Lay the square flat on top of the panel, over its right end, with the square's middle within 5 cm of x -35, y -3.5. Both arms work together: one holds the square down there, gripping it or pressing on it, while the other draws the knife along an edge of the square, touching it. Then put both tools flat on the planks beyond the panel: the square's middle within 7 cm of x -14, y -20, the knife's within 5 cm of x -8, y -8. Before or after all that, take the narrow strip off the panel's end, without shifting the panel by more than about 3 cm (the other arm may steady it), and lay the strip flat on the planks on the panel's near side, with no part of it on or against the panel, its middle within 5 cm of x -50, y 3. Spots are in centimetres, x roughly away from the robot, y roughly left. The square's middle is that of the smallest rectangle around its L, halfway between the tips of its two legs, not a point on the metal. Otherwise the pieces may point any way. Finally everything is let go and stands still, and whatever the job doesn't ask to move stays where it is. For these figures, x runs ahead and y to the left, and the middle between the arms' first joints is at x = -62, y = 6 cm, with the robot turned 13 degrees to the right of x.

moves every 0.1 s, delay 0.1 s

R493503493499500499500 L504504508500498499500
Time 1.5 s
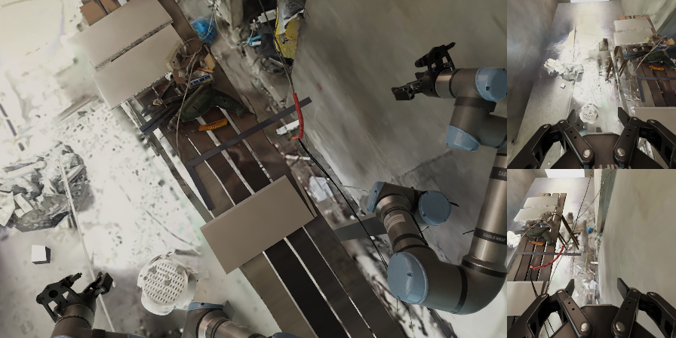C577 R617756380473586543585500553087 L391759234472588539583502556088

R487506486497501499500 L507507516500496498500
R473512472495501497490 L515515532499492497500
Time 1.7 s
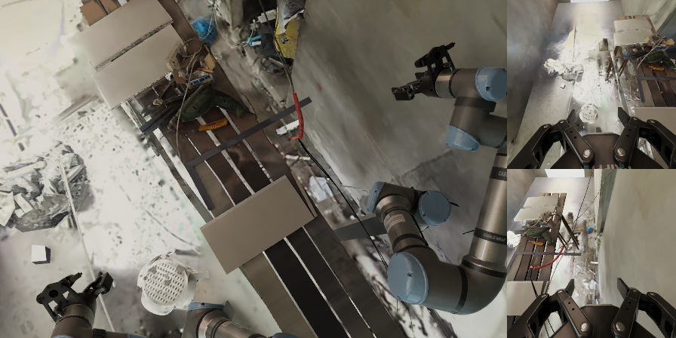C577 R617756379473586543585500553087 L391759235472588539583502556088

R461517460493502496490 L521522545498489496500
R450521448491502495483 L529530562498485494494
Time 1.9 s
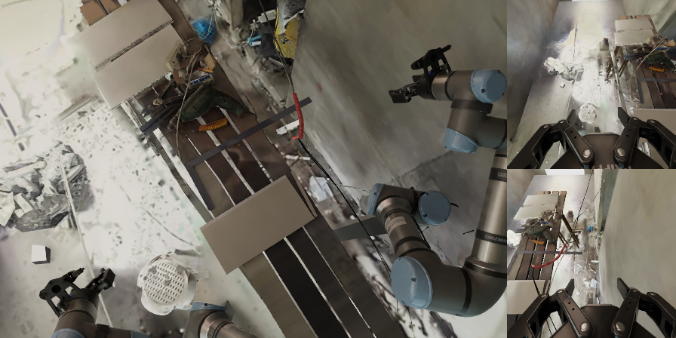C577 R614758377474587541585500553087 L393760238472588538581501559088

R443524440490502494483 L535536574498482493494
R439526435489502494484 L539540583497479492491
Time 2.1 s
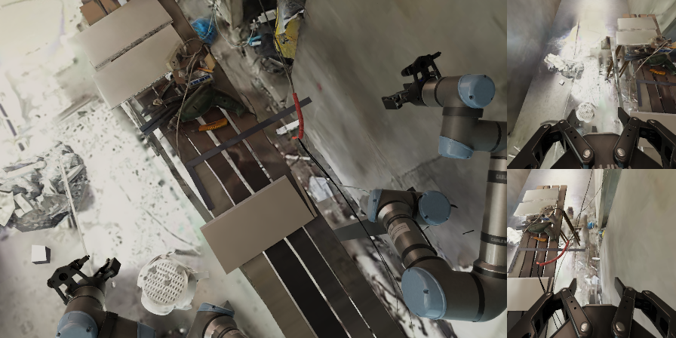C577 R608760371476589538585501552078 L396764245472589535578499563088

R437527433488503493486 L542542588497478492490
R436528432488503493484 L544543591497477491493
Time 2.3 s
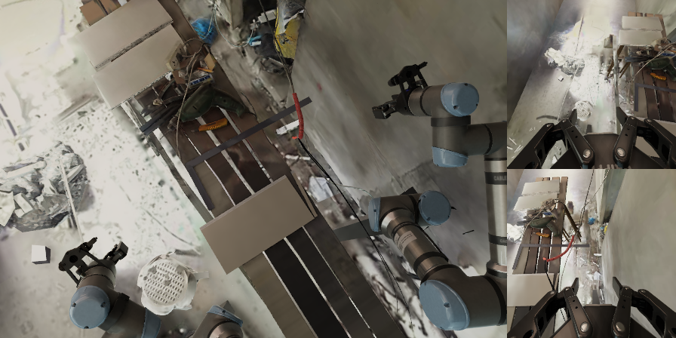C577 R601763363479592534586501551071 L400768254473591532572497569082

R435528431488503493485 L544542592497476491494
R435528431488503493483 L545543593497476491493
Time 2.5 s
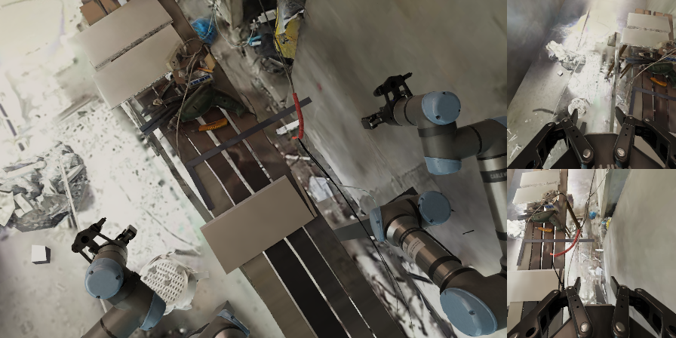C577 R593767355482594529587501550064 L405774265474592528565496576079

R434527430488503493485 L545544593497476491494
R434527430488503493484 L545544593497476491493
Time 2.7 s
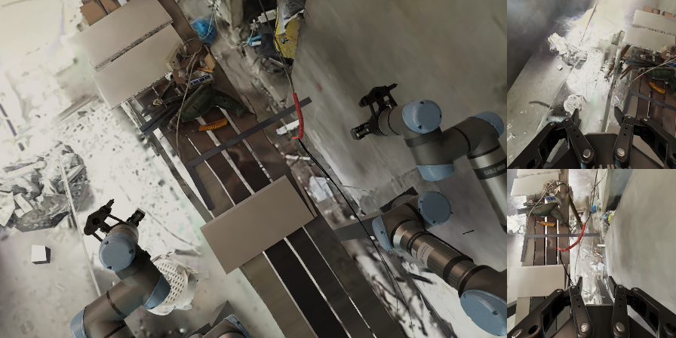C577 R585770347485596525587502549056 L410779276475594524557494582076

R434527430488503492485 L545544593497476491493
R434528430488503492484 L545544593497475491493
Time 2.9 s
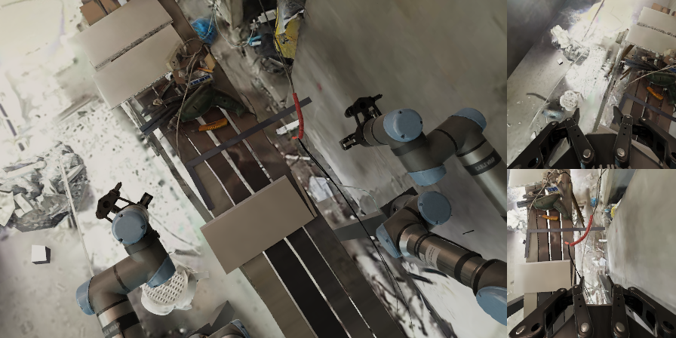C577 R577773339488597520588502548048 L416784287477595520548493587073

R434528430488502492485 L545544593497475491493
R437535432488502493485 L545545592497475491493
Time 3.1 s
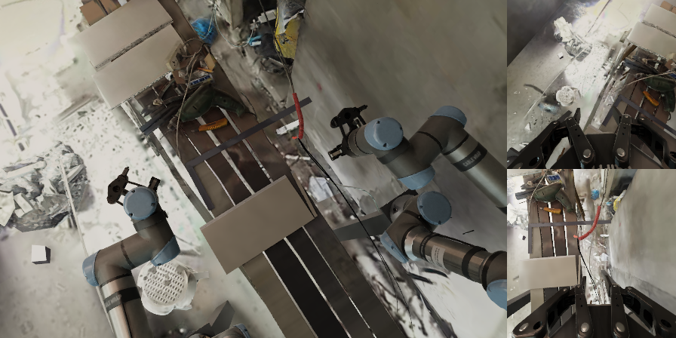C577 R569777330491599515588501547041 L421789298478596517539493592069

R439541434488502493486 L545545592497475491494
R446554442490502494488 L545545592497476491493
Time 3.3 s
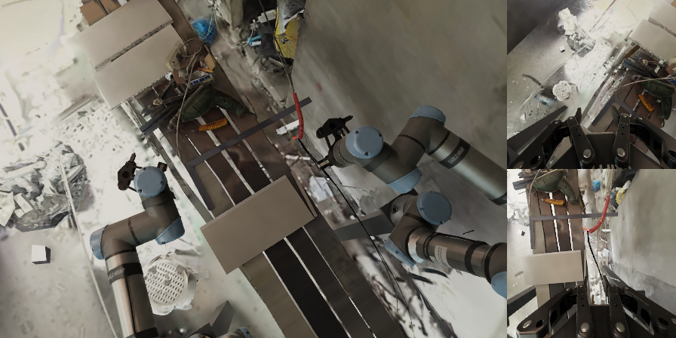C577 R561781322494599510589501546033 L426794309481597513528493596066

R453565449491502495490 L545545592497476490494
R465577463493502496493 L546545593497476490493
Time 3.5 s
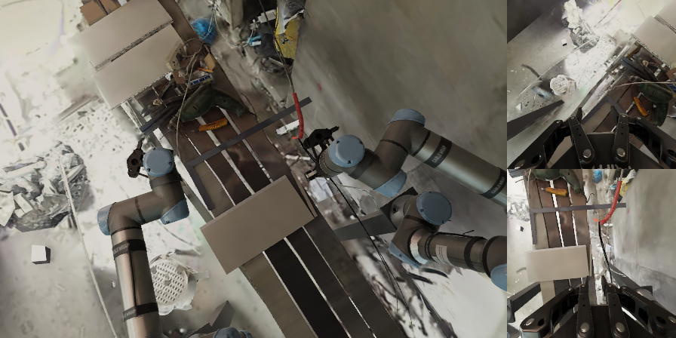C577 R554786315497600505589501545027 L431799320483598510518493598063

R477588473495501497495 L546545593497476490494
R488594485497501498500 L546546593496476490494
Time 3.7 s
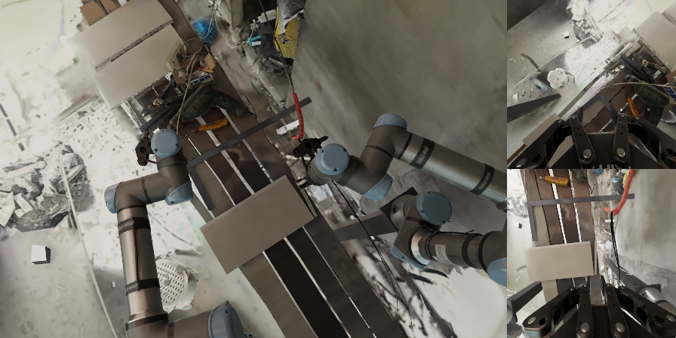C577 R550795310499600502590500544023 L437805331486599508508493599059

R495597492 L545546592496476490494
R500599498 L544547591497477491494
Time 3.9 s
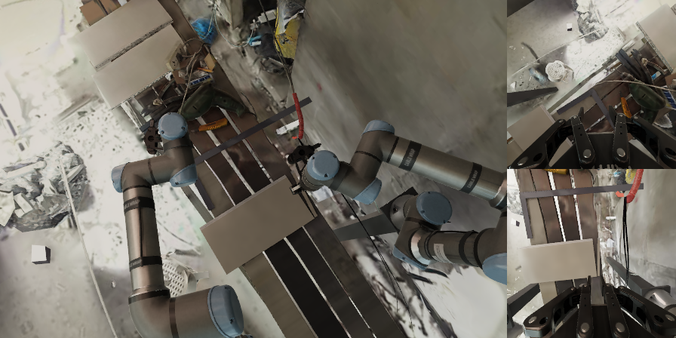C577 R547806308500600501590500544021 L442810343490599505498495600056

R503599501 L543548589497478491494
R508594505 L539552583497481492495
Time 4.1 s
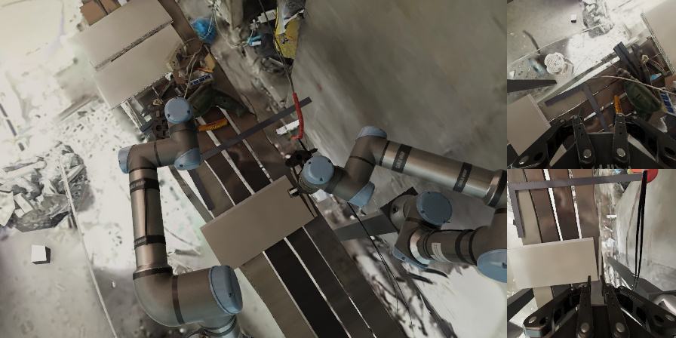C577 R547818308500600500590500544021 L447815354494600503488497599054

R512589510 L536555578498484493495
R514573511 L528559566498488495500
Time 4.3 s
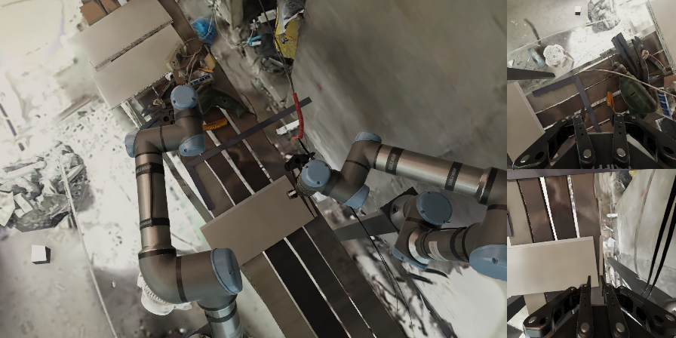C577 R548830308500600500590500544021 L452821364497600501479498598051

R514558511 L522562556499492497500
R510539508 L515555542499495498500
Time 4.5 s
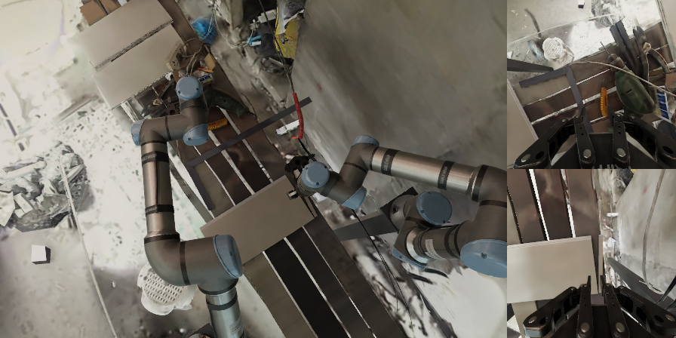C577 R549839310500600500590500544021 L456828373499600500474499596049

R507523505 L510547531
R504513503 L506533520
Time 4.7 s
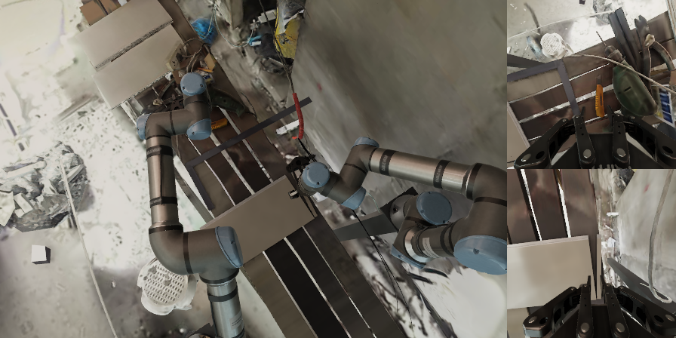C577 R551844311500600500590500544021 L458835379500600500471500596049

R502506502 L503521512
R501503501 L502512506
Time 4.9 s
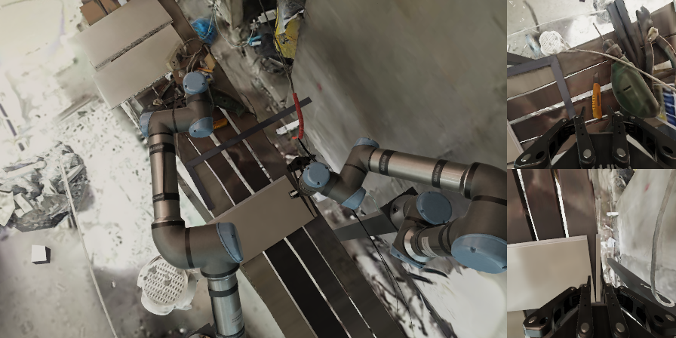C577 R551846311500600500590500544021 L459839381500600500471500596049

R501502500 L501507503
L501504501
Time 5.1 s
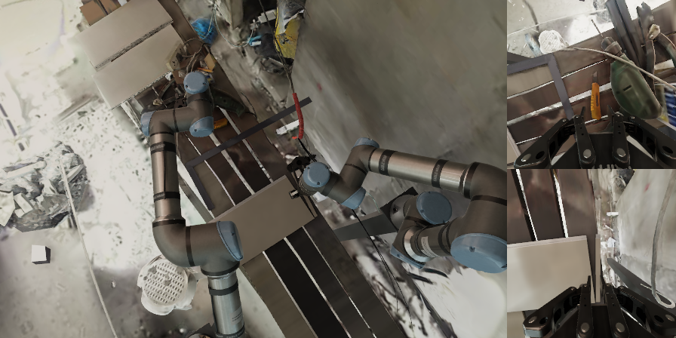C577 R551847311500600500590500544021 L459841382500600500471500596049

L501502501
hold
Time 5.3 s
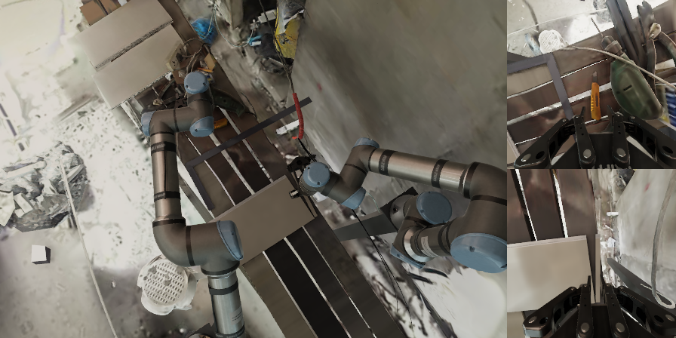C577 R551847311500600500590500544021 L459841382500600500471501596049

hold
hold
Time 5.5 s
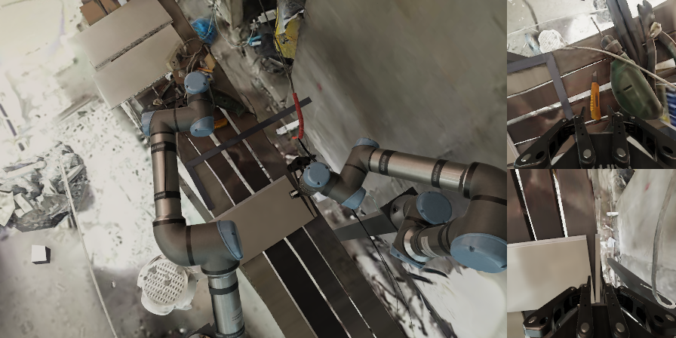C577 R552847311500600500590500544021 L459842383501600500471501596049

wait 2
R502507501 L501508500
R505515503 L502516500500501500500
R508525504 L503529500
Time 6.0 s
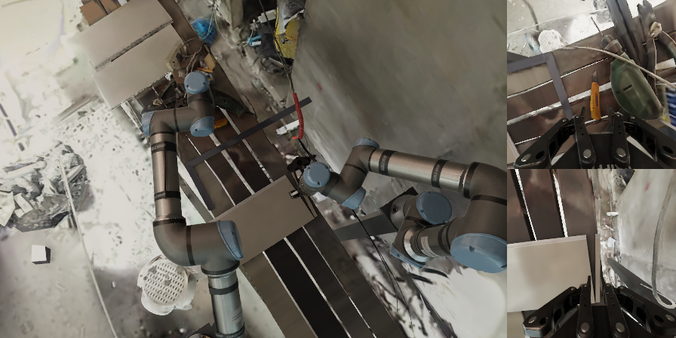C577 R552847311500600500590500544021 L459842383501600500471501596049

R510531505 L505539500500502500500
R509530504 L505540500
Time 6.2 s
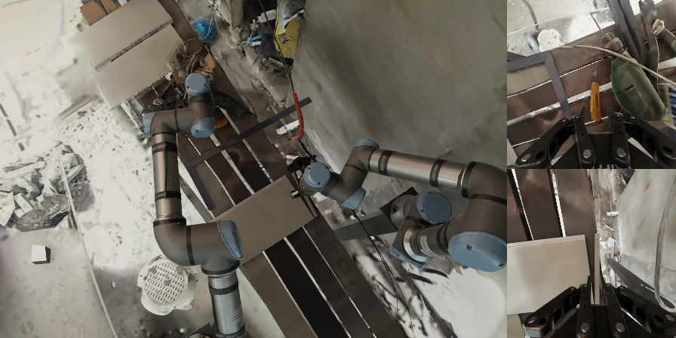C577 R552850312500600500590500544021 L460845383501600500471500596049

R507526503500501500500 L504538500
R505522502 L503533500
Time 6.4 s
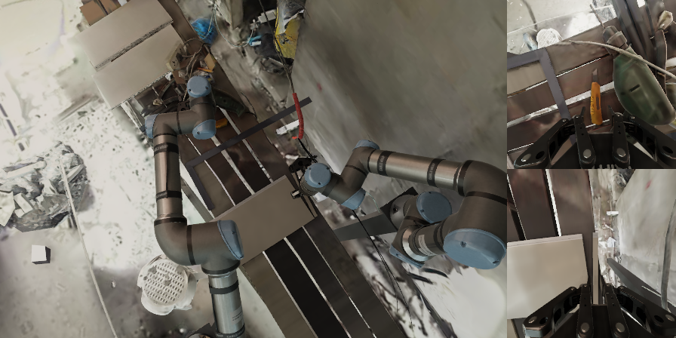C577 R554854312500600500590500544021 L460849383501600500472501596049

R503518501 L502529500
R501516501 L501526500
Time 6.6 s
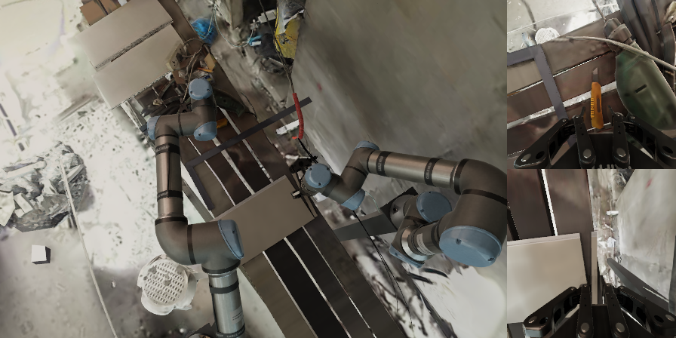C577 R554856313500600500590500543021 L461853383501600500472501596049

R501515501 L500524500
R500511501500500500478 L500518500500500500460
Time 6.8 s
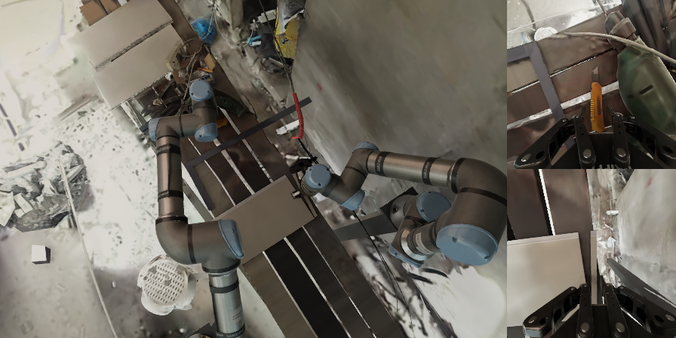C577 R554858313500600500590500543021 L461857383501600500472501596049

R500508500500500500478 L500512500500500500460
R500505500500500500478 L500507500500500500460
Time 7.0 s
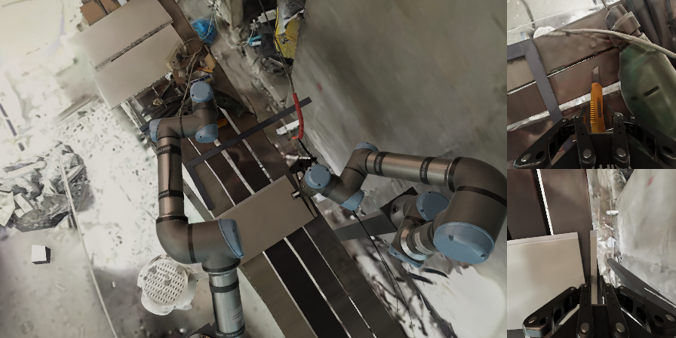C577 R555860313500600500590500543021 L461859383501600500472500596049

R500503500 L500504500
R500501500500500500488 L500503500500500500467
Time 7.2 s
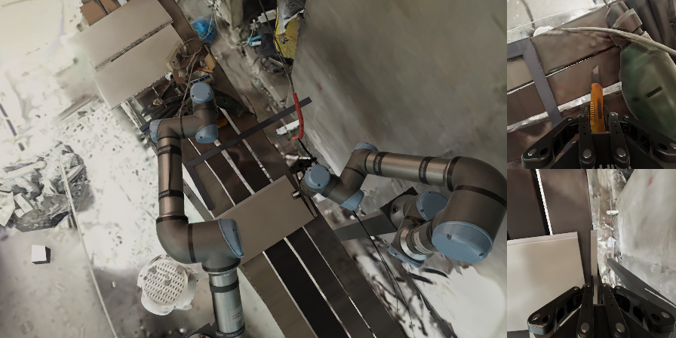C577 R554860313500600500590500543011 L461860383501600500472500596031

R500501500500500500488 L500503500500500500474
R500501500500500500488 L500503500500500500474
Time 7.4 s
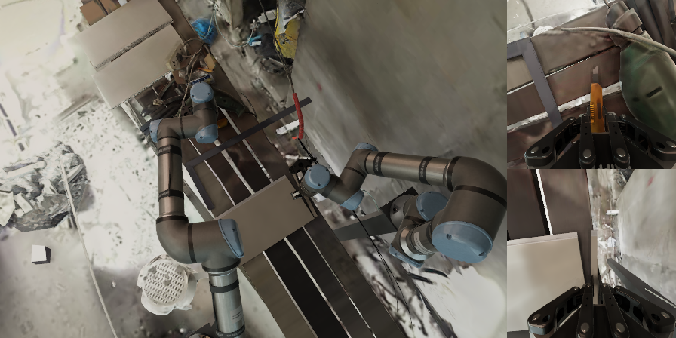C577 R554861313500600500590500543011 L461860383500600500472500596027

L500502499500500500474
L500502499
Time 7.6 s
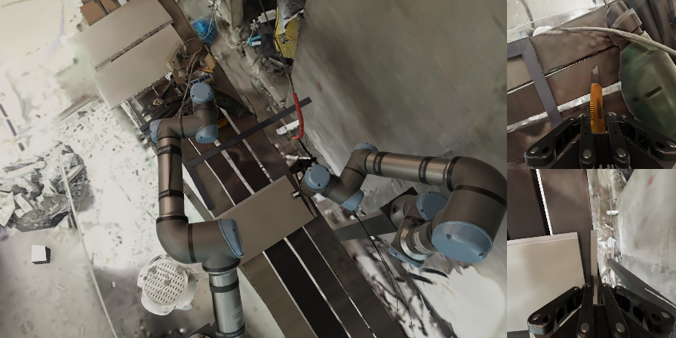C577 R554861313500600500590500543011 L461860383500600500472500596027

L500502499
L500502499
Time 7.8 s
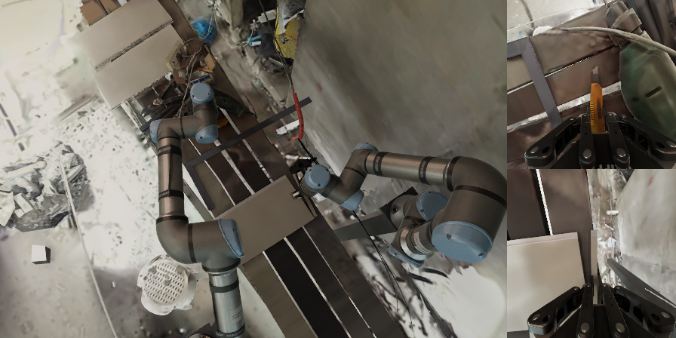C577 R554861313500600500590500543011 L461860383500600500472500596027

L500502499
L500502499
L500502499
L500502499
L500502499
L500502499
L500502499
L500502499
L500502499
L500502499
L500502499
L500502499
L500502499
L500502499
R500491499 L500493497
R500482499 L500483495
R498472492500496500490 L500466492
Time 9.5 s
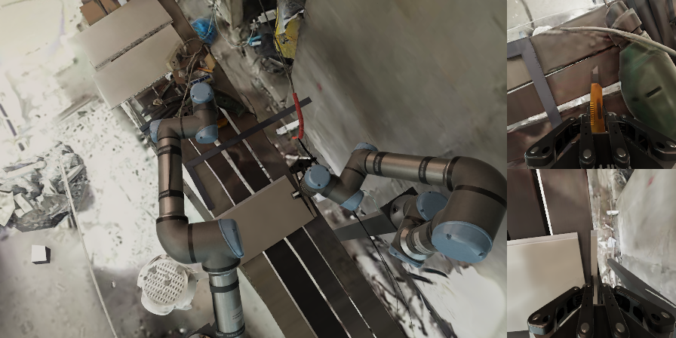C577 R555860313500600500590500543011 L461860383500600500472500596027

R494463487500491501490 L500449489
R492470474500481501490 L501441480500504500490
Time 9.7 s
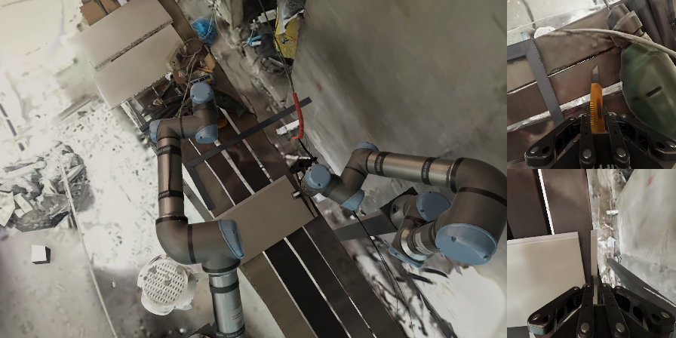C577 R555858312500600500590500544011 L461857382501600499472501596027

R489478464500472501490 L502440470500507499490
R488487455500464500490 L503452449499514498490
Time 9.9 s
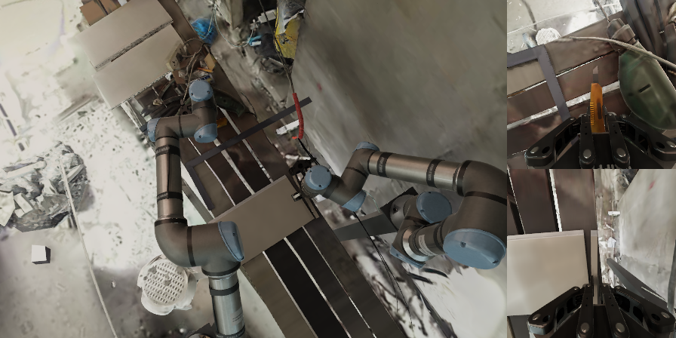C577 R554854310500600500587500549011 L461851380501600499473501596027

R487493449500459500490 L505463432498521496490
R486496446500456500490 L507475415498527495490
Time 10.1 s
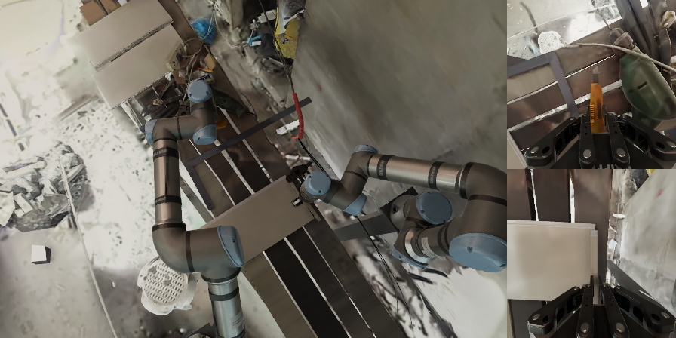C577 R552852304500600500579500561011 L462845375501600499478501597027

R486498445500454500490 L508483402497532494490
R486500445500453500490 L509488394497536493490
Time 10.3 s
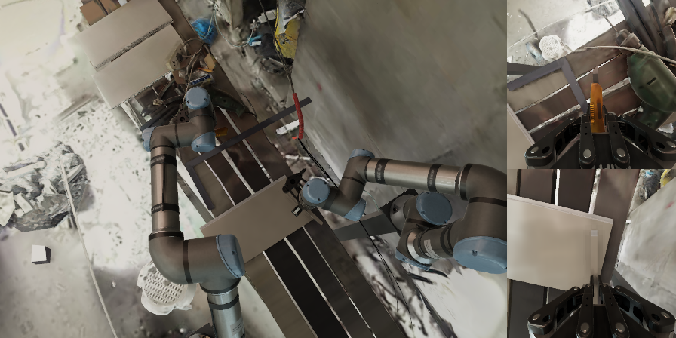C577 R551851298500600500567500574011 L462841366503600497488503599027

R486500445500452500490 L510490389497538492490
R486501445500452500490 L510491386496540492490
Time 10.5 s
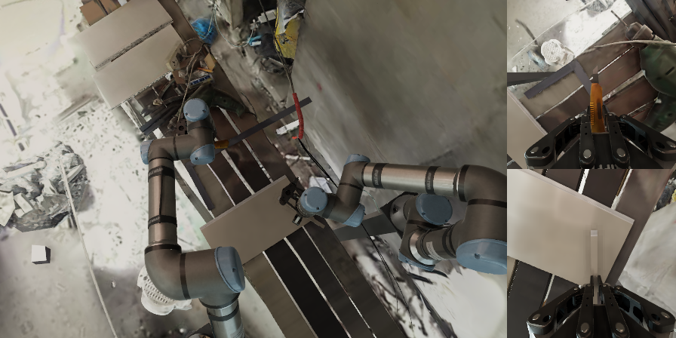C577 R549851291500600500551500586011 L463840353505600495503505600027

R486501445500452500490 L511492385496541492490
R486501445500452500490 L511493385496541492490
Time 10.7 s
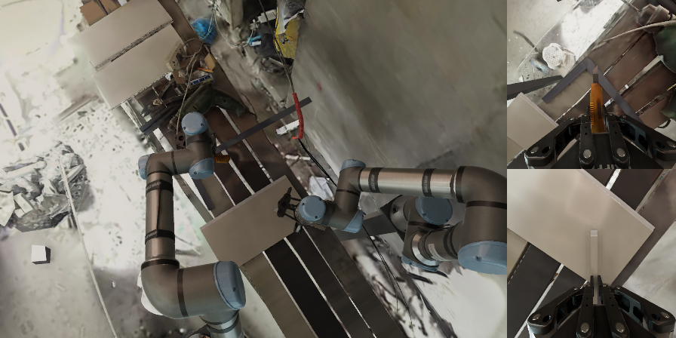C577 R547851285500600499533500595011 L465839340508599492519506598027

R486500445500452501490 L510493385496541492490
R486500444500452501490 L510493385496541492490
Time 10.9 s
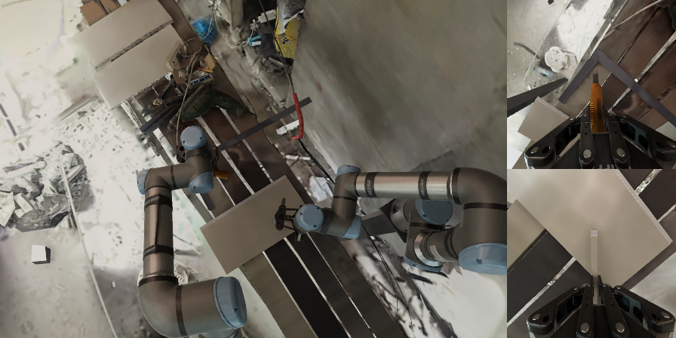C577 R546852278500600499513501599011 L466839326509599489536507593027

R486500443500452501490 L510493385497541492490
R486500446500455500490 L510494385497541492490
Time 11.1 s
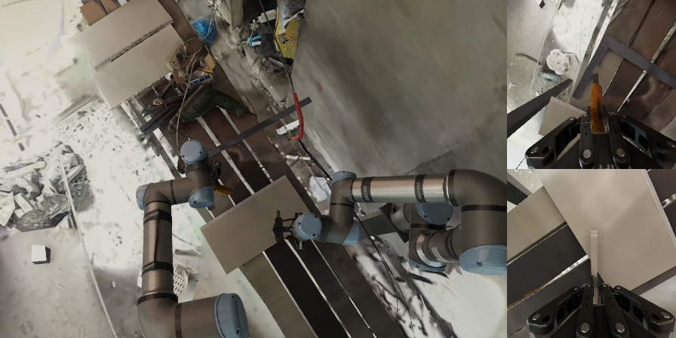C577 R544852272500600499493501600011 L467838312511598485552507585027

R487500448500459500490 L510494385496541492490
R489504457500466500490 L510494386496540492490
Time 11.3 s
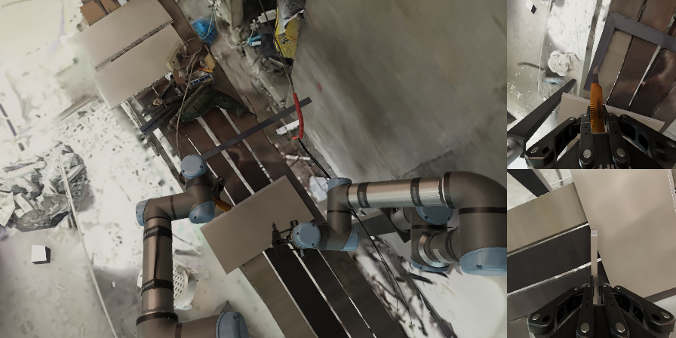C577 R543852265500600499474501597011 L469837298511598482566506575027

R491507465500473500490 L509494386496540492490
R494513476500481500490 L509495394496536493490
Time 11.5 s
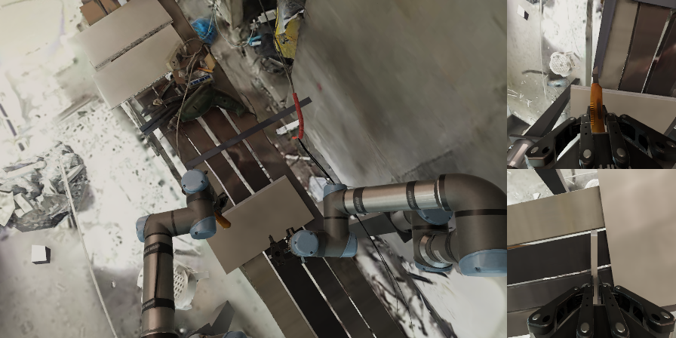C577 R541852259500600499460501591011 L470836284511597479578505563027

R495519484500488501490 L508495402497533493490
R497522491500493501490 L506496421498526495490
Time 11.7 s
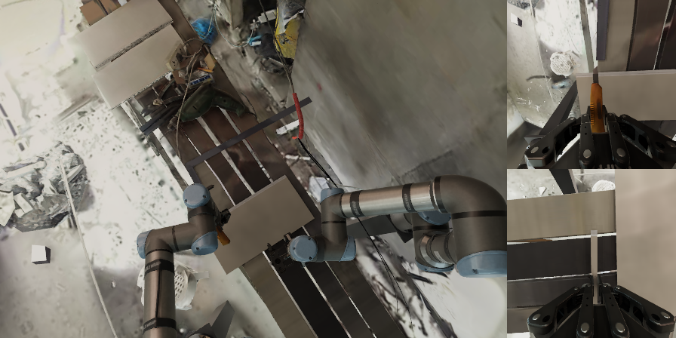C577 R541854256500600499451501587011 L471836271511596475587503550027

R498524495500496501490 L505497438498520496490
R500519497500498500527 L503498459499513497490
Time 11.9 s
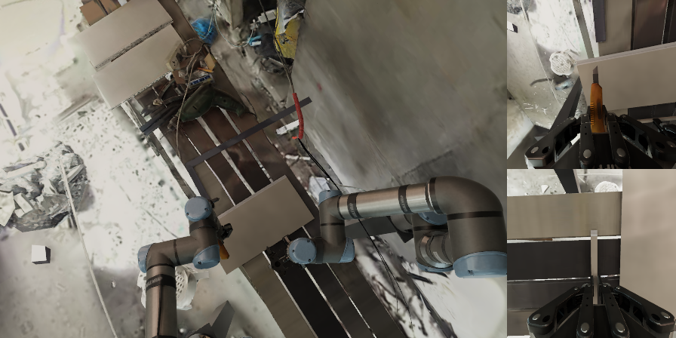C577 R540856255500600499448501586011 L472835261510596473592501539027

R500513498500499500527 L501498475499508499490
R500507499500500500527 L500499487500504499490
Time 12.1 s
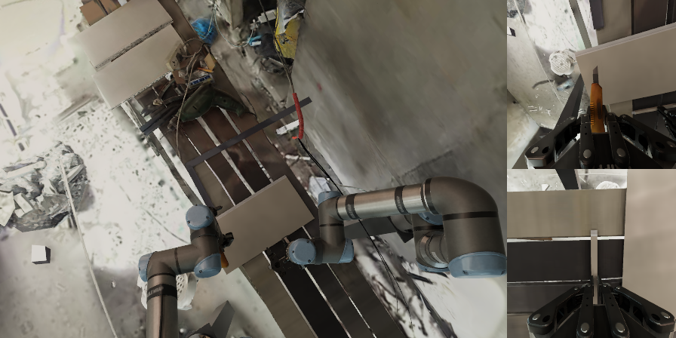C577 R540859254500600499448500585011 L473835255510595472594500533027

R500504499500500500527 L499499493
R500502500500500500519 L499499497
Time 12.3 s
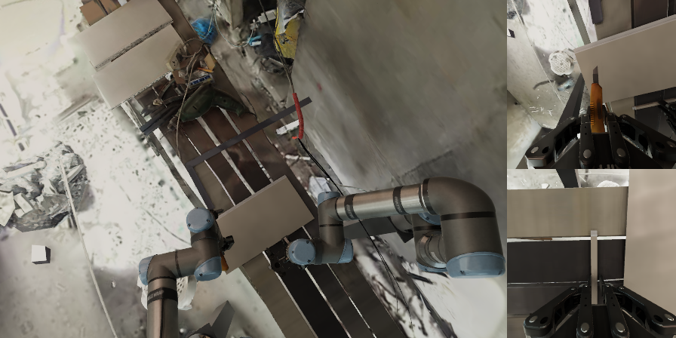C577 R540860254500600499447500585027 L473835253509595471595500531027

L499499498
hold
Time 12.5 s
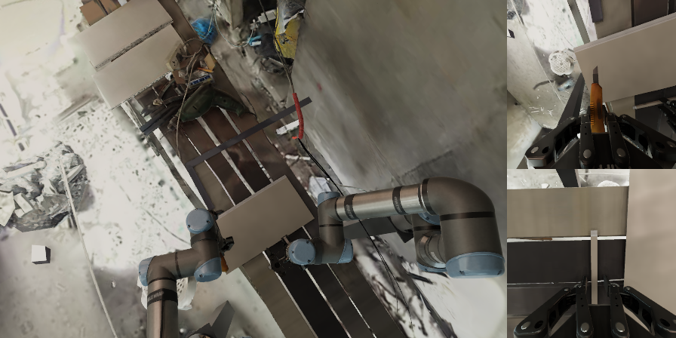C577 R540860254500600499448500585038 L473835253509595471595500530027

hold
hold
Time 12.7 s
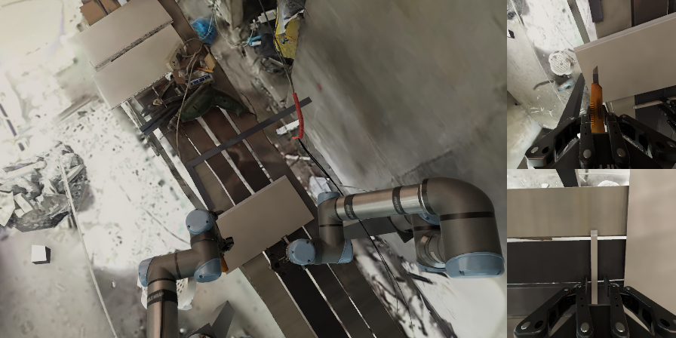C577 R540860254500600499448500585038 L473835253509595472595500530027

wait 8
R500491500
R500482500
R498464504
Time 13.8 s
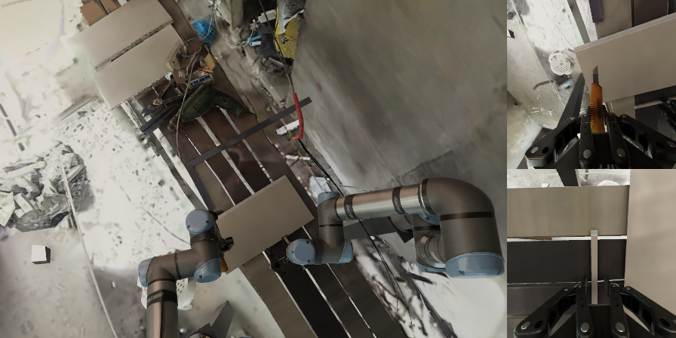C577 R540860254500600499447501585038 L473835253510595472595500530027

R495448508
R485449527
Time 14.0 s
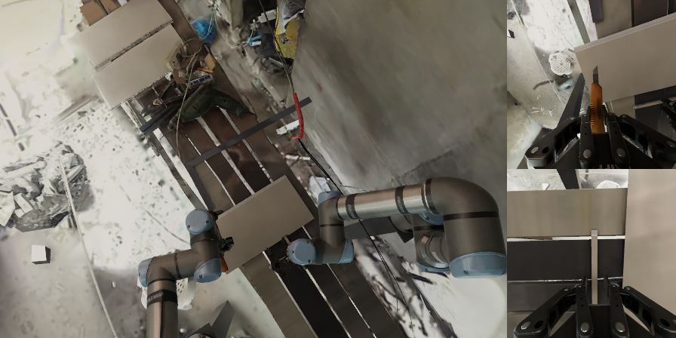C577 R540856254500600499447501585038 L473835253509595472595500530027

R476454546
R466467566
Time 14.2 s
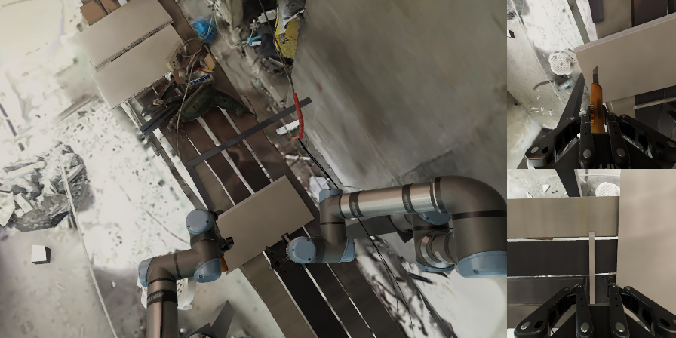C577 R539850257500600499447501585038 L473835253509595472595500530027

R460478580
R456486589500501500500
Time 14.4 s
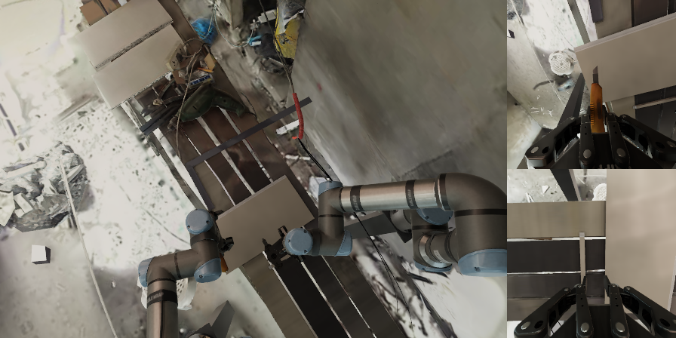C577 R535846264500600499447501585038 L473835253509595472595500530027

R454492593
R453495596
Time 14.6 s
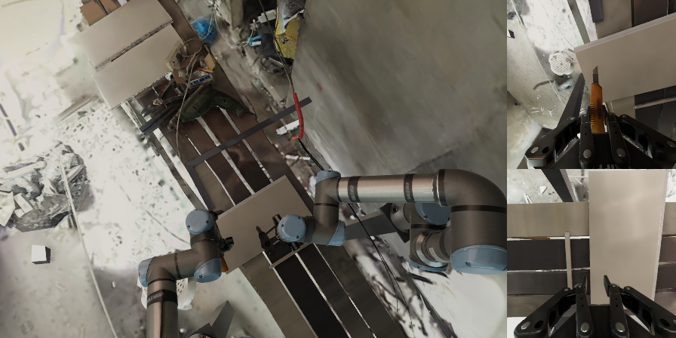C577 R530844274500600499448501585038 L473835253509595472595500530027

R453497597
R453497598500501500500
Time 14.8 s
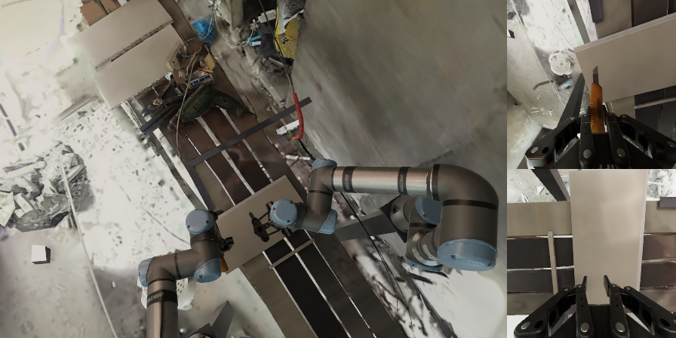C577 R524843285500600499448501585038 L473835253509595472595500530027

R453498598
R453498598500502500500
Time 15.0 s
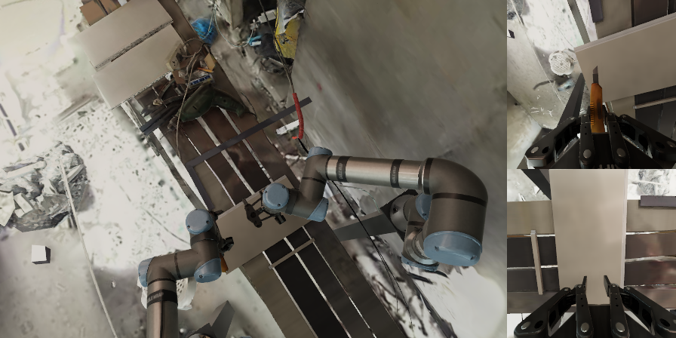C577 R519843297500600499448501586038 L473835253509595472595500530027

R453498598
R452498598
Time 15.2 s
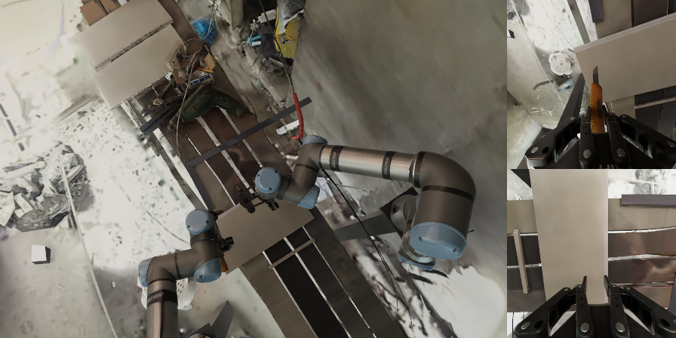C577 R513842309500600499449501586038 L473835253509595472595500530027

R452498598
R452498598
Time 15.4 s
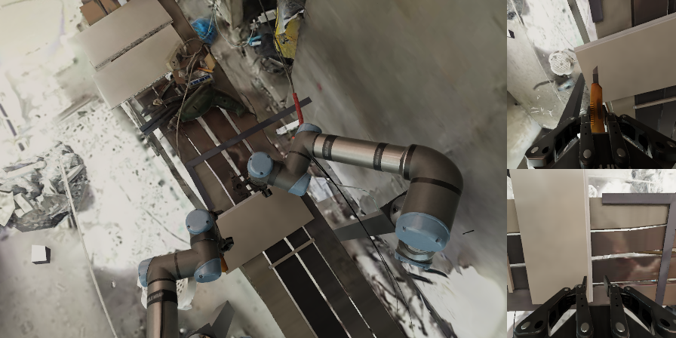C577 R507842320500600499449501586038 L473835253509595472595500530027

R453498598
R455501596501501500500
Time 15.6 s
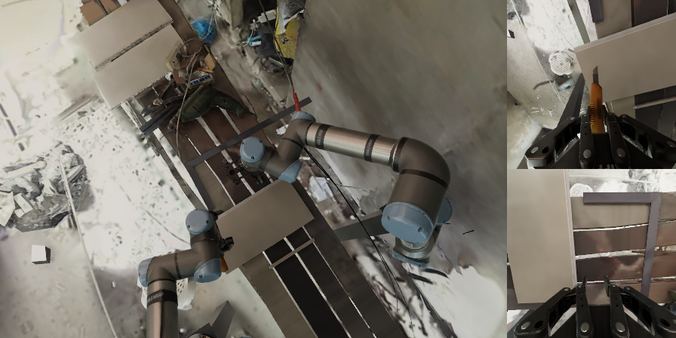C577 R501842332500600499450501586038 L473835253509595472595500530027

R457503593
R463509586
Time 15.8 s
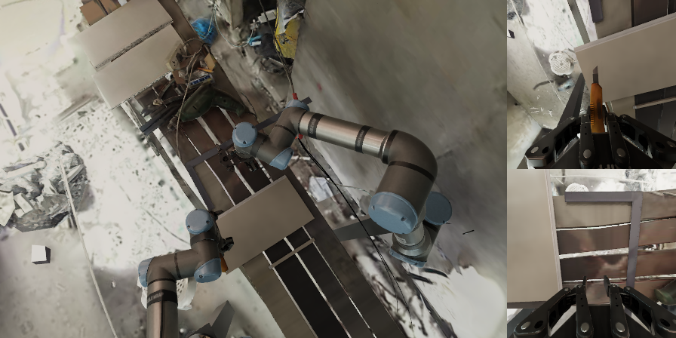C577 R496842343500600499450501586038 L473835253509595472595500530027

R468514579
R476515564
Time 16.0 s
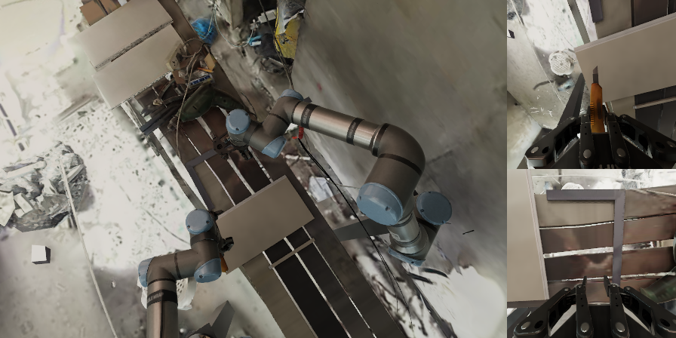C577 R491843354500600500450501587038 L473835253509595472595500530027

R482514551
R489510534
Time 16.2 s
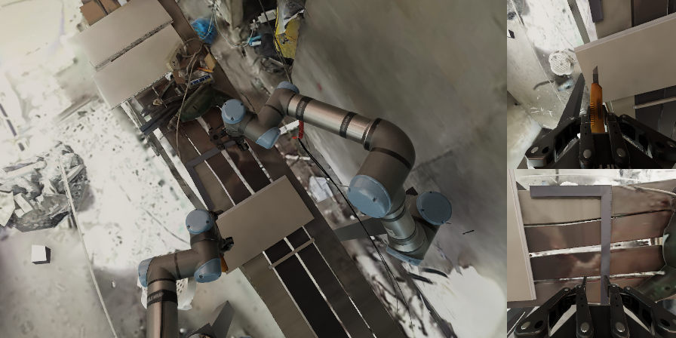C577 R488844362500600500450500587038 L473835253509595472595500530027

R493507521
R496504511
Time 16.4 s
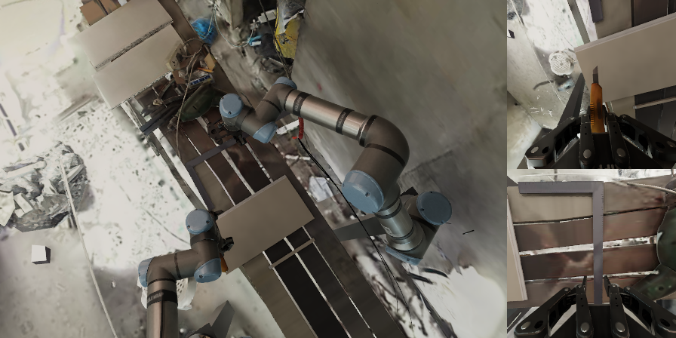C577 R486846367500600500450500587038 L473835253509595472595500530027

R498502506
R499501503
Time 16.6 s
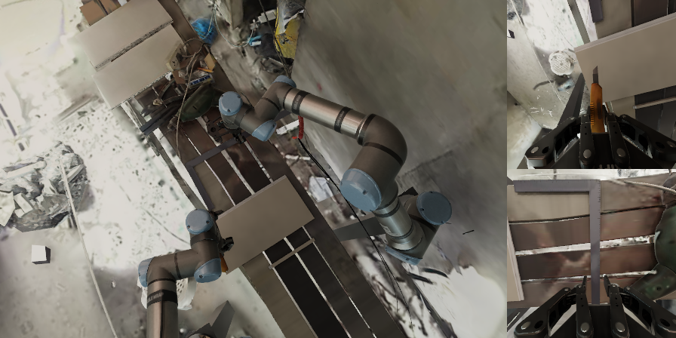C577 R486846368500600500450500587038 L473835253509595472595500530027

R499501502
hold
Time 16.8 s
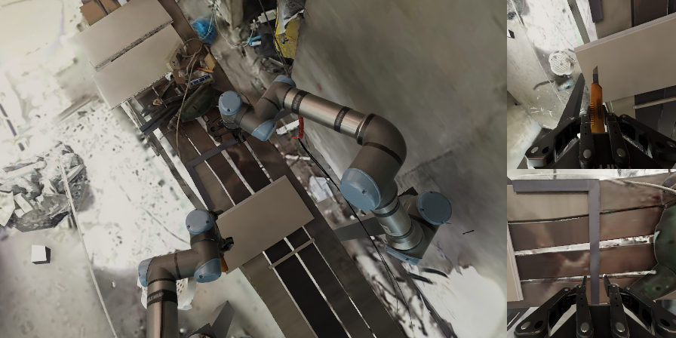C577 R486846369500600500450500587038 L473835253509595472595500530027

hold
hold
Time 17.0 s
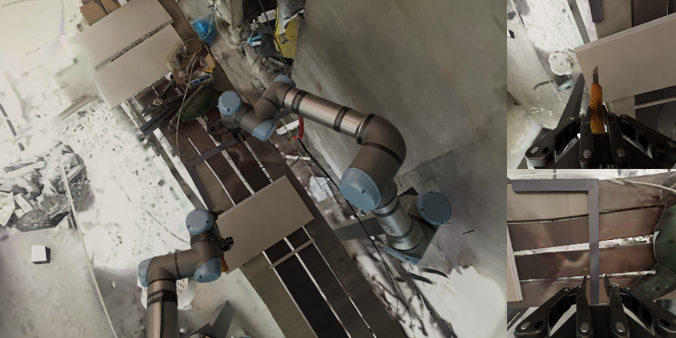C577 R485847369500600500450500587038 L473835253509595472595500530027

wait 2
R500509499
R501518499
R500530499
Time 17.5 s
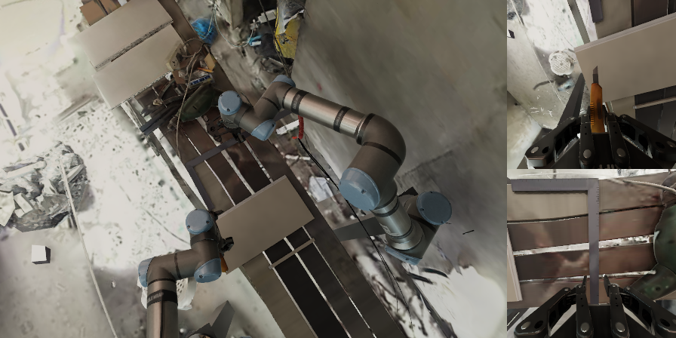C577 R485847369500600500450500587038 L473835253509595472595500530027

R501541499
R501541499
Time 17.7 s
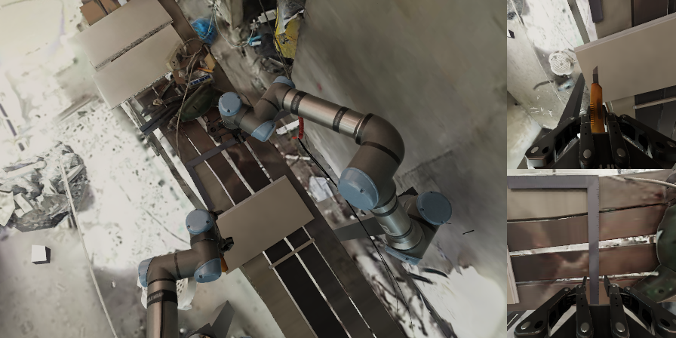C577 R485850369500600500450500587038 L473835253509595472595500530027

R501539499
R501530499
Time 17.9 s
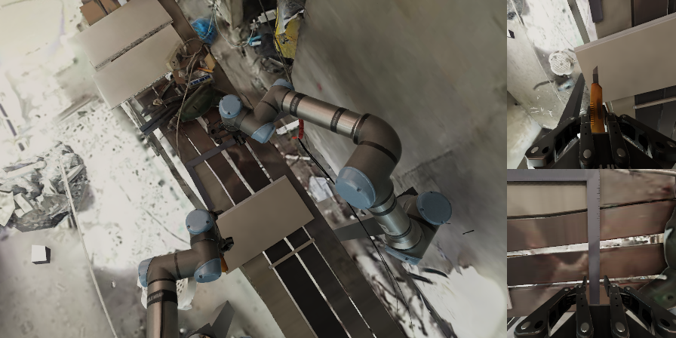C577 R485855369500600500450500587038 L473835253509595472595500530027

R501522499
R501514499
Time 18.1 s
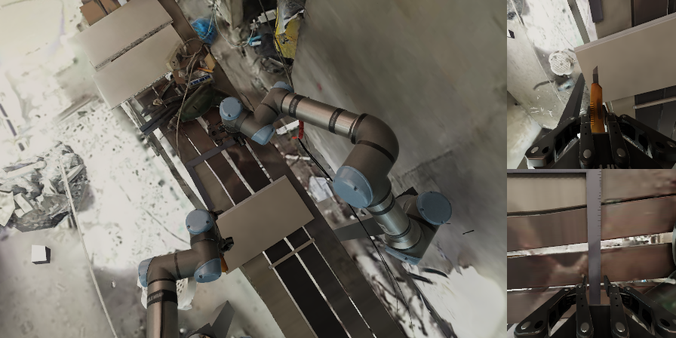C577 R485859369500600500450500587038 L473835253509595472595500530027

R501509499
R501505499
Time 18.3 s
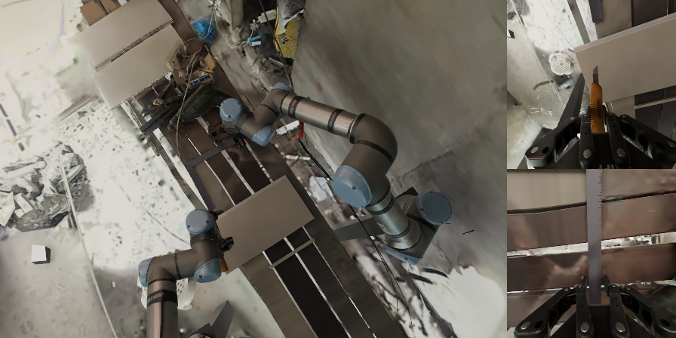C577 R485861369500600500450500587038 L473835253509595472595500530027

R500503499
R500502499
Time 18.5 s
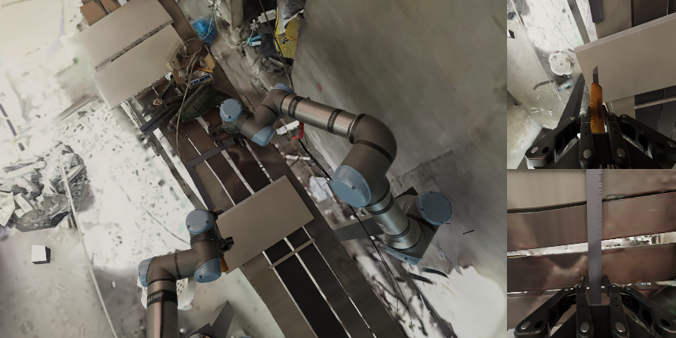C577 R485861369500600500450500587038 L473835253509595472595500530027

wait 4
R500501499
R500502500
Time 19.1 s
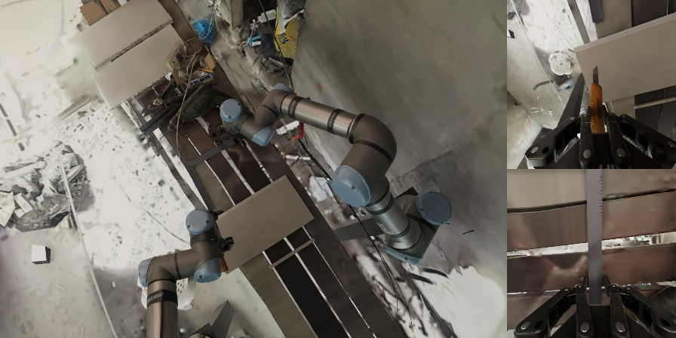C577 R485862369500600500450500587038 L473835253509595472595500530027

R500502500
hold
R500501500500500500461
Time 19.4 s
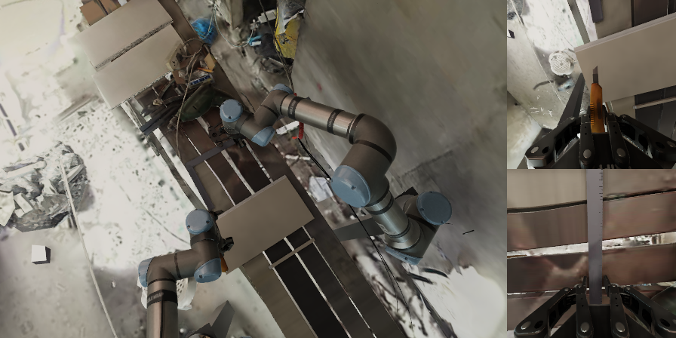C577 R485862369500600500450500587038 L473835253509595472595500530027

R500500500500500500461
R500500500500500500461
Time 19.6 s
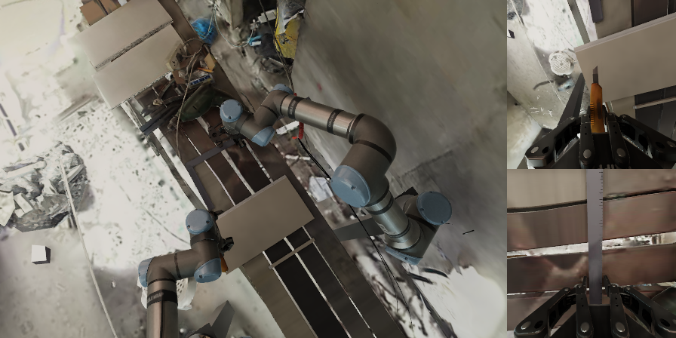C577 R485862369500600500450500587038 L473835253509595472595500530027

hold
R501499500499500500472
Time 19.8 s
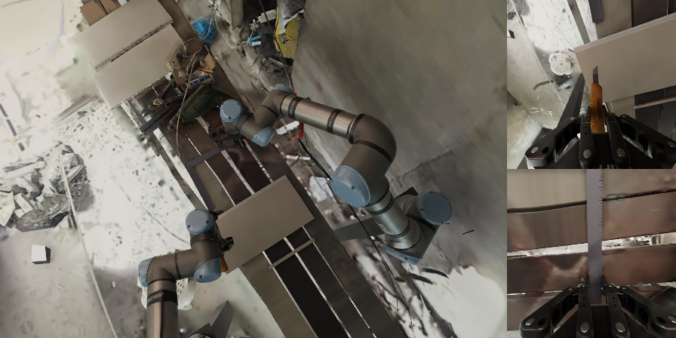C577 R485862369500600500450500587027 L473835253509595472595500530027

R501498500499500500472
R501498500500500500472
R501498500
R501498500
R501498500
R501498500
R501498501
R500498501
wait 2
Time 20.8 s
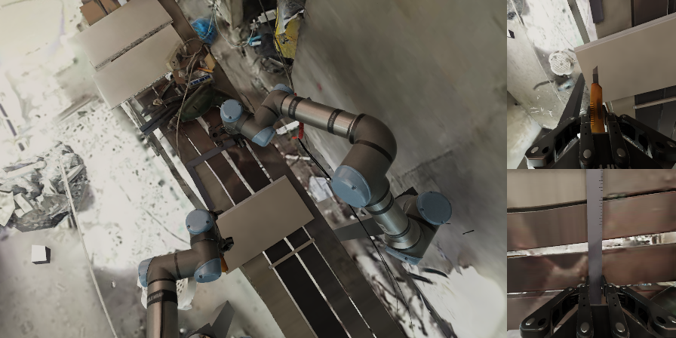C577 R486862369500600500450500587027 L473835253509595472595500530027

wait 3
R499490500
R500482500
R502471495
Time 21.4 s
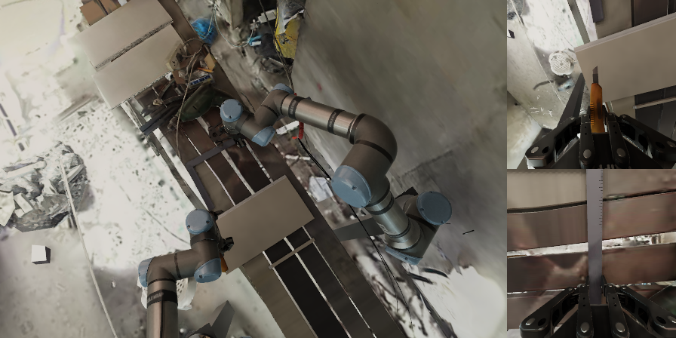C577 R486861369500600500450500587028 L473835253509595472595500530027

R504463489
R509467474
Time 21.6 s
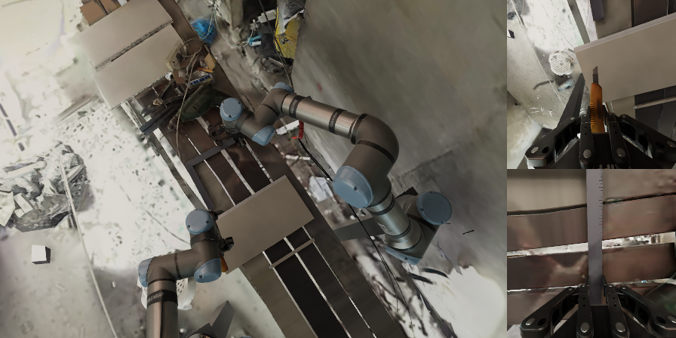C577 R486858369500600500450500587028 L473835253509595472595500530027

R513474459
R519485443
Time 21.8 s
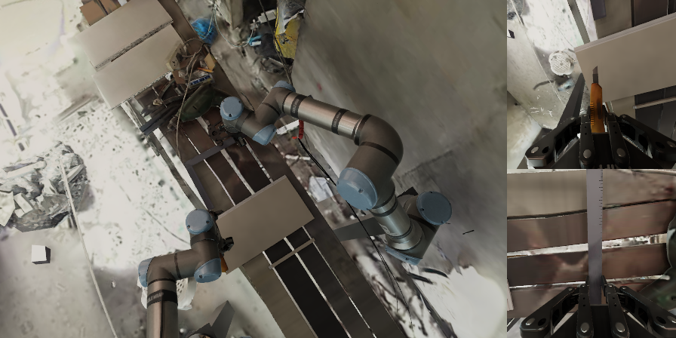C577 R486853367500600500450500587028 L473835253509595472595500530027

R523492432499499500490
R525497425
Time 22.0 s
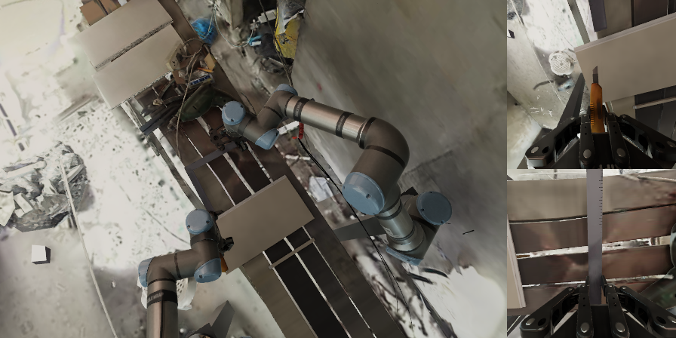C577 R488851361500600500450500587028 L473835253509595472595500530027

R527499421
R528501419500498500490
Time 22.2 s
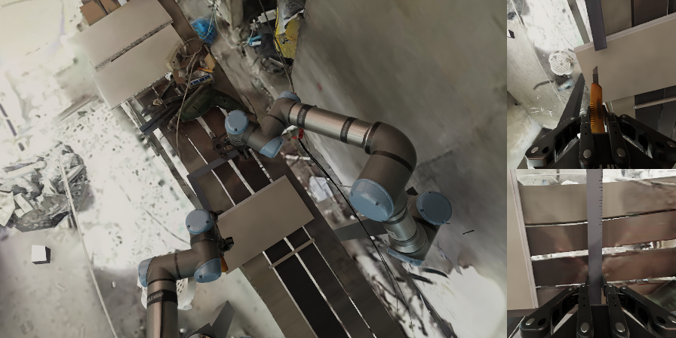C577 R491850352500600500450500587028 L473835253509595472595500530027

R528501417
R528502417
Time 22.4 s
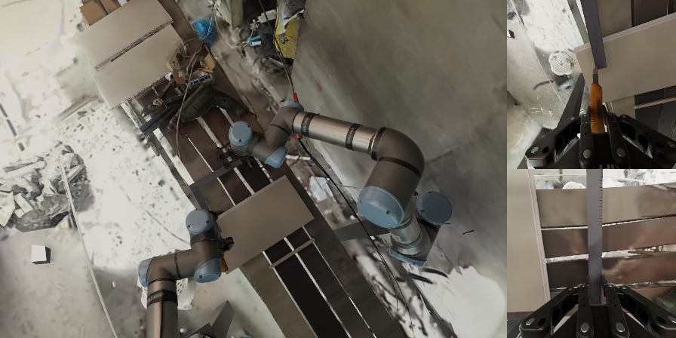C577 R494850342500600500449500586028 L473835253509595472595500530027

R529502417
R528502419
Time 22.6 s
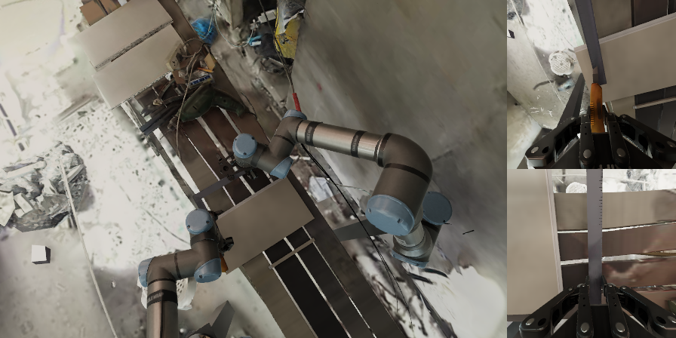C577 R497850332500600500449500586028 L473835253509595472595500530027

R528502421500499499490
R524507431
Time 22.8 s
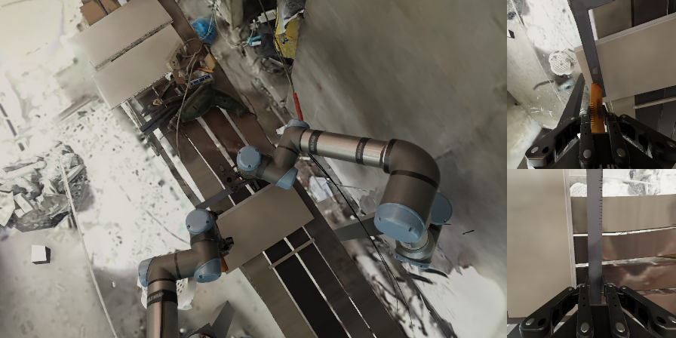C577 R501850323500600500449500586028 L473835253509595472595500530027

R521512441
R515518459
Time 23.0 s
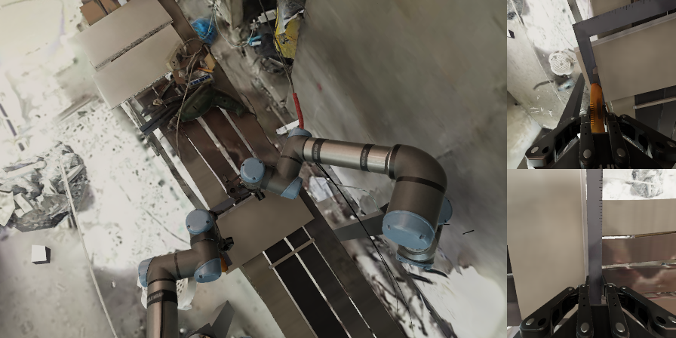C577 R503850314500600500448500586028 L473835253509595472595500530027

R510524474
R507520485
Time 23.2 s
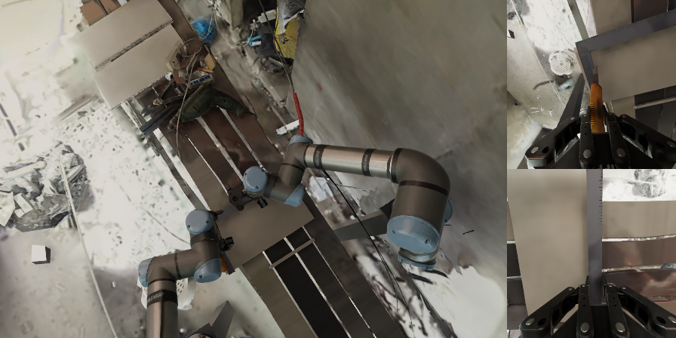C577 R505852308500600500448500585028 L473835253509595472595500530027

R504516492
R504512495
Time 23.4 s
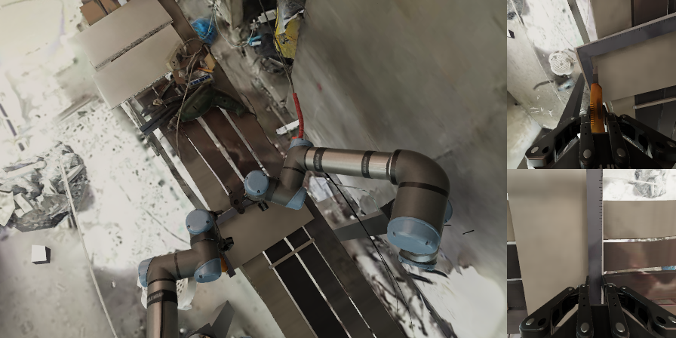C577 R506854306500600500448500585028 L473835253509595472595500530027

R503508497
R502506498
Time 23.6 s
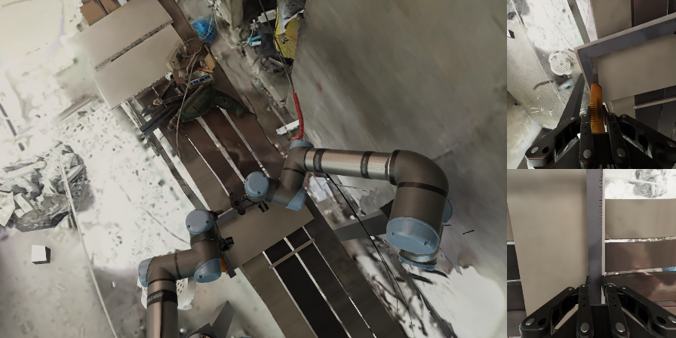C577 R506855306500600500448500585028 L473835253509595472595500530027

R502505499
R502504499
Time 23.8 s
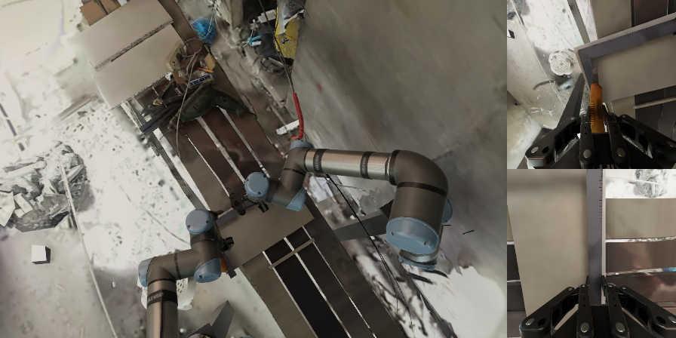C577 R506855306500600500448500585028 L473835253509595472595500530027

R501503499
hold
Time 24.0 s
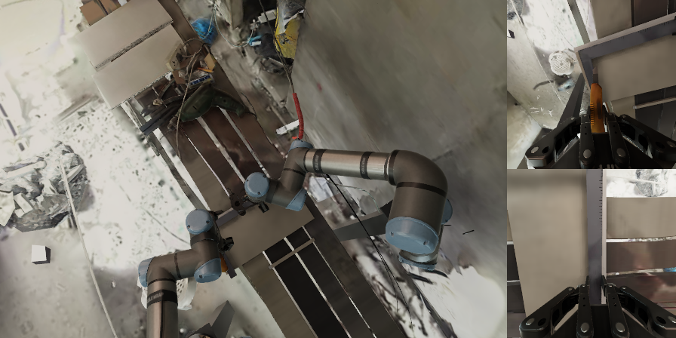C577 R506856305500600500448500585028 L473835253509595472595500530027

hold
hold
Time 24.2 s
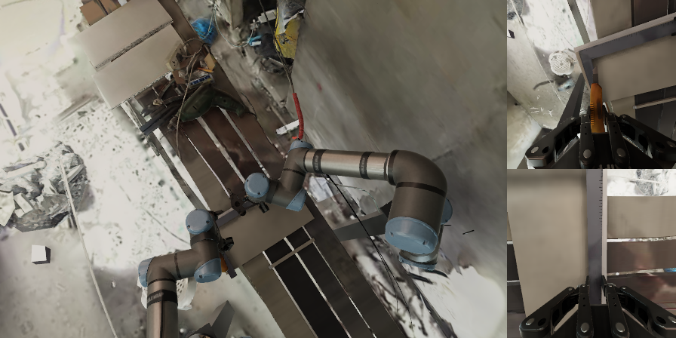C577 R507856305501600500448500585028 L473835253509595472595500530027

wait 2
R500503501 L500508501
R500508501 L500515501
R500510500 L500526501
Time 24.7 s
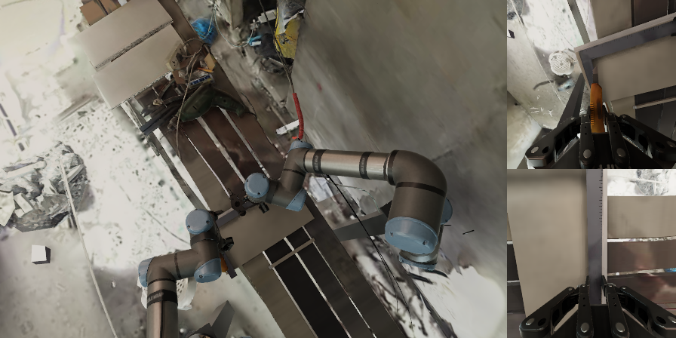C577 R507857305501600500448500585028 L473835253509595472595500530027

R500511500 L499533501
R500509500 L499534501
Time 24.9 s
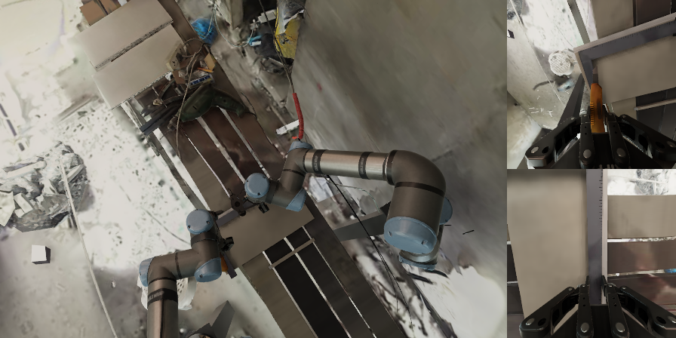C577 R507858305500600500448500585028 L472838253509595472595500530027

R500507500 L499533501
R500505500 L500524501
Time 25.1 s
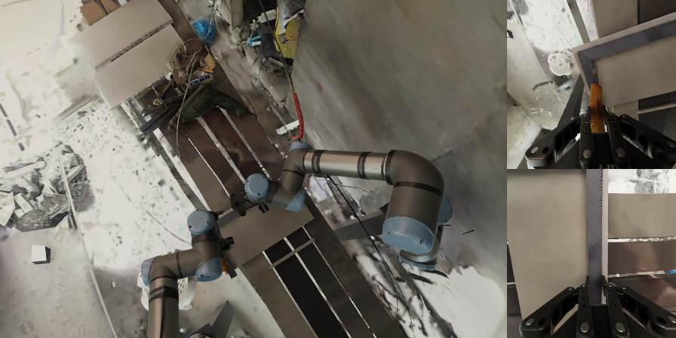C577 R507859305500600500448500585028 L472842253509595472595500530027

R500503500 L500516501
R500502500 L500509500
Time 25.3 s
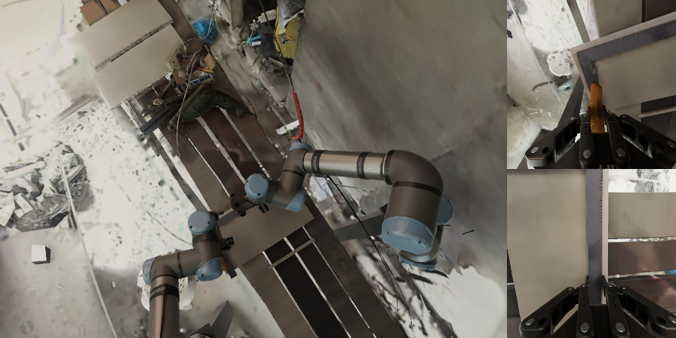C577 R506859305500600500448500585028 L472845253509595472595500530027

L500505500
L500503500
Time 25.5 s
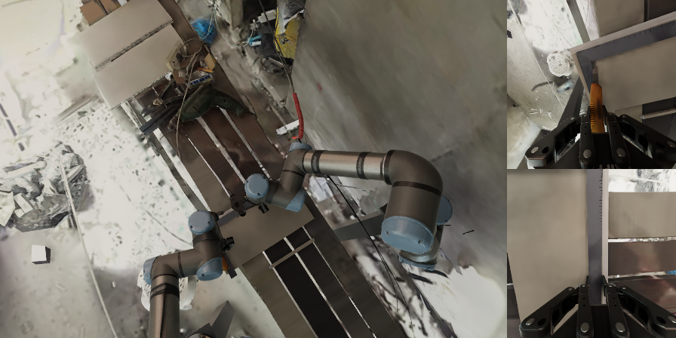C577 R506860305500600500448500585028 L472847253509595472595500530027

hold
hold
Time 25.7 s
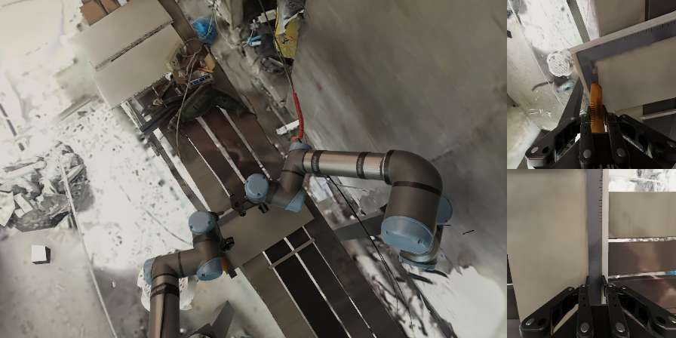C577 R506860305500600500448500585028 L472847253509595472595500530027

hold
hold
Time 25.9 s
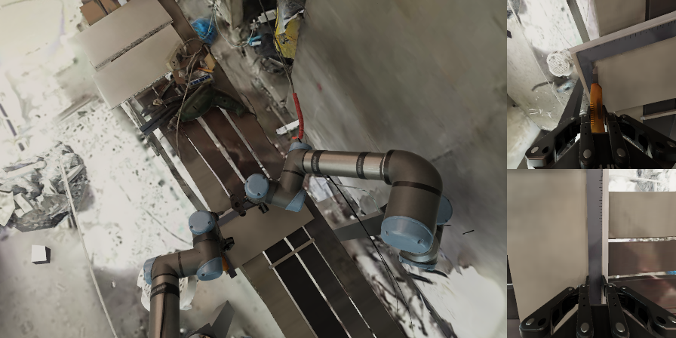C577 R507860305500600500448500585028 L472847253509595472595500530027

hold
L501506501
L501513503
L501517503
L501520503
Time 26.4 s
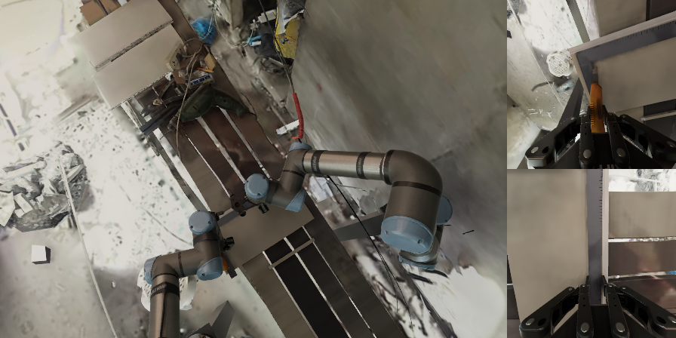C577 R507860305500600500448500585028 L472849254509595472595500530027

L503517498499501500490
L506514493
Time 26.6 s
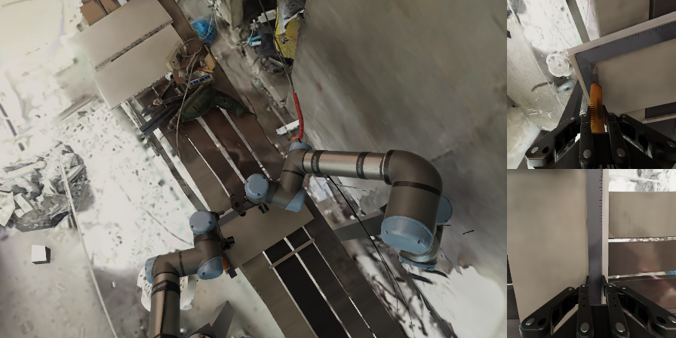C577 R507860305500600500448500585028 L472851254509595472595500530027

L510509485498500500490
L513506479497500499490
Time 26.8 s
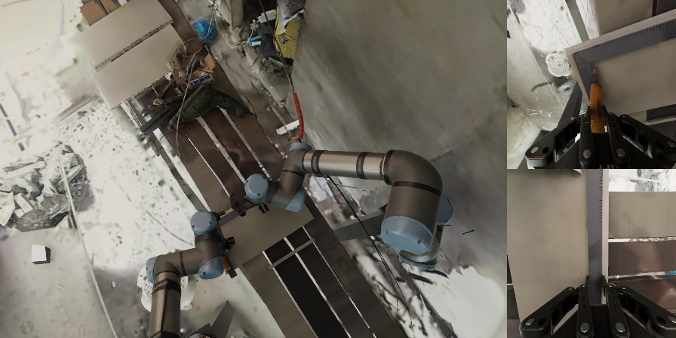C577 R507860305500600500448500585028 L473853253509595471595500530027

L516503475497500499490
L518501472497500499490
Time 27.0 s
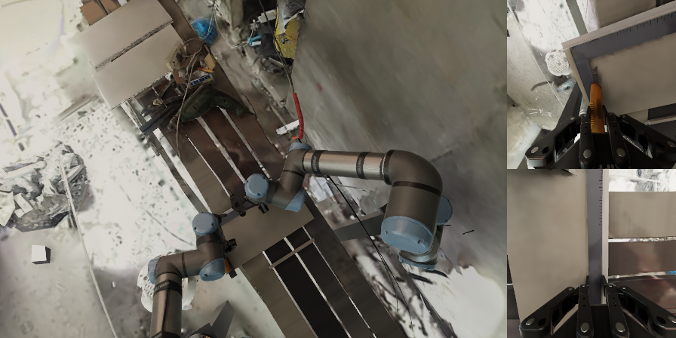C577 R507860305500600500448500585028 L474854251509595470595500530027

L519500471497500499490
L519500470496500499490
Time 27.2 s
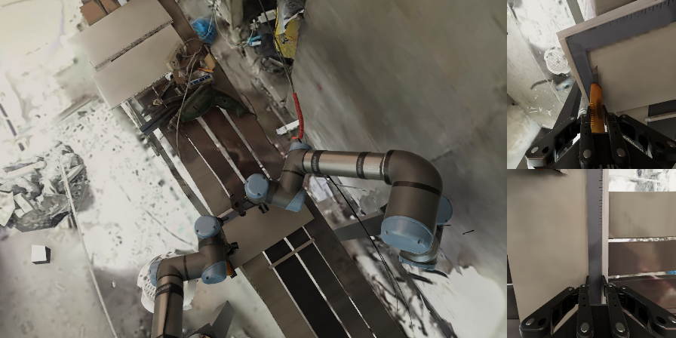C577 R507860305500600500448500585028 L476854248510594469595500530027

L519500470496500499490
L519500470496500499490
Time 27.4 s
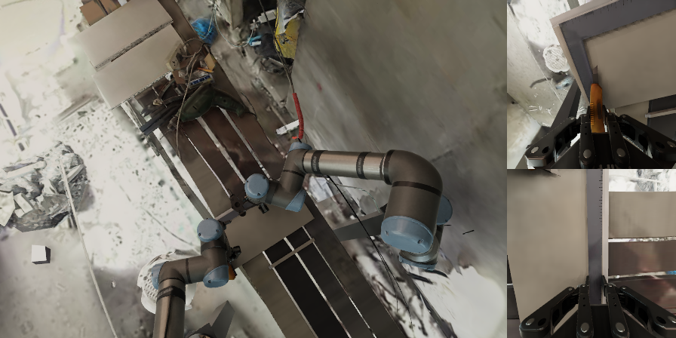C577 R507860305500600500448500585028 L479854244510594467595500530027

L518500470496500499490
L518499470497500499490
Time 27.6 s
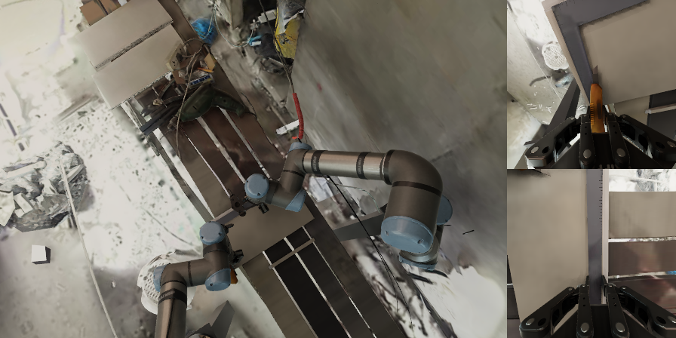C577 R507860305500600500448500585028 L481854241511593466595500530027

L518499470497500499490
L519499470497500499490
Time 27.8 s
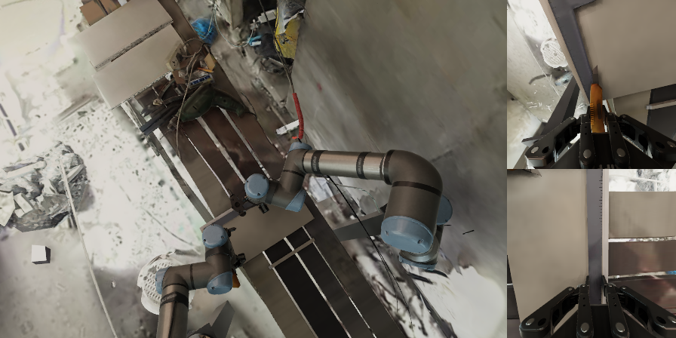C577 R507860305501600500448500585028 L483854237511593464595500530027

L519499470497500499490
L519500470496500499490
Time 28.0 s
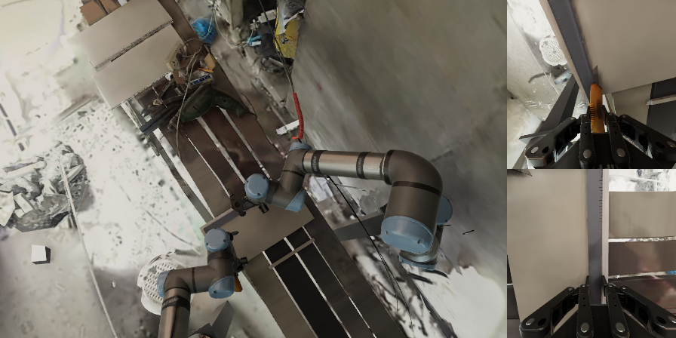C577 R507860305501600500448500585028 L485854233511592463595500530027

L518500471496500499490
L517500473497500499490
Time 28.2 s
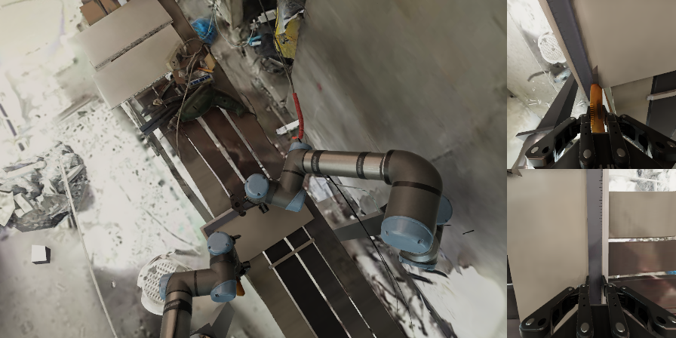C577 R507860305501600500448500585028 L487854230512592462596500530027

L512500480
L508500487
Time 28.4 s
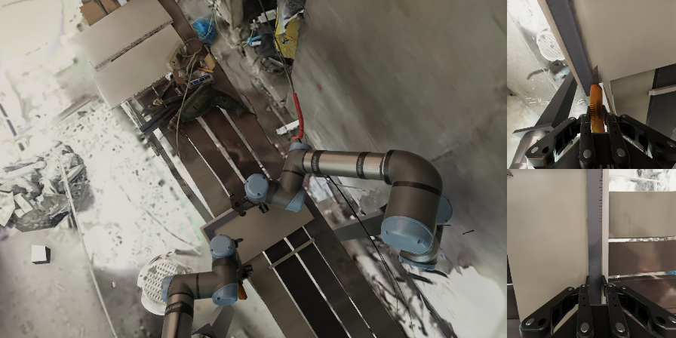C577 R507860305501600500448500585028 L489854227512591460596500530027

L505499492
L503499496
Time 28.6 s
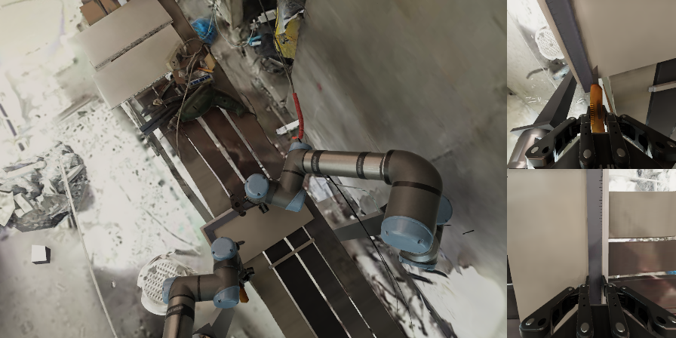C577 R507860305501600500448500585028 L491854225512591460596500530027

L502499498
hold
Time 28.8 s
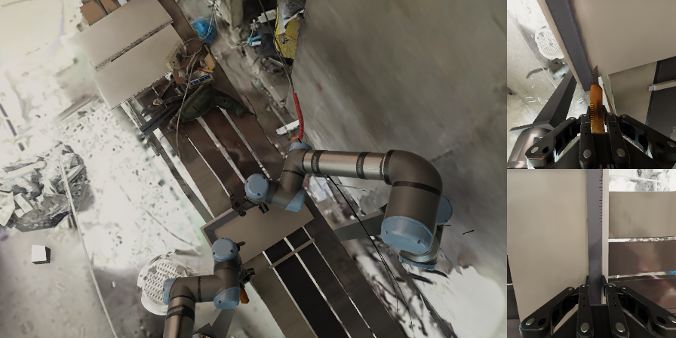C577 R507860305501600500448500585028 L491854224512591460596500530027

hold
hold
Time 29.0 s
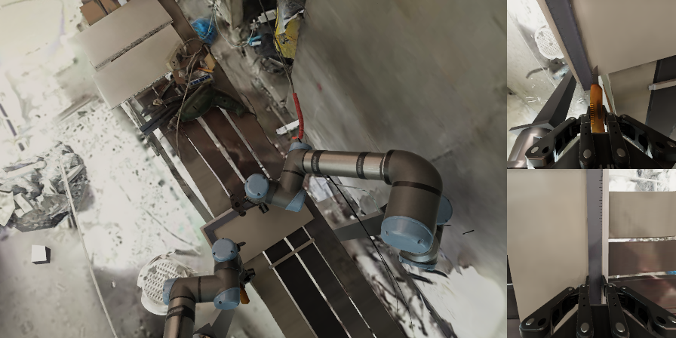C577 R507860305501600500448500585028 L491854224512591460596500530027

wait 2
L500492500
L500483500
L500465501500499500490
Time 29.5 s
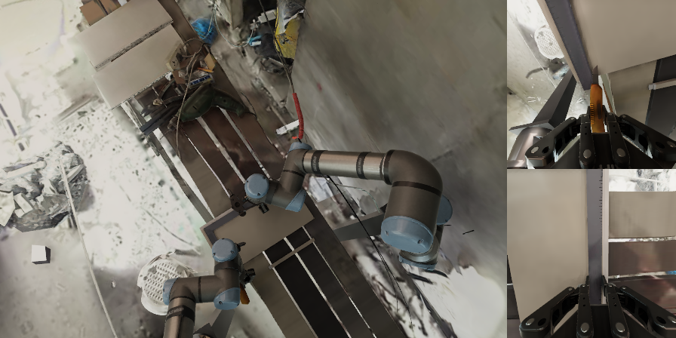C577 R507860305501600500448500585028 L491853224512591460596500530027

L500449502500497500490
R500491500 L494447515501487501490
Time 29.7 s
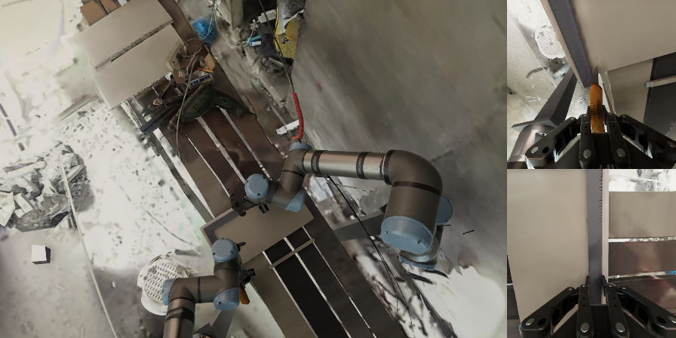C577 R507860305501600500448500585028 L491850224512591460595500530027

R500481500 L488449528502478503490
R499470506 L482463540503469505490
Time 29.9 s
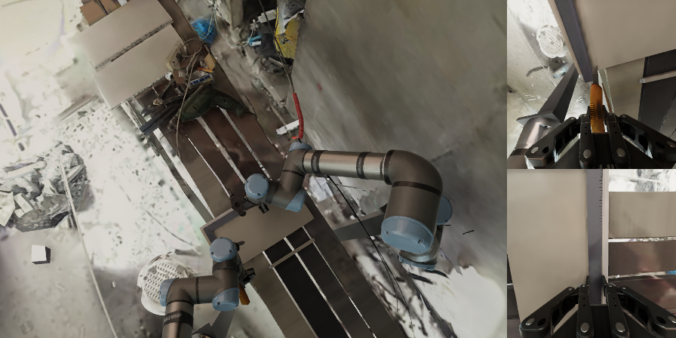C577 R507859305500600500448500585028 L491843225514591460594500533027

R498462511500499500490 L478475548504463506490
R494467528 L475485553504460506490
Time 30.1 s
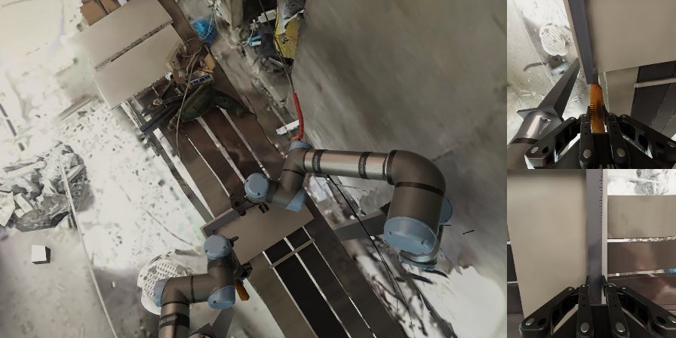C577 R506856306500600500448500585028 L489838229516591463590502544027

R490474543 L474491555505458506490
R486484559 L473494556505457506490
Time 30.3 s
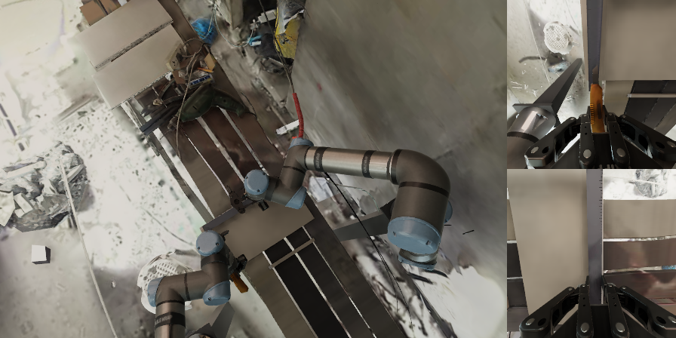C577 R506852308500600500447500585028 L486836235520593468581503558027

R483491571500499500490 L473496557505457507490
R482498578 L473497557505456507490
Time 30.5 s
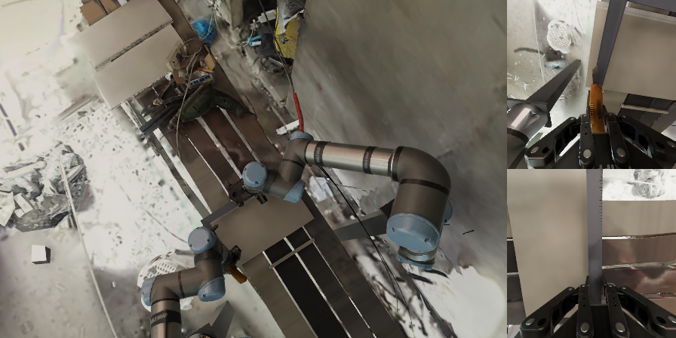C577 R504849315500600500447500585028 L483836242523594473569504572027

R481502582499498500490 L472497557505456507490
R481503584 L472497557505456507490
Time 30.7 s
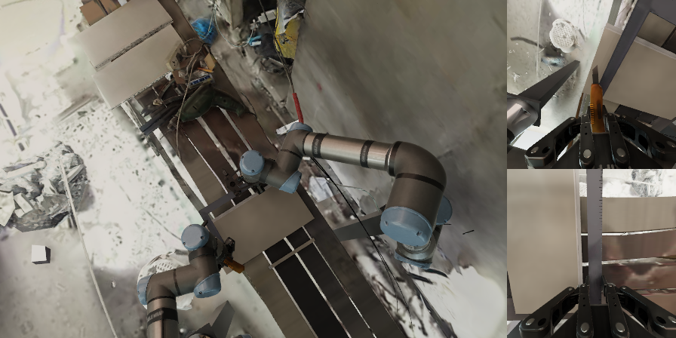C577 R502848324500600500447500585028 L480835249524595480555504583027

R481504585 L472497557505456506490
R481504586 L473497555504459506490
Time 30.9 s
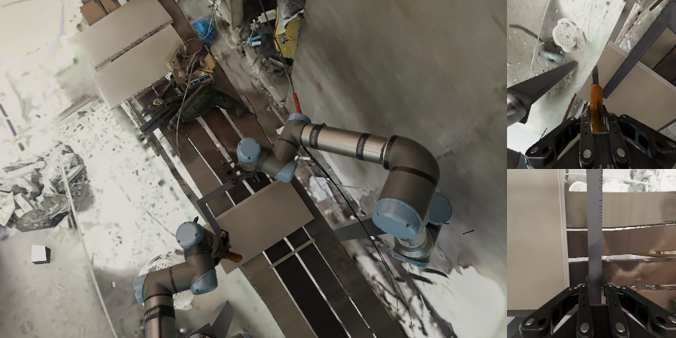C577 R499848334500600500446500584028 L477835255524596486539504592027

R481505586 L474497553504461505490
R481505584500499499490 L478497544503469505490
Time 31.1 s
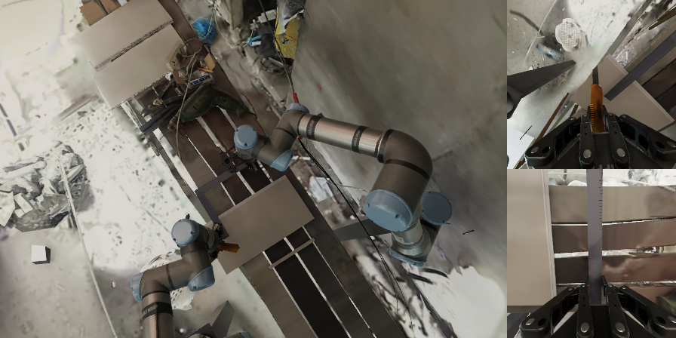C577 R497849344500600500446500584028 L474835262524597492522503598027

R482505581 L482498536503475504490
R484508569 L488499524502483503490
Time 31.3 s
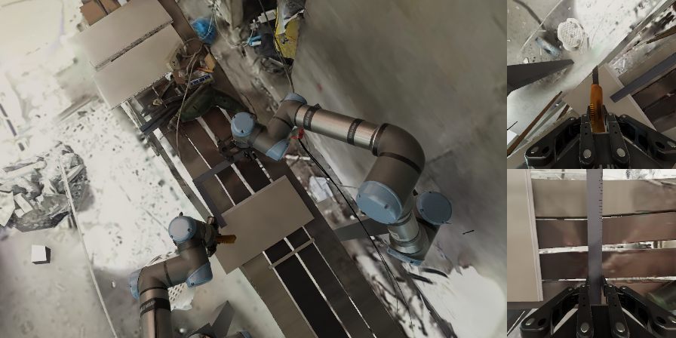C577 R494849354500600500446500584028 L471834268523597497507502600027

R487511558 L492499515501490502490
R491518542 L495500508501494501490
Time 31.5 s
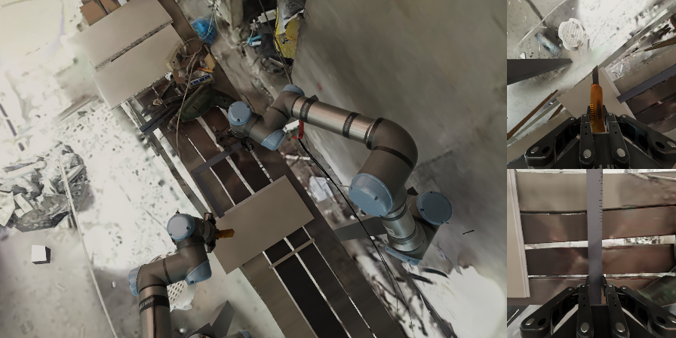C577 R492849363500600500445500584028 L470834271521598499499501600027

R494525530500499500490 L497500504
R497530518 L498500502
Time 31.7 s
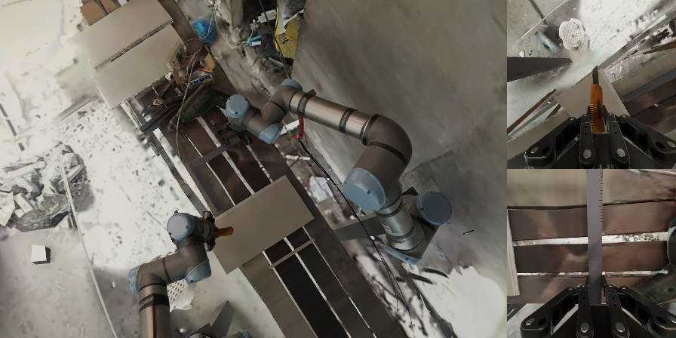C577 R491851369500600500445500584028 L469834272521598500496501600027

R498532511 L498500501
R499529506
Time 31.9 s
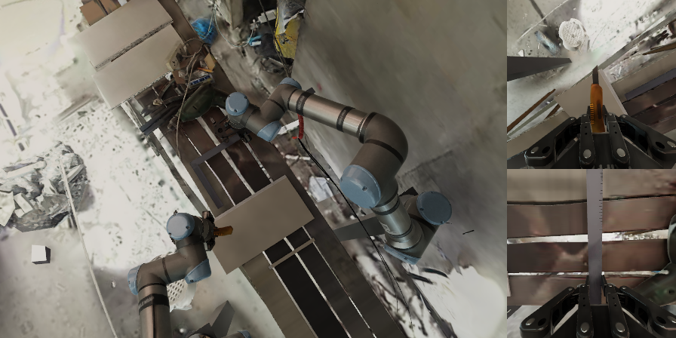C577 R490854371500600500445500583028 L469834272521598501495500600027

R500525502
R502519500499500499518
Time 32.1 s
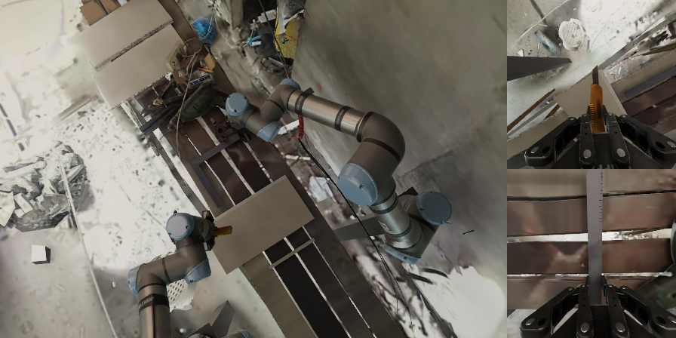C577 R490857372500600500445500583028 L468834272521598501495500600027

R502513500499500499518
R502509499499500499518
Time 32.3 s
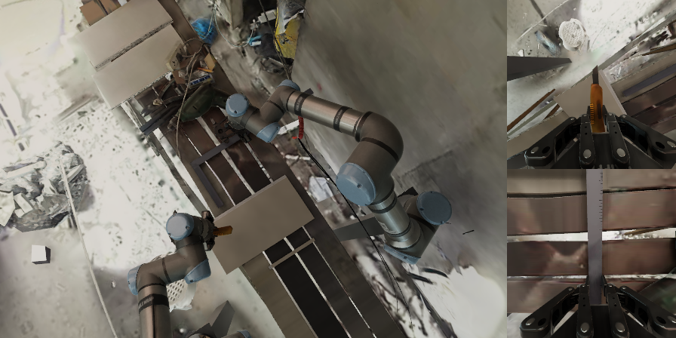C577 R490859373500600500444500583028 L468834272521598501495500600027

R501506499499500500518
R501505499500500500515
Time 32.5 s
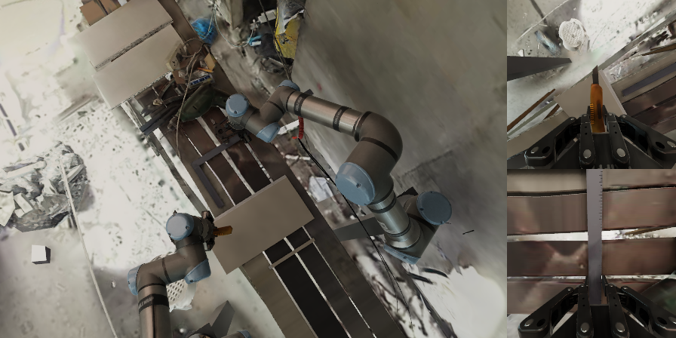C577 R490860373500600500445500583038 L468834272521598501495500600027

R501504500
R502504500
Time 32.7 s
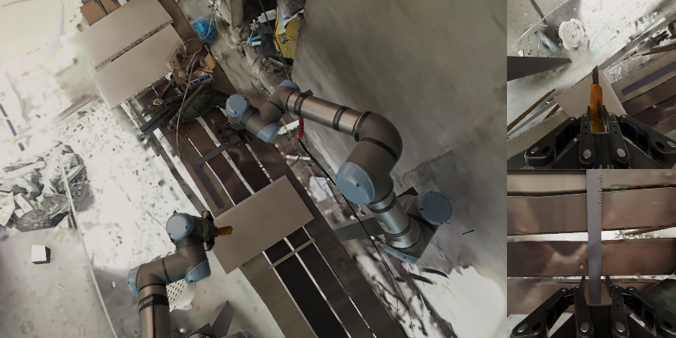C577 R490860373500600500444500583045 L468834272521598501495500600027

R501503500
R501502500
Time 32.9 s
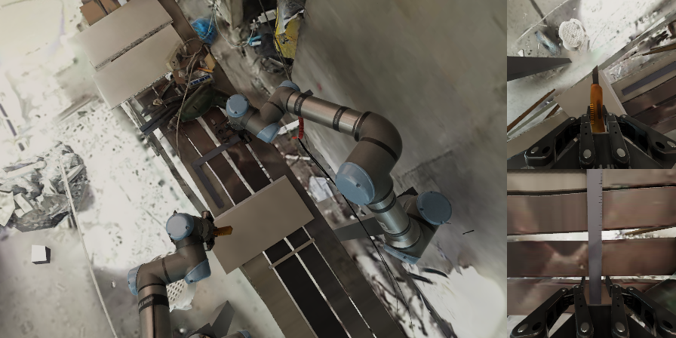C577 R490861372500600500445500583045 L468834272521598501495500600027

hold
hold
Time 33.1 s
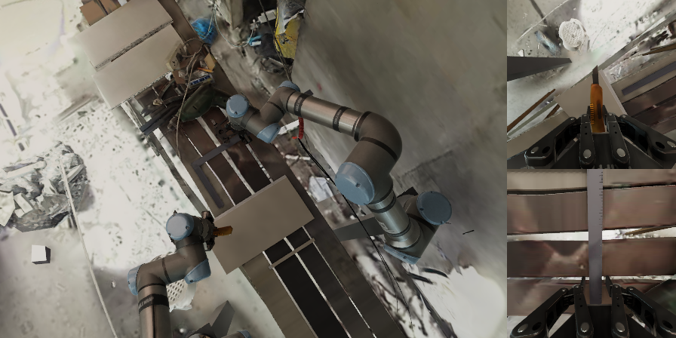C577 R490861372500600500445500583045 L468834272521598501495500600027

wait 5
R500489500 L502501509
R500480500 L505503518500498500490
R500459500 L509506537500495500490
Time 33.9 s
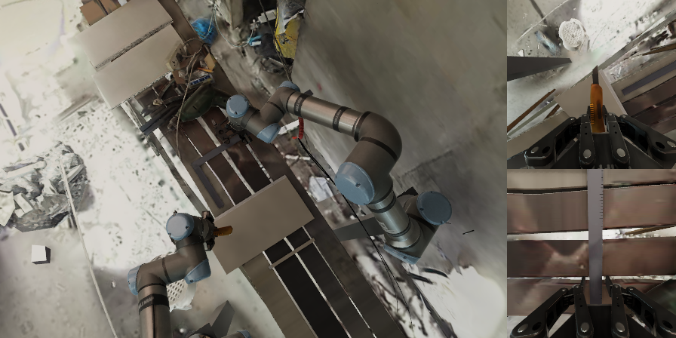C577 R491861372500600500445500583045 L469834273521598501495500600027

R499441501 L513510552500493501490
R503425500 L516512567500490501490
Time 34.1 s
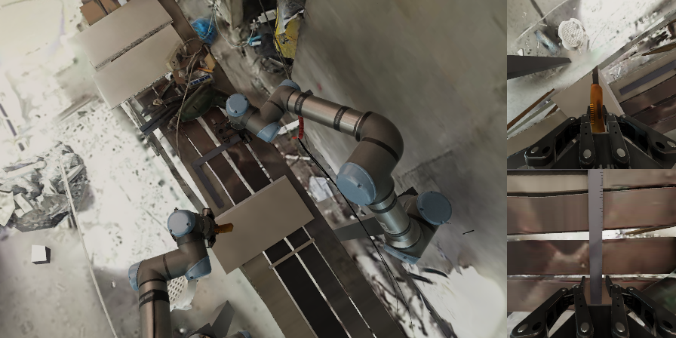C577 R491858372500600500445501583045 L469835276521598501494500600027

R506415499 L519514577500489501490
R516407498 L521516584500488501490
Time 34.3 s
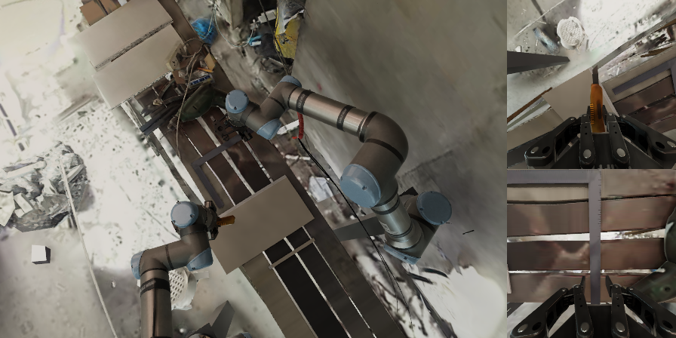C577 R491850372500600500445501583045 L471836284520598502490500599027

R524402496 L522517587499487501490
R535400495 L522518589499487502490
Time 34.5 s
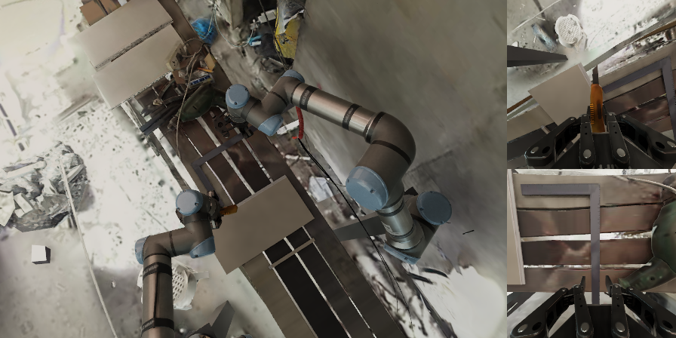C577 R492839372500600500445501583045 L474837294520598503485500599027

R543399493 L522518589499487502490
R552401494 L523518590500487502490
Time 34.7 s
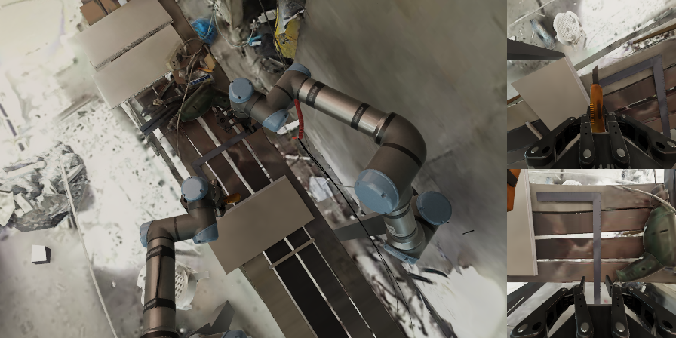C577 R496827372500600500445500583045 L476839304519598503480501598027

R559403495 L523518590500487502490
R568411498 L523518589500487501490
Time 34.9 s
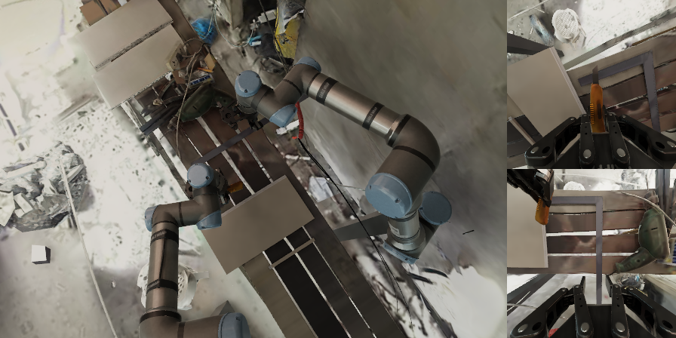C577 R502815371500600500445500583045 L479841315518598504474501597027

R576418502 L522518588500487501490
R585429508 L519517577499489501490
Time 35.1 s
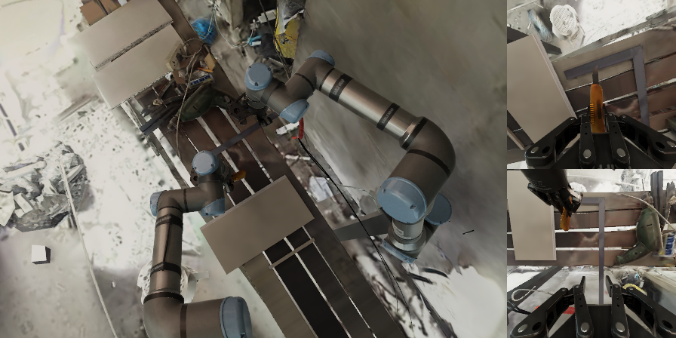C577 R509804371500600500445500583045 L482843326517598505469500595027

R592439513 L517516567499490501490
R597448517 L513517551499493501490
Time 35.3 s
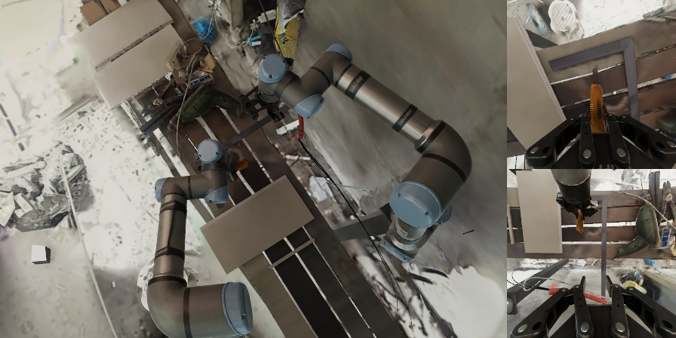C577 R519795372500600500445500583045 L484845336516598506464500593027

R599454519 L510518539500494501490
R593460519 L507520527500496501490
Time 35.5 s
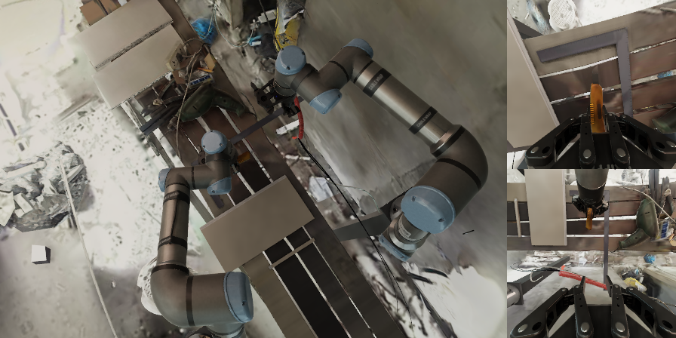C577 R531788374500600500445500583045 L486847343516599506461500592027

R587465518 L505523519
R570472514 L503525512
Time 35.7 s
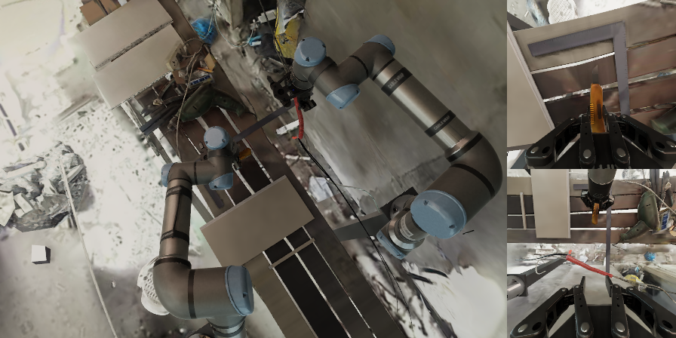C577 R542783376500600500445500583045 L487849346515599506459500591027

R556479511 L501527507
R537486507 L501526504
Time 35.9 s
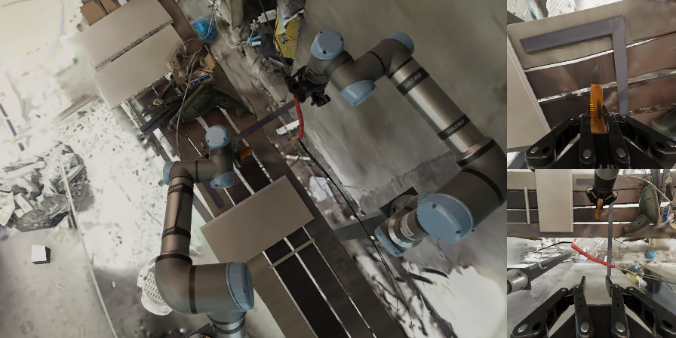C577 R551780378500600500445500583045 L487852348515599507459500591027

R522491504 L500526502
R512495501 L500520501500500500524
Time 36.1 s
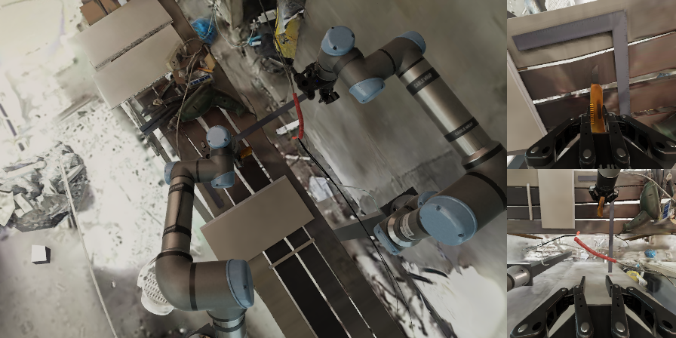C577 R557778380500600500445500583045 L487855349515599507459500591027

R506497500 L500515500500500500524
R503499499 L500509500500500500524
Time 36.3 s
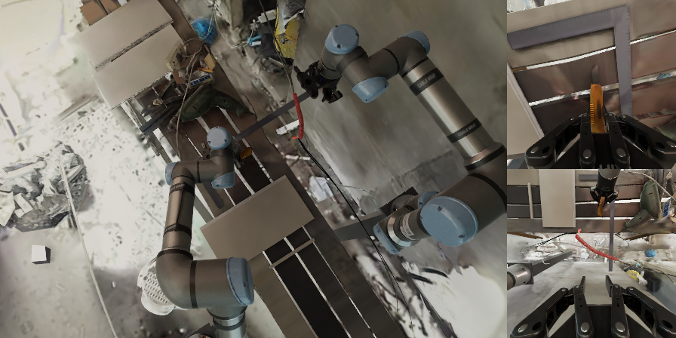C577 R558777380500600500445500583045 L487857349515599507459500591027

L500506499499500500524
L500504499499500500517
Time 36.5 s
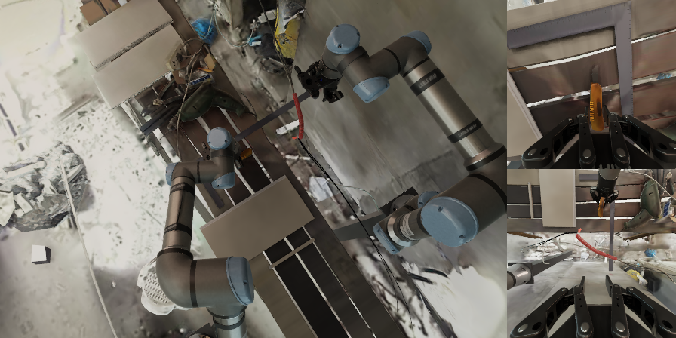C577 R559777380500600500445500583045 L487858349515599507459500591042

L500503499
L500502500
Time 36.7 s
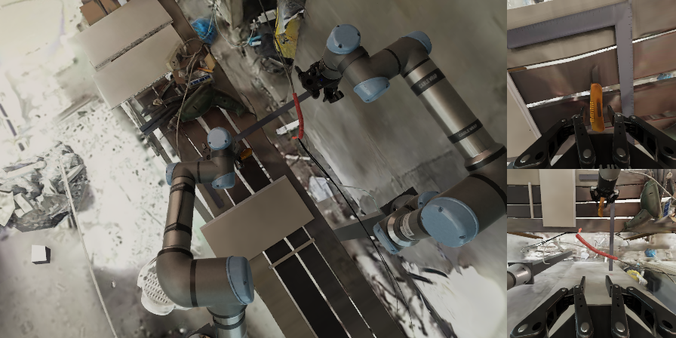C577 R559777380500600500445500583045 L488859349515599507459500591051

hold
hold
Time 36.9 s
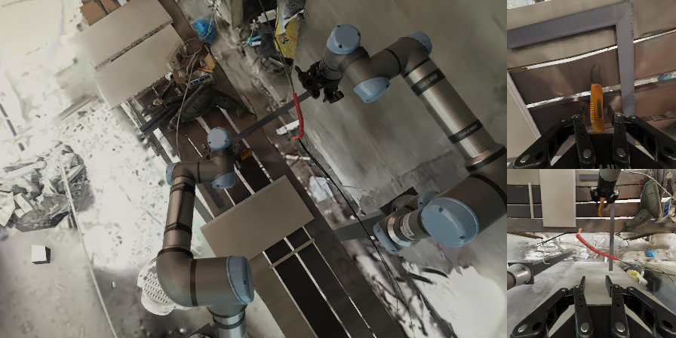C577 R559777380500600500445500583045 L488859348515599506459500591051

hold
hold
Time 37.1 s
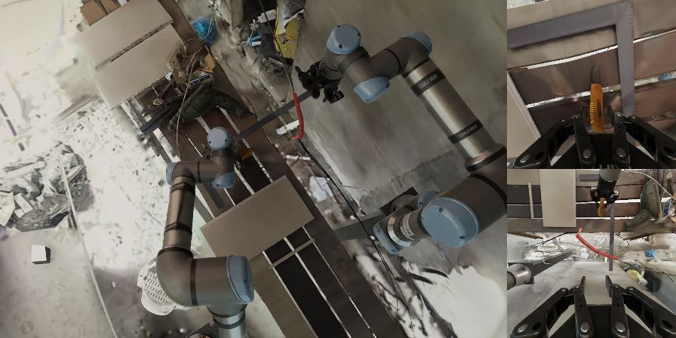C577 R559777380500600500445500583045 L488859349515599506459501591051

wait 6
L500491500
L500482500
L497463496
L494446493
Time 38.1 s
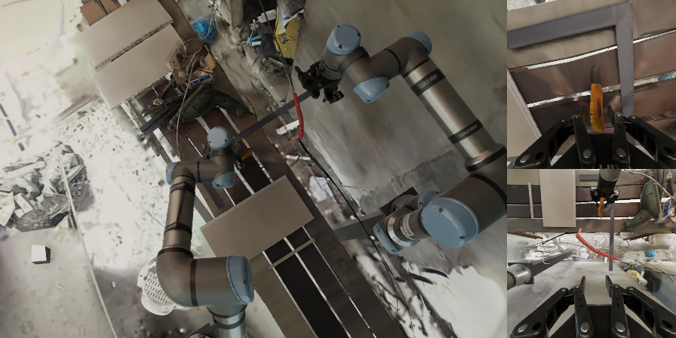C577 R559777380500600500445500583045 L488858348515599506459501591051

L484438480
L475434469
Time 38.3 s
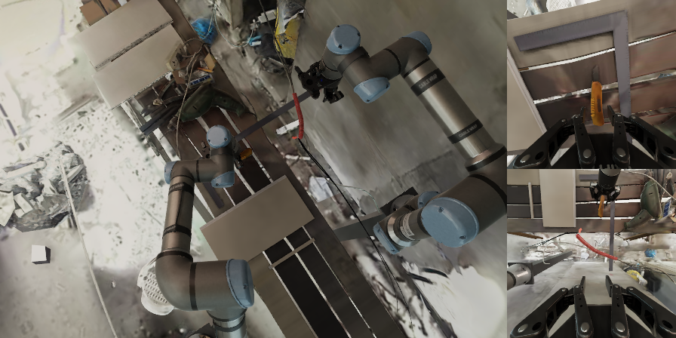C577 R559777380500600500445500583045 L487852348515599506458501591051

L466438456
L459443447
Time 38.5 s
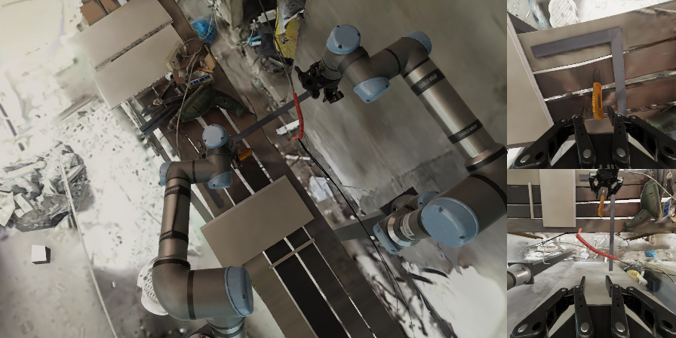C577 R559777380500600500445500583045 L484844345515599506458500591051

L455446441
L453448438
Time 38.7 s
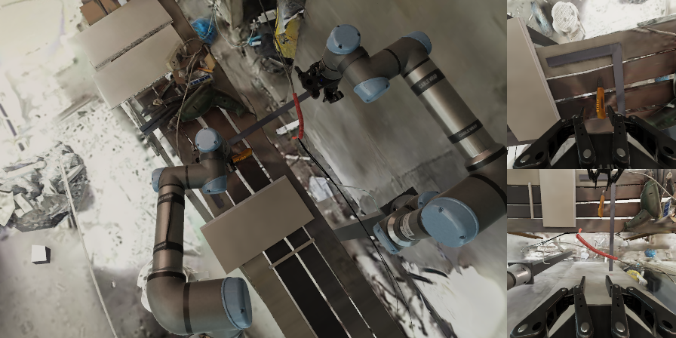C577 R559777380500600500445500583045 L480837339515599506458500591051

L455452440
L457455442
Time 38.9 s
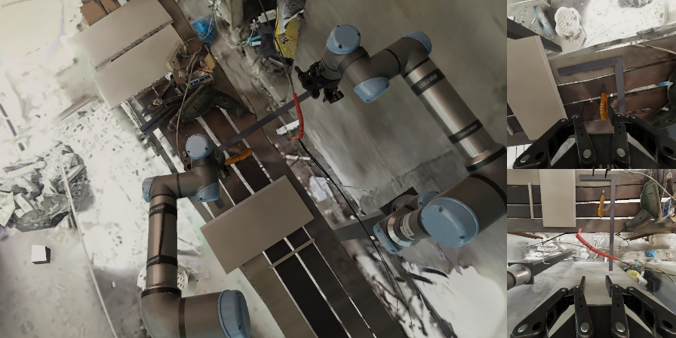C577 R559777380500600500445500583045 L474831332515599506458500591051

L465464452
L472471461
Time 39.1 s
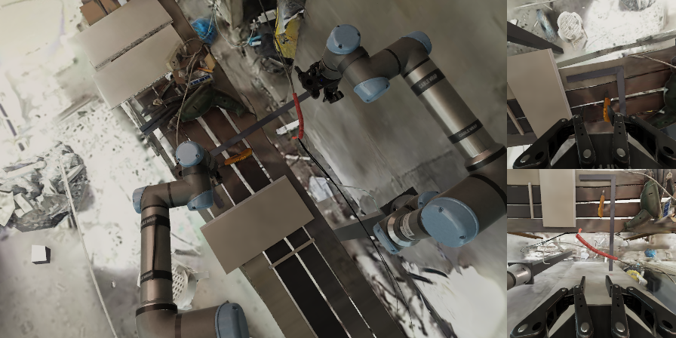C577 R559777380500600500445500583045 L469825325515599506458500591051

L482481474
L489488484
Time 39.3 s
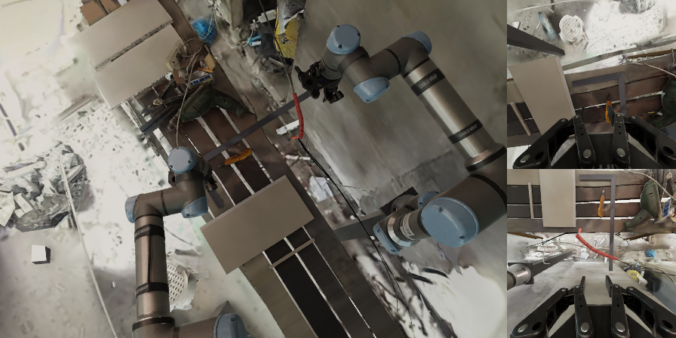C577 R559777380500600500445500583045 L465821320515599506458500591051

L494494491
L497497496
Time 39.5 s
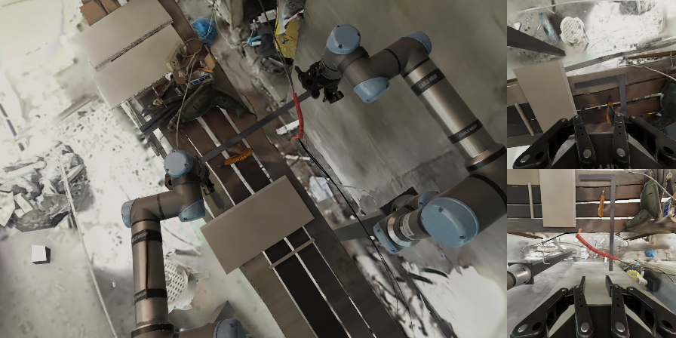C577 R559777380500600500445500583045 L463820318515599506458500591051

L499499498
hold
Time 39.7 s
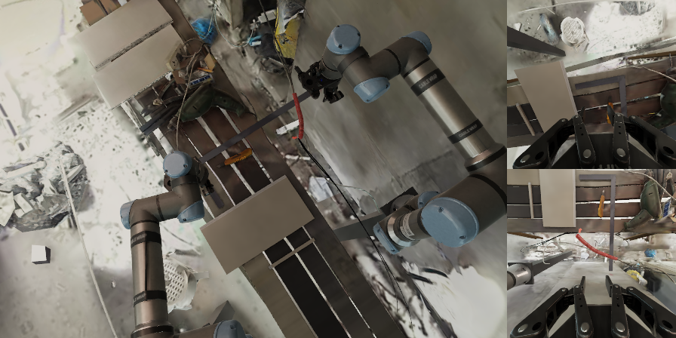C577 R559777380500600500445500583045 L463819317515599506458500591051

hold
hold
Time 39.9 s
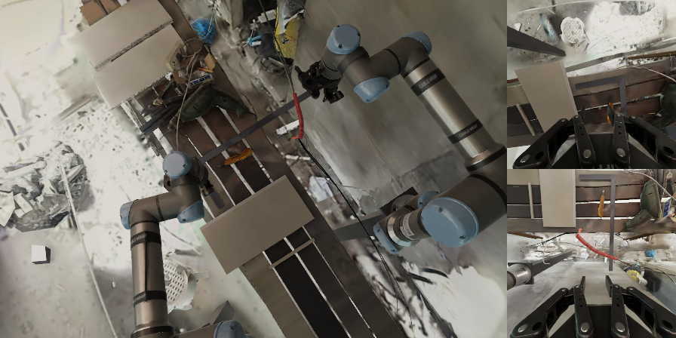C577 R559777380500600500445500583045 L463819317515599506459500591051

hold
hold
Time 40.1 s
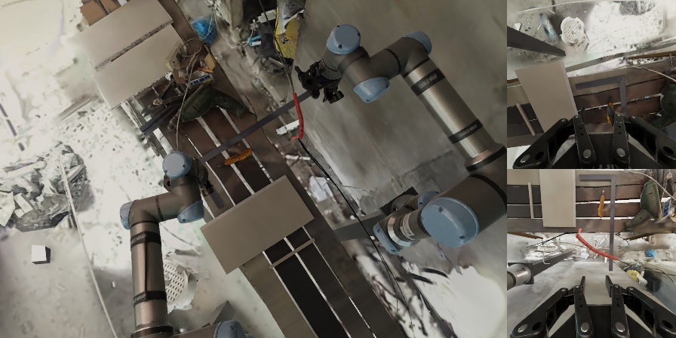C577 R559777380500600500445500583045 L463819317515599506459500591051

hold
hold
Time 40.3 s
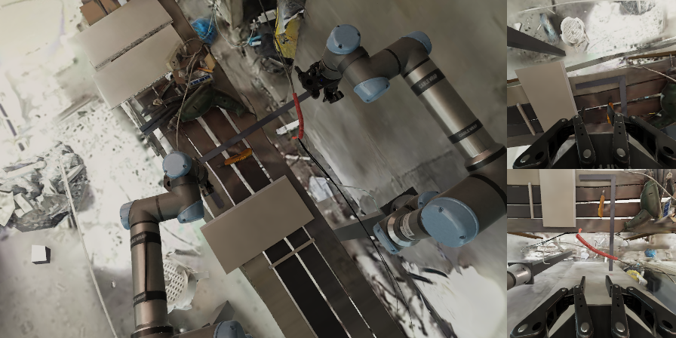C577 R559777380500600500445500583045 L463819317515599506459501591051

hold
hold
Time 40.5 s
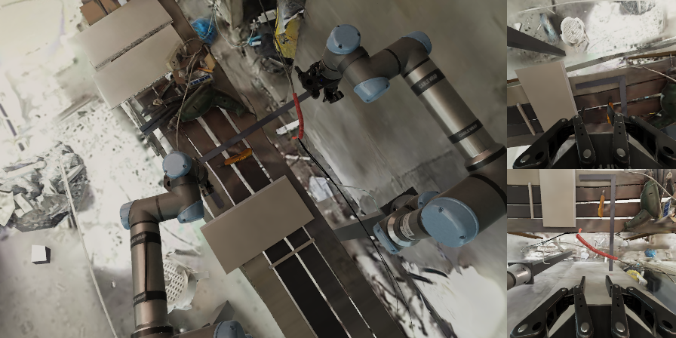C577 R559777380500600500445500583045 L463819317515599506459501591051

hold
hold
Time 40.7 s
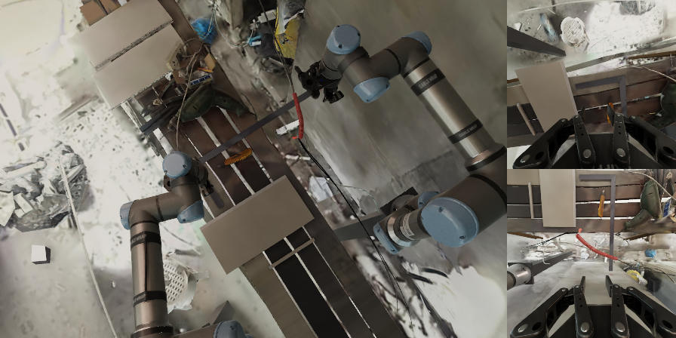C577 R559777380500600500445500583045 L463819317515599506459501591051

hold
hold
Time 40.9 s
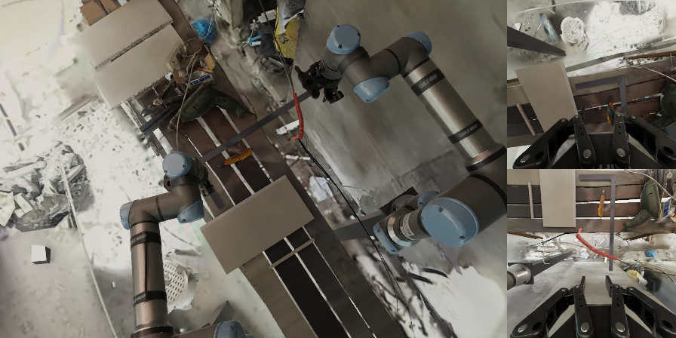C577 R559777380500600500445500583045 L463819317515599506459501591051

done
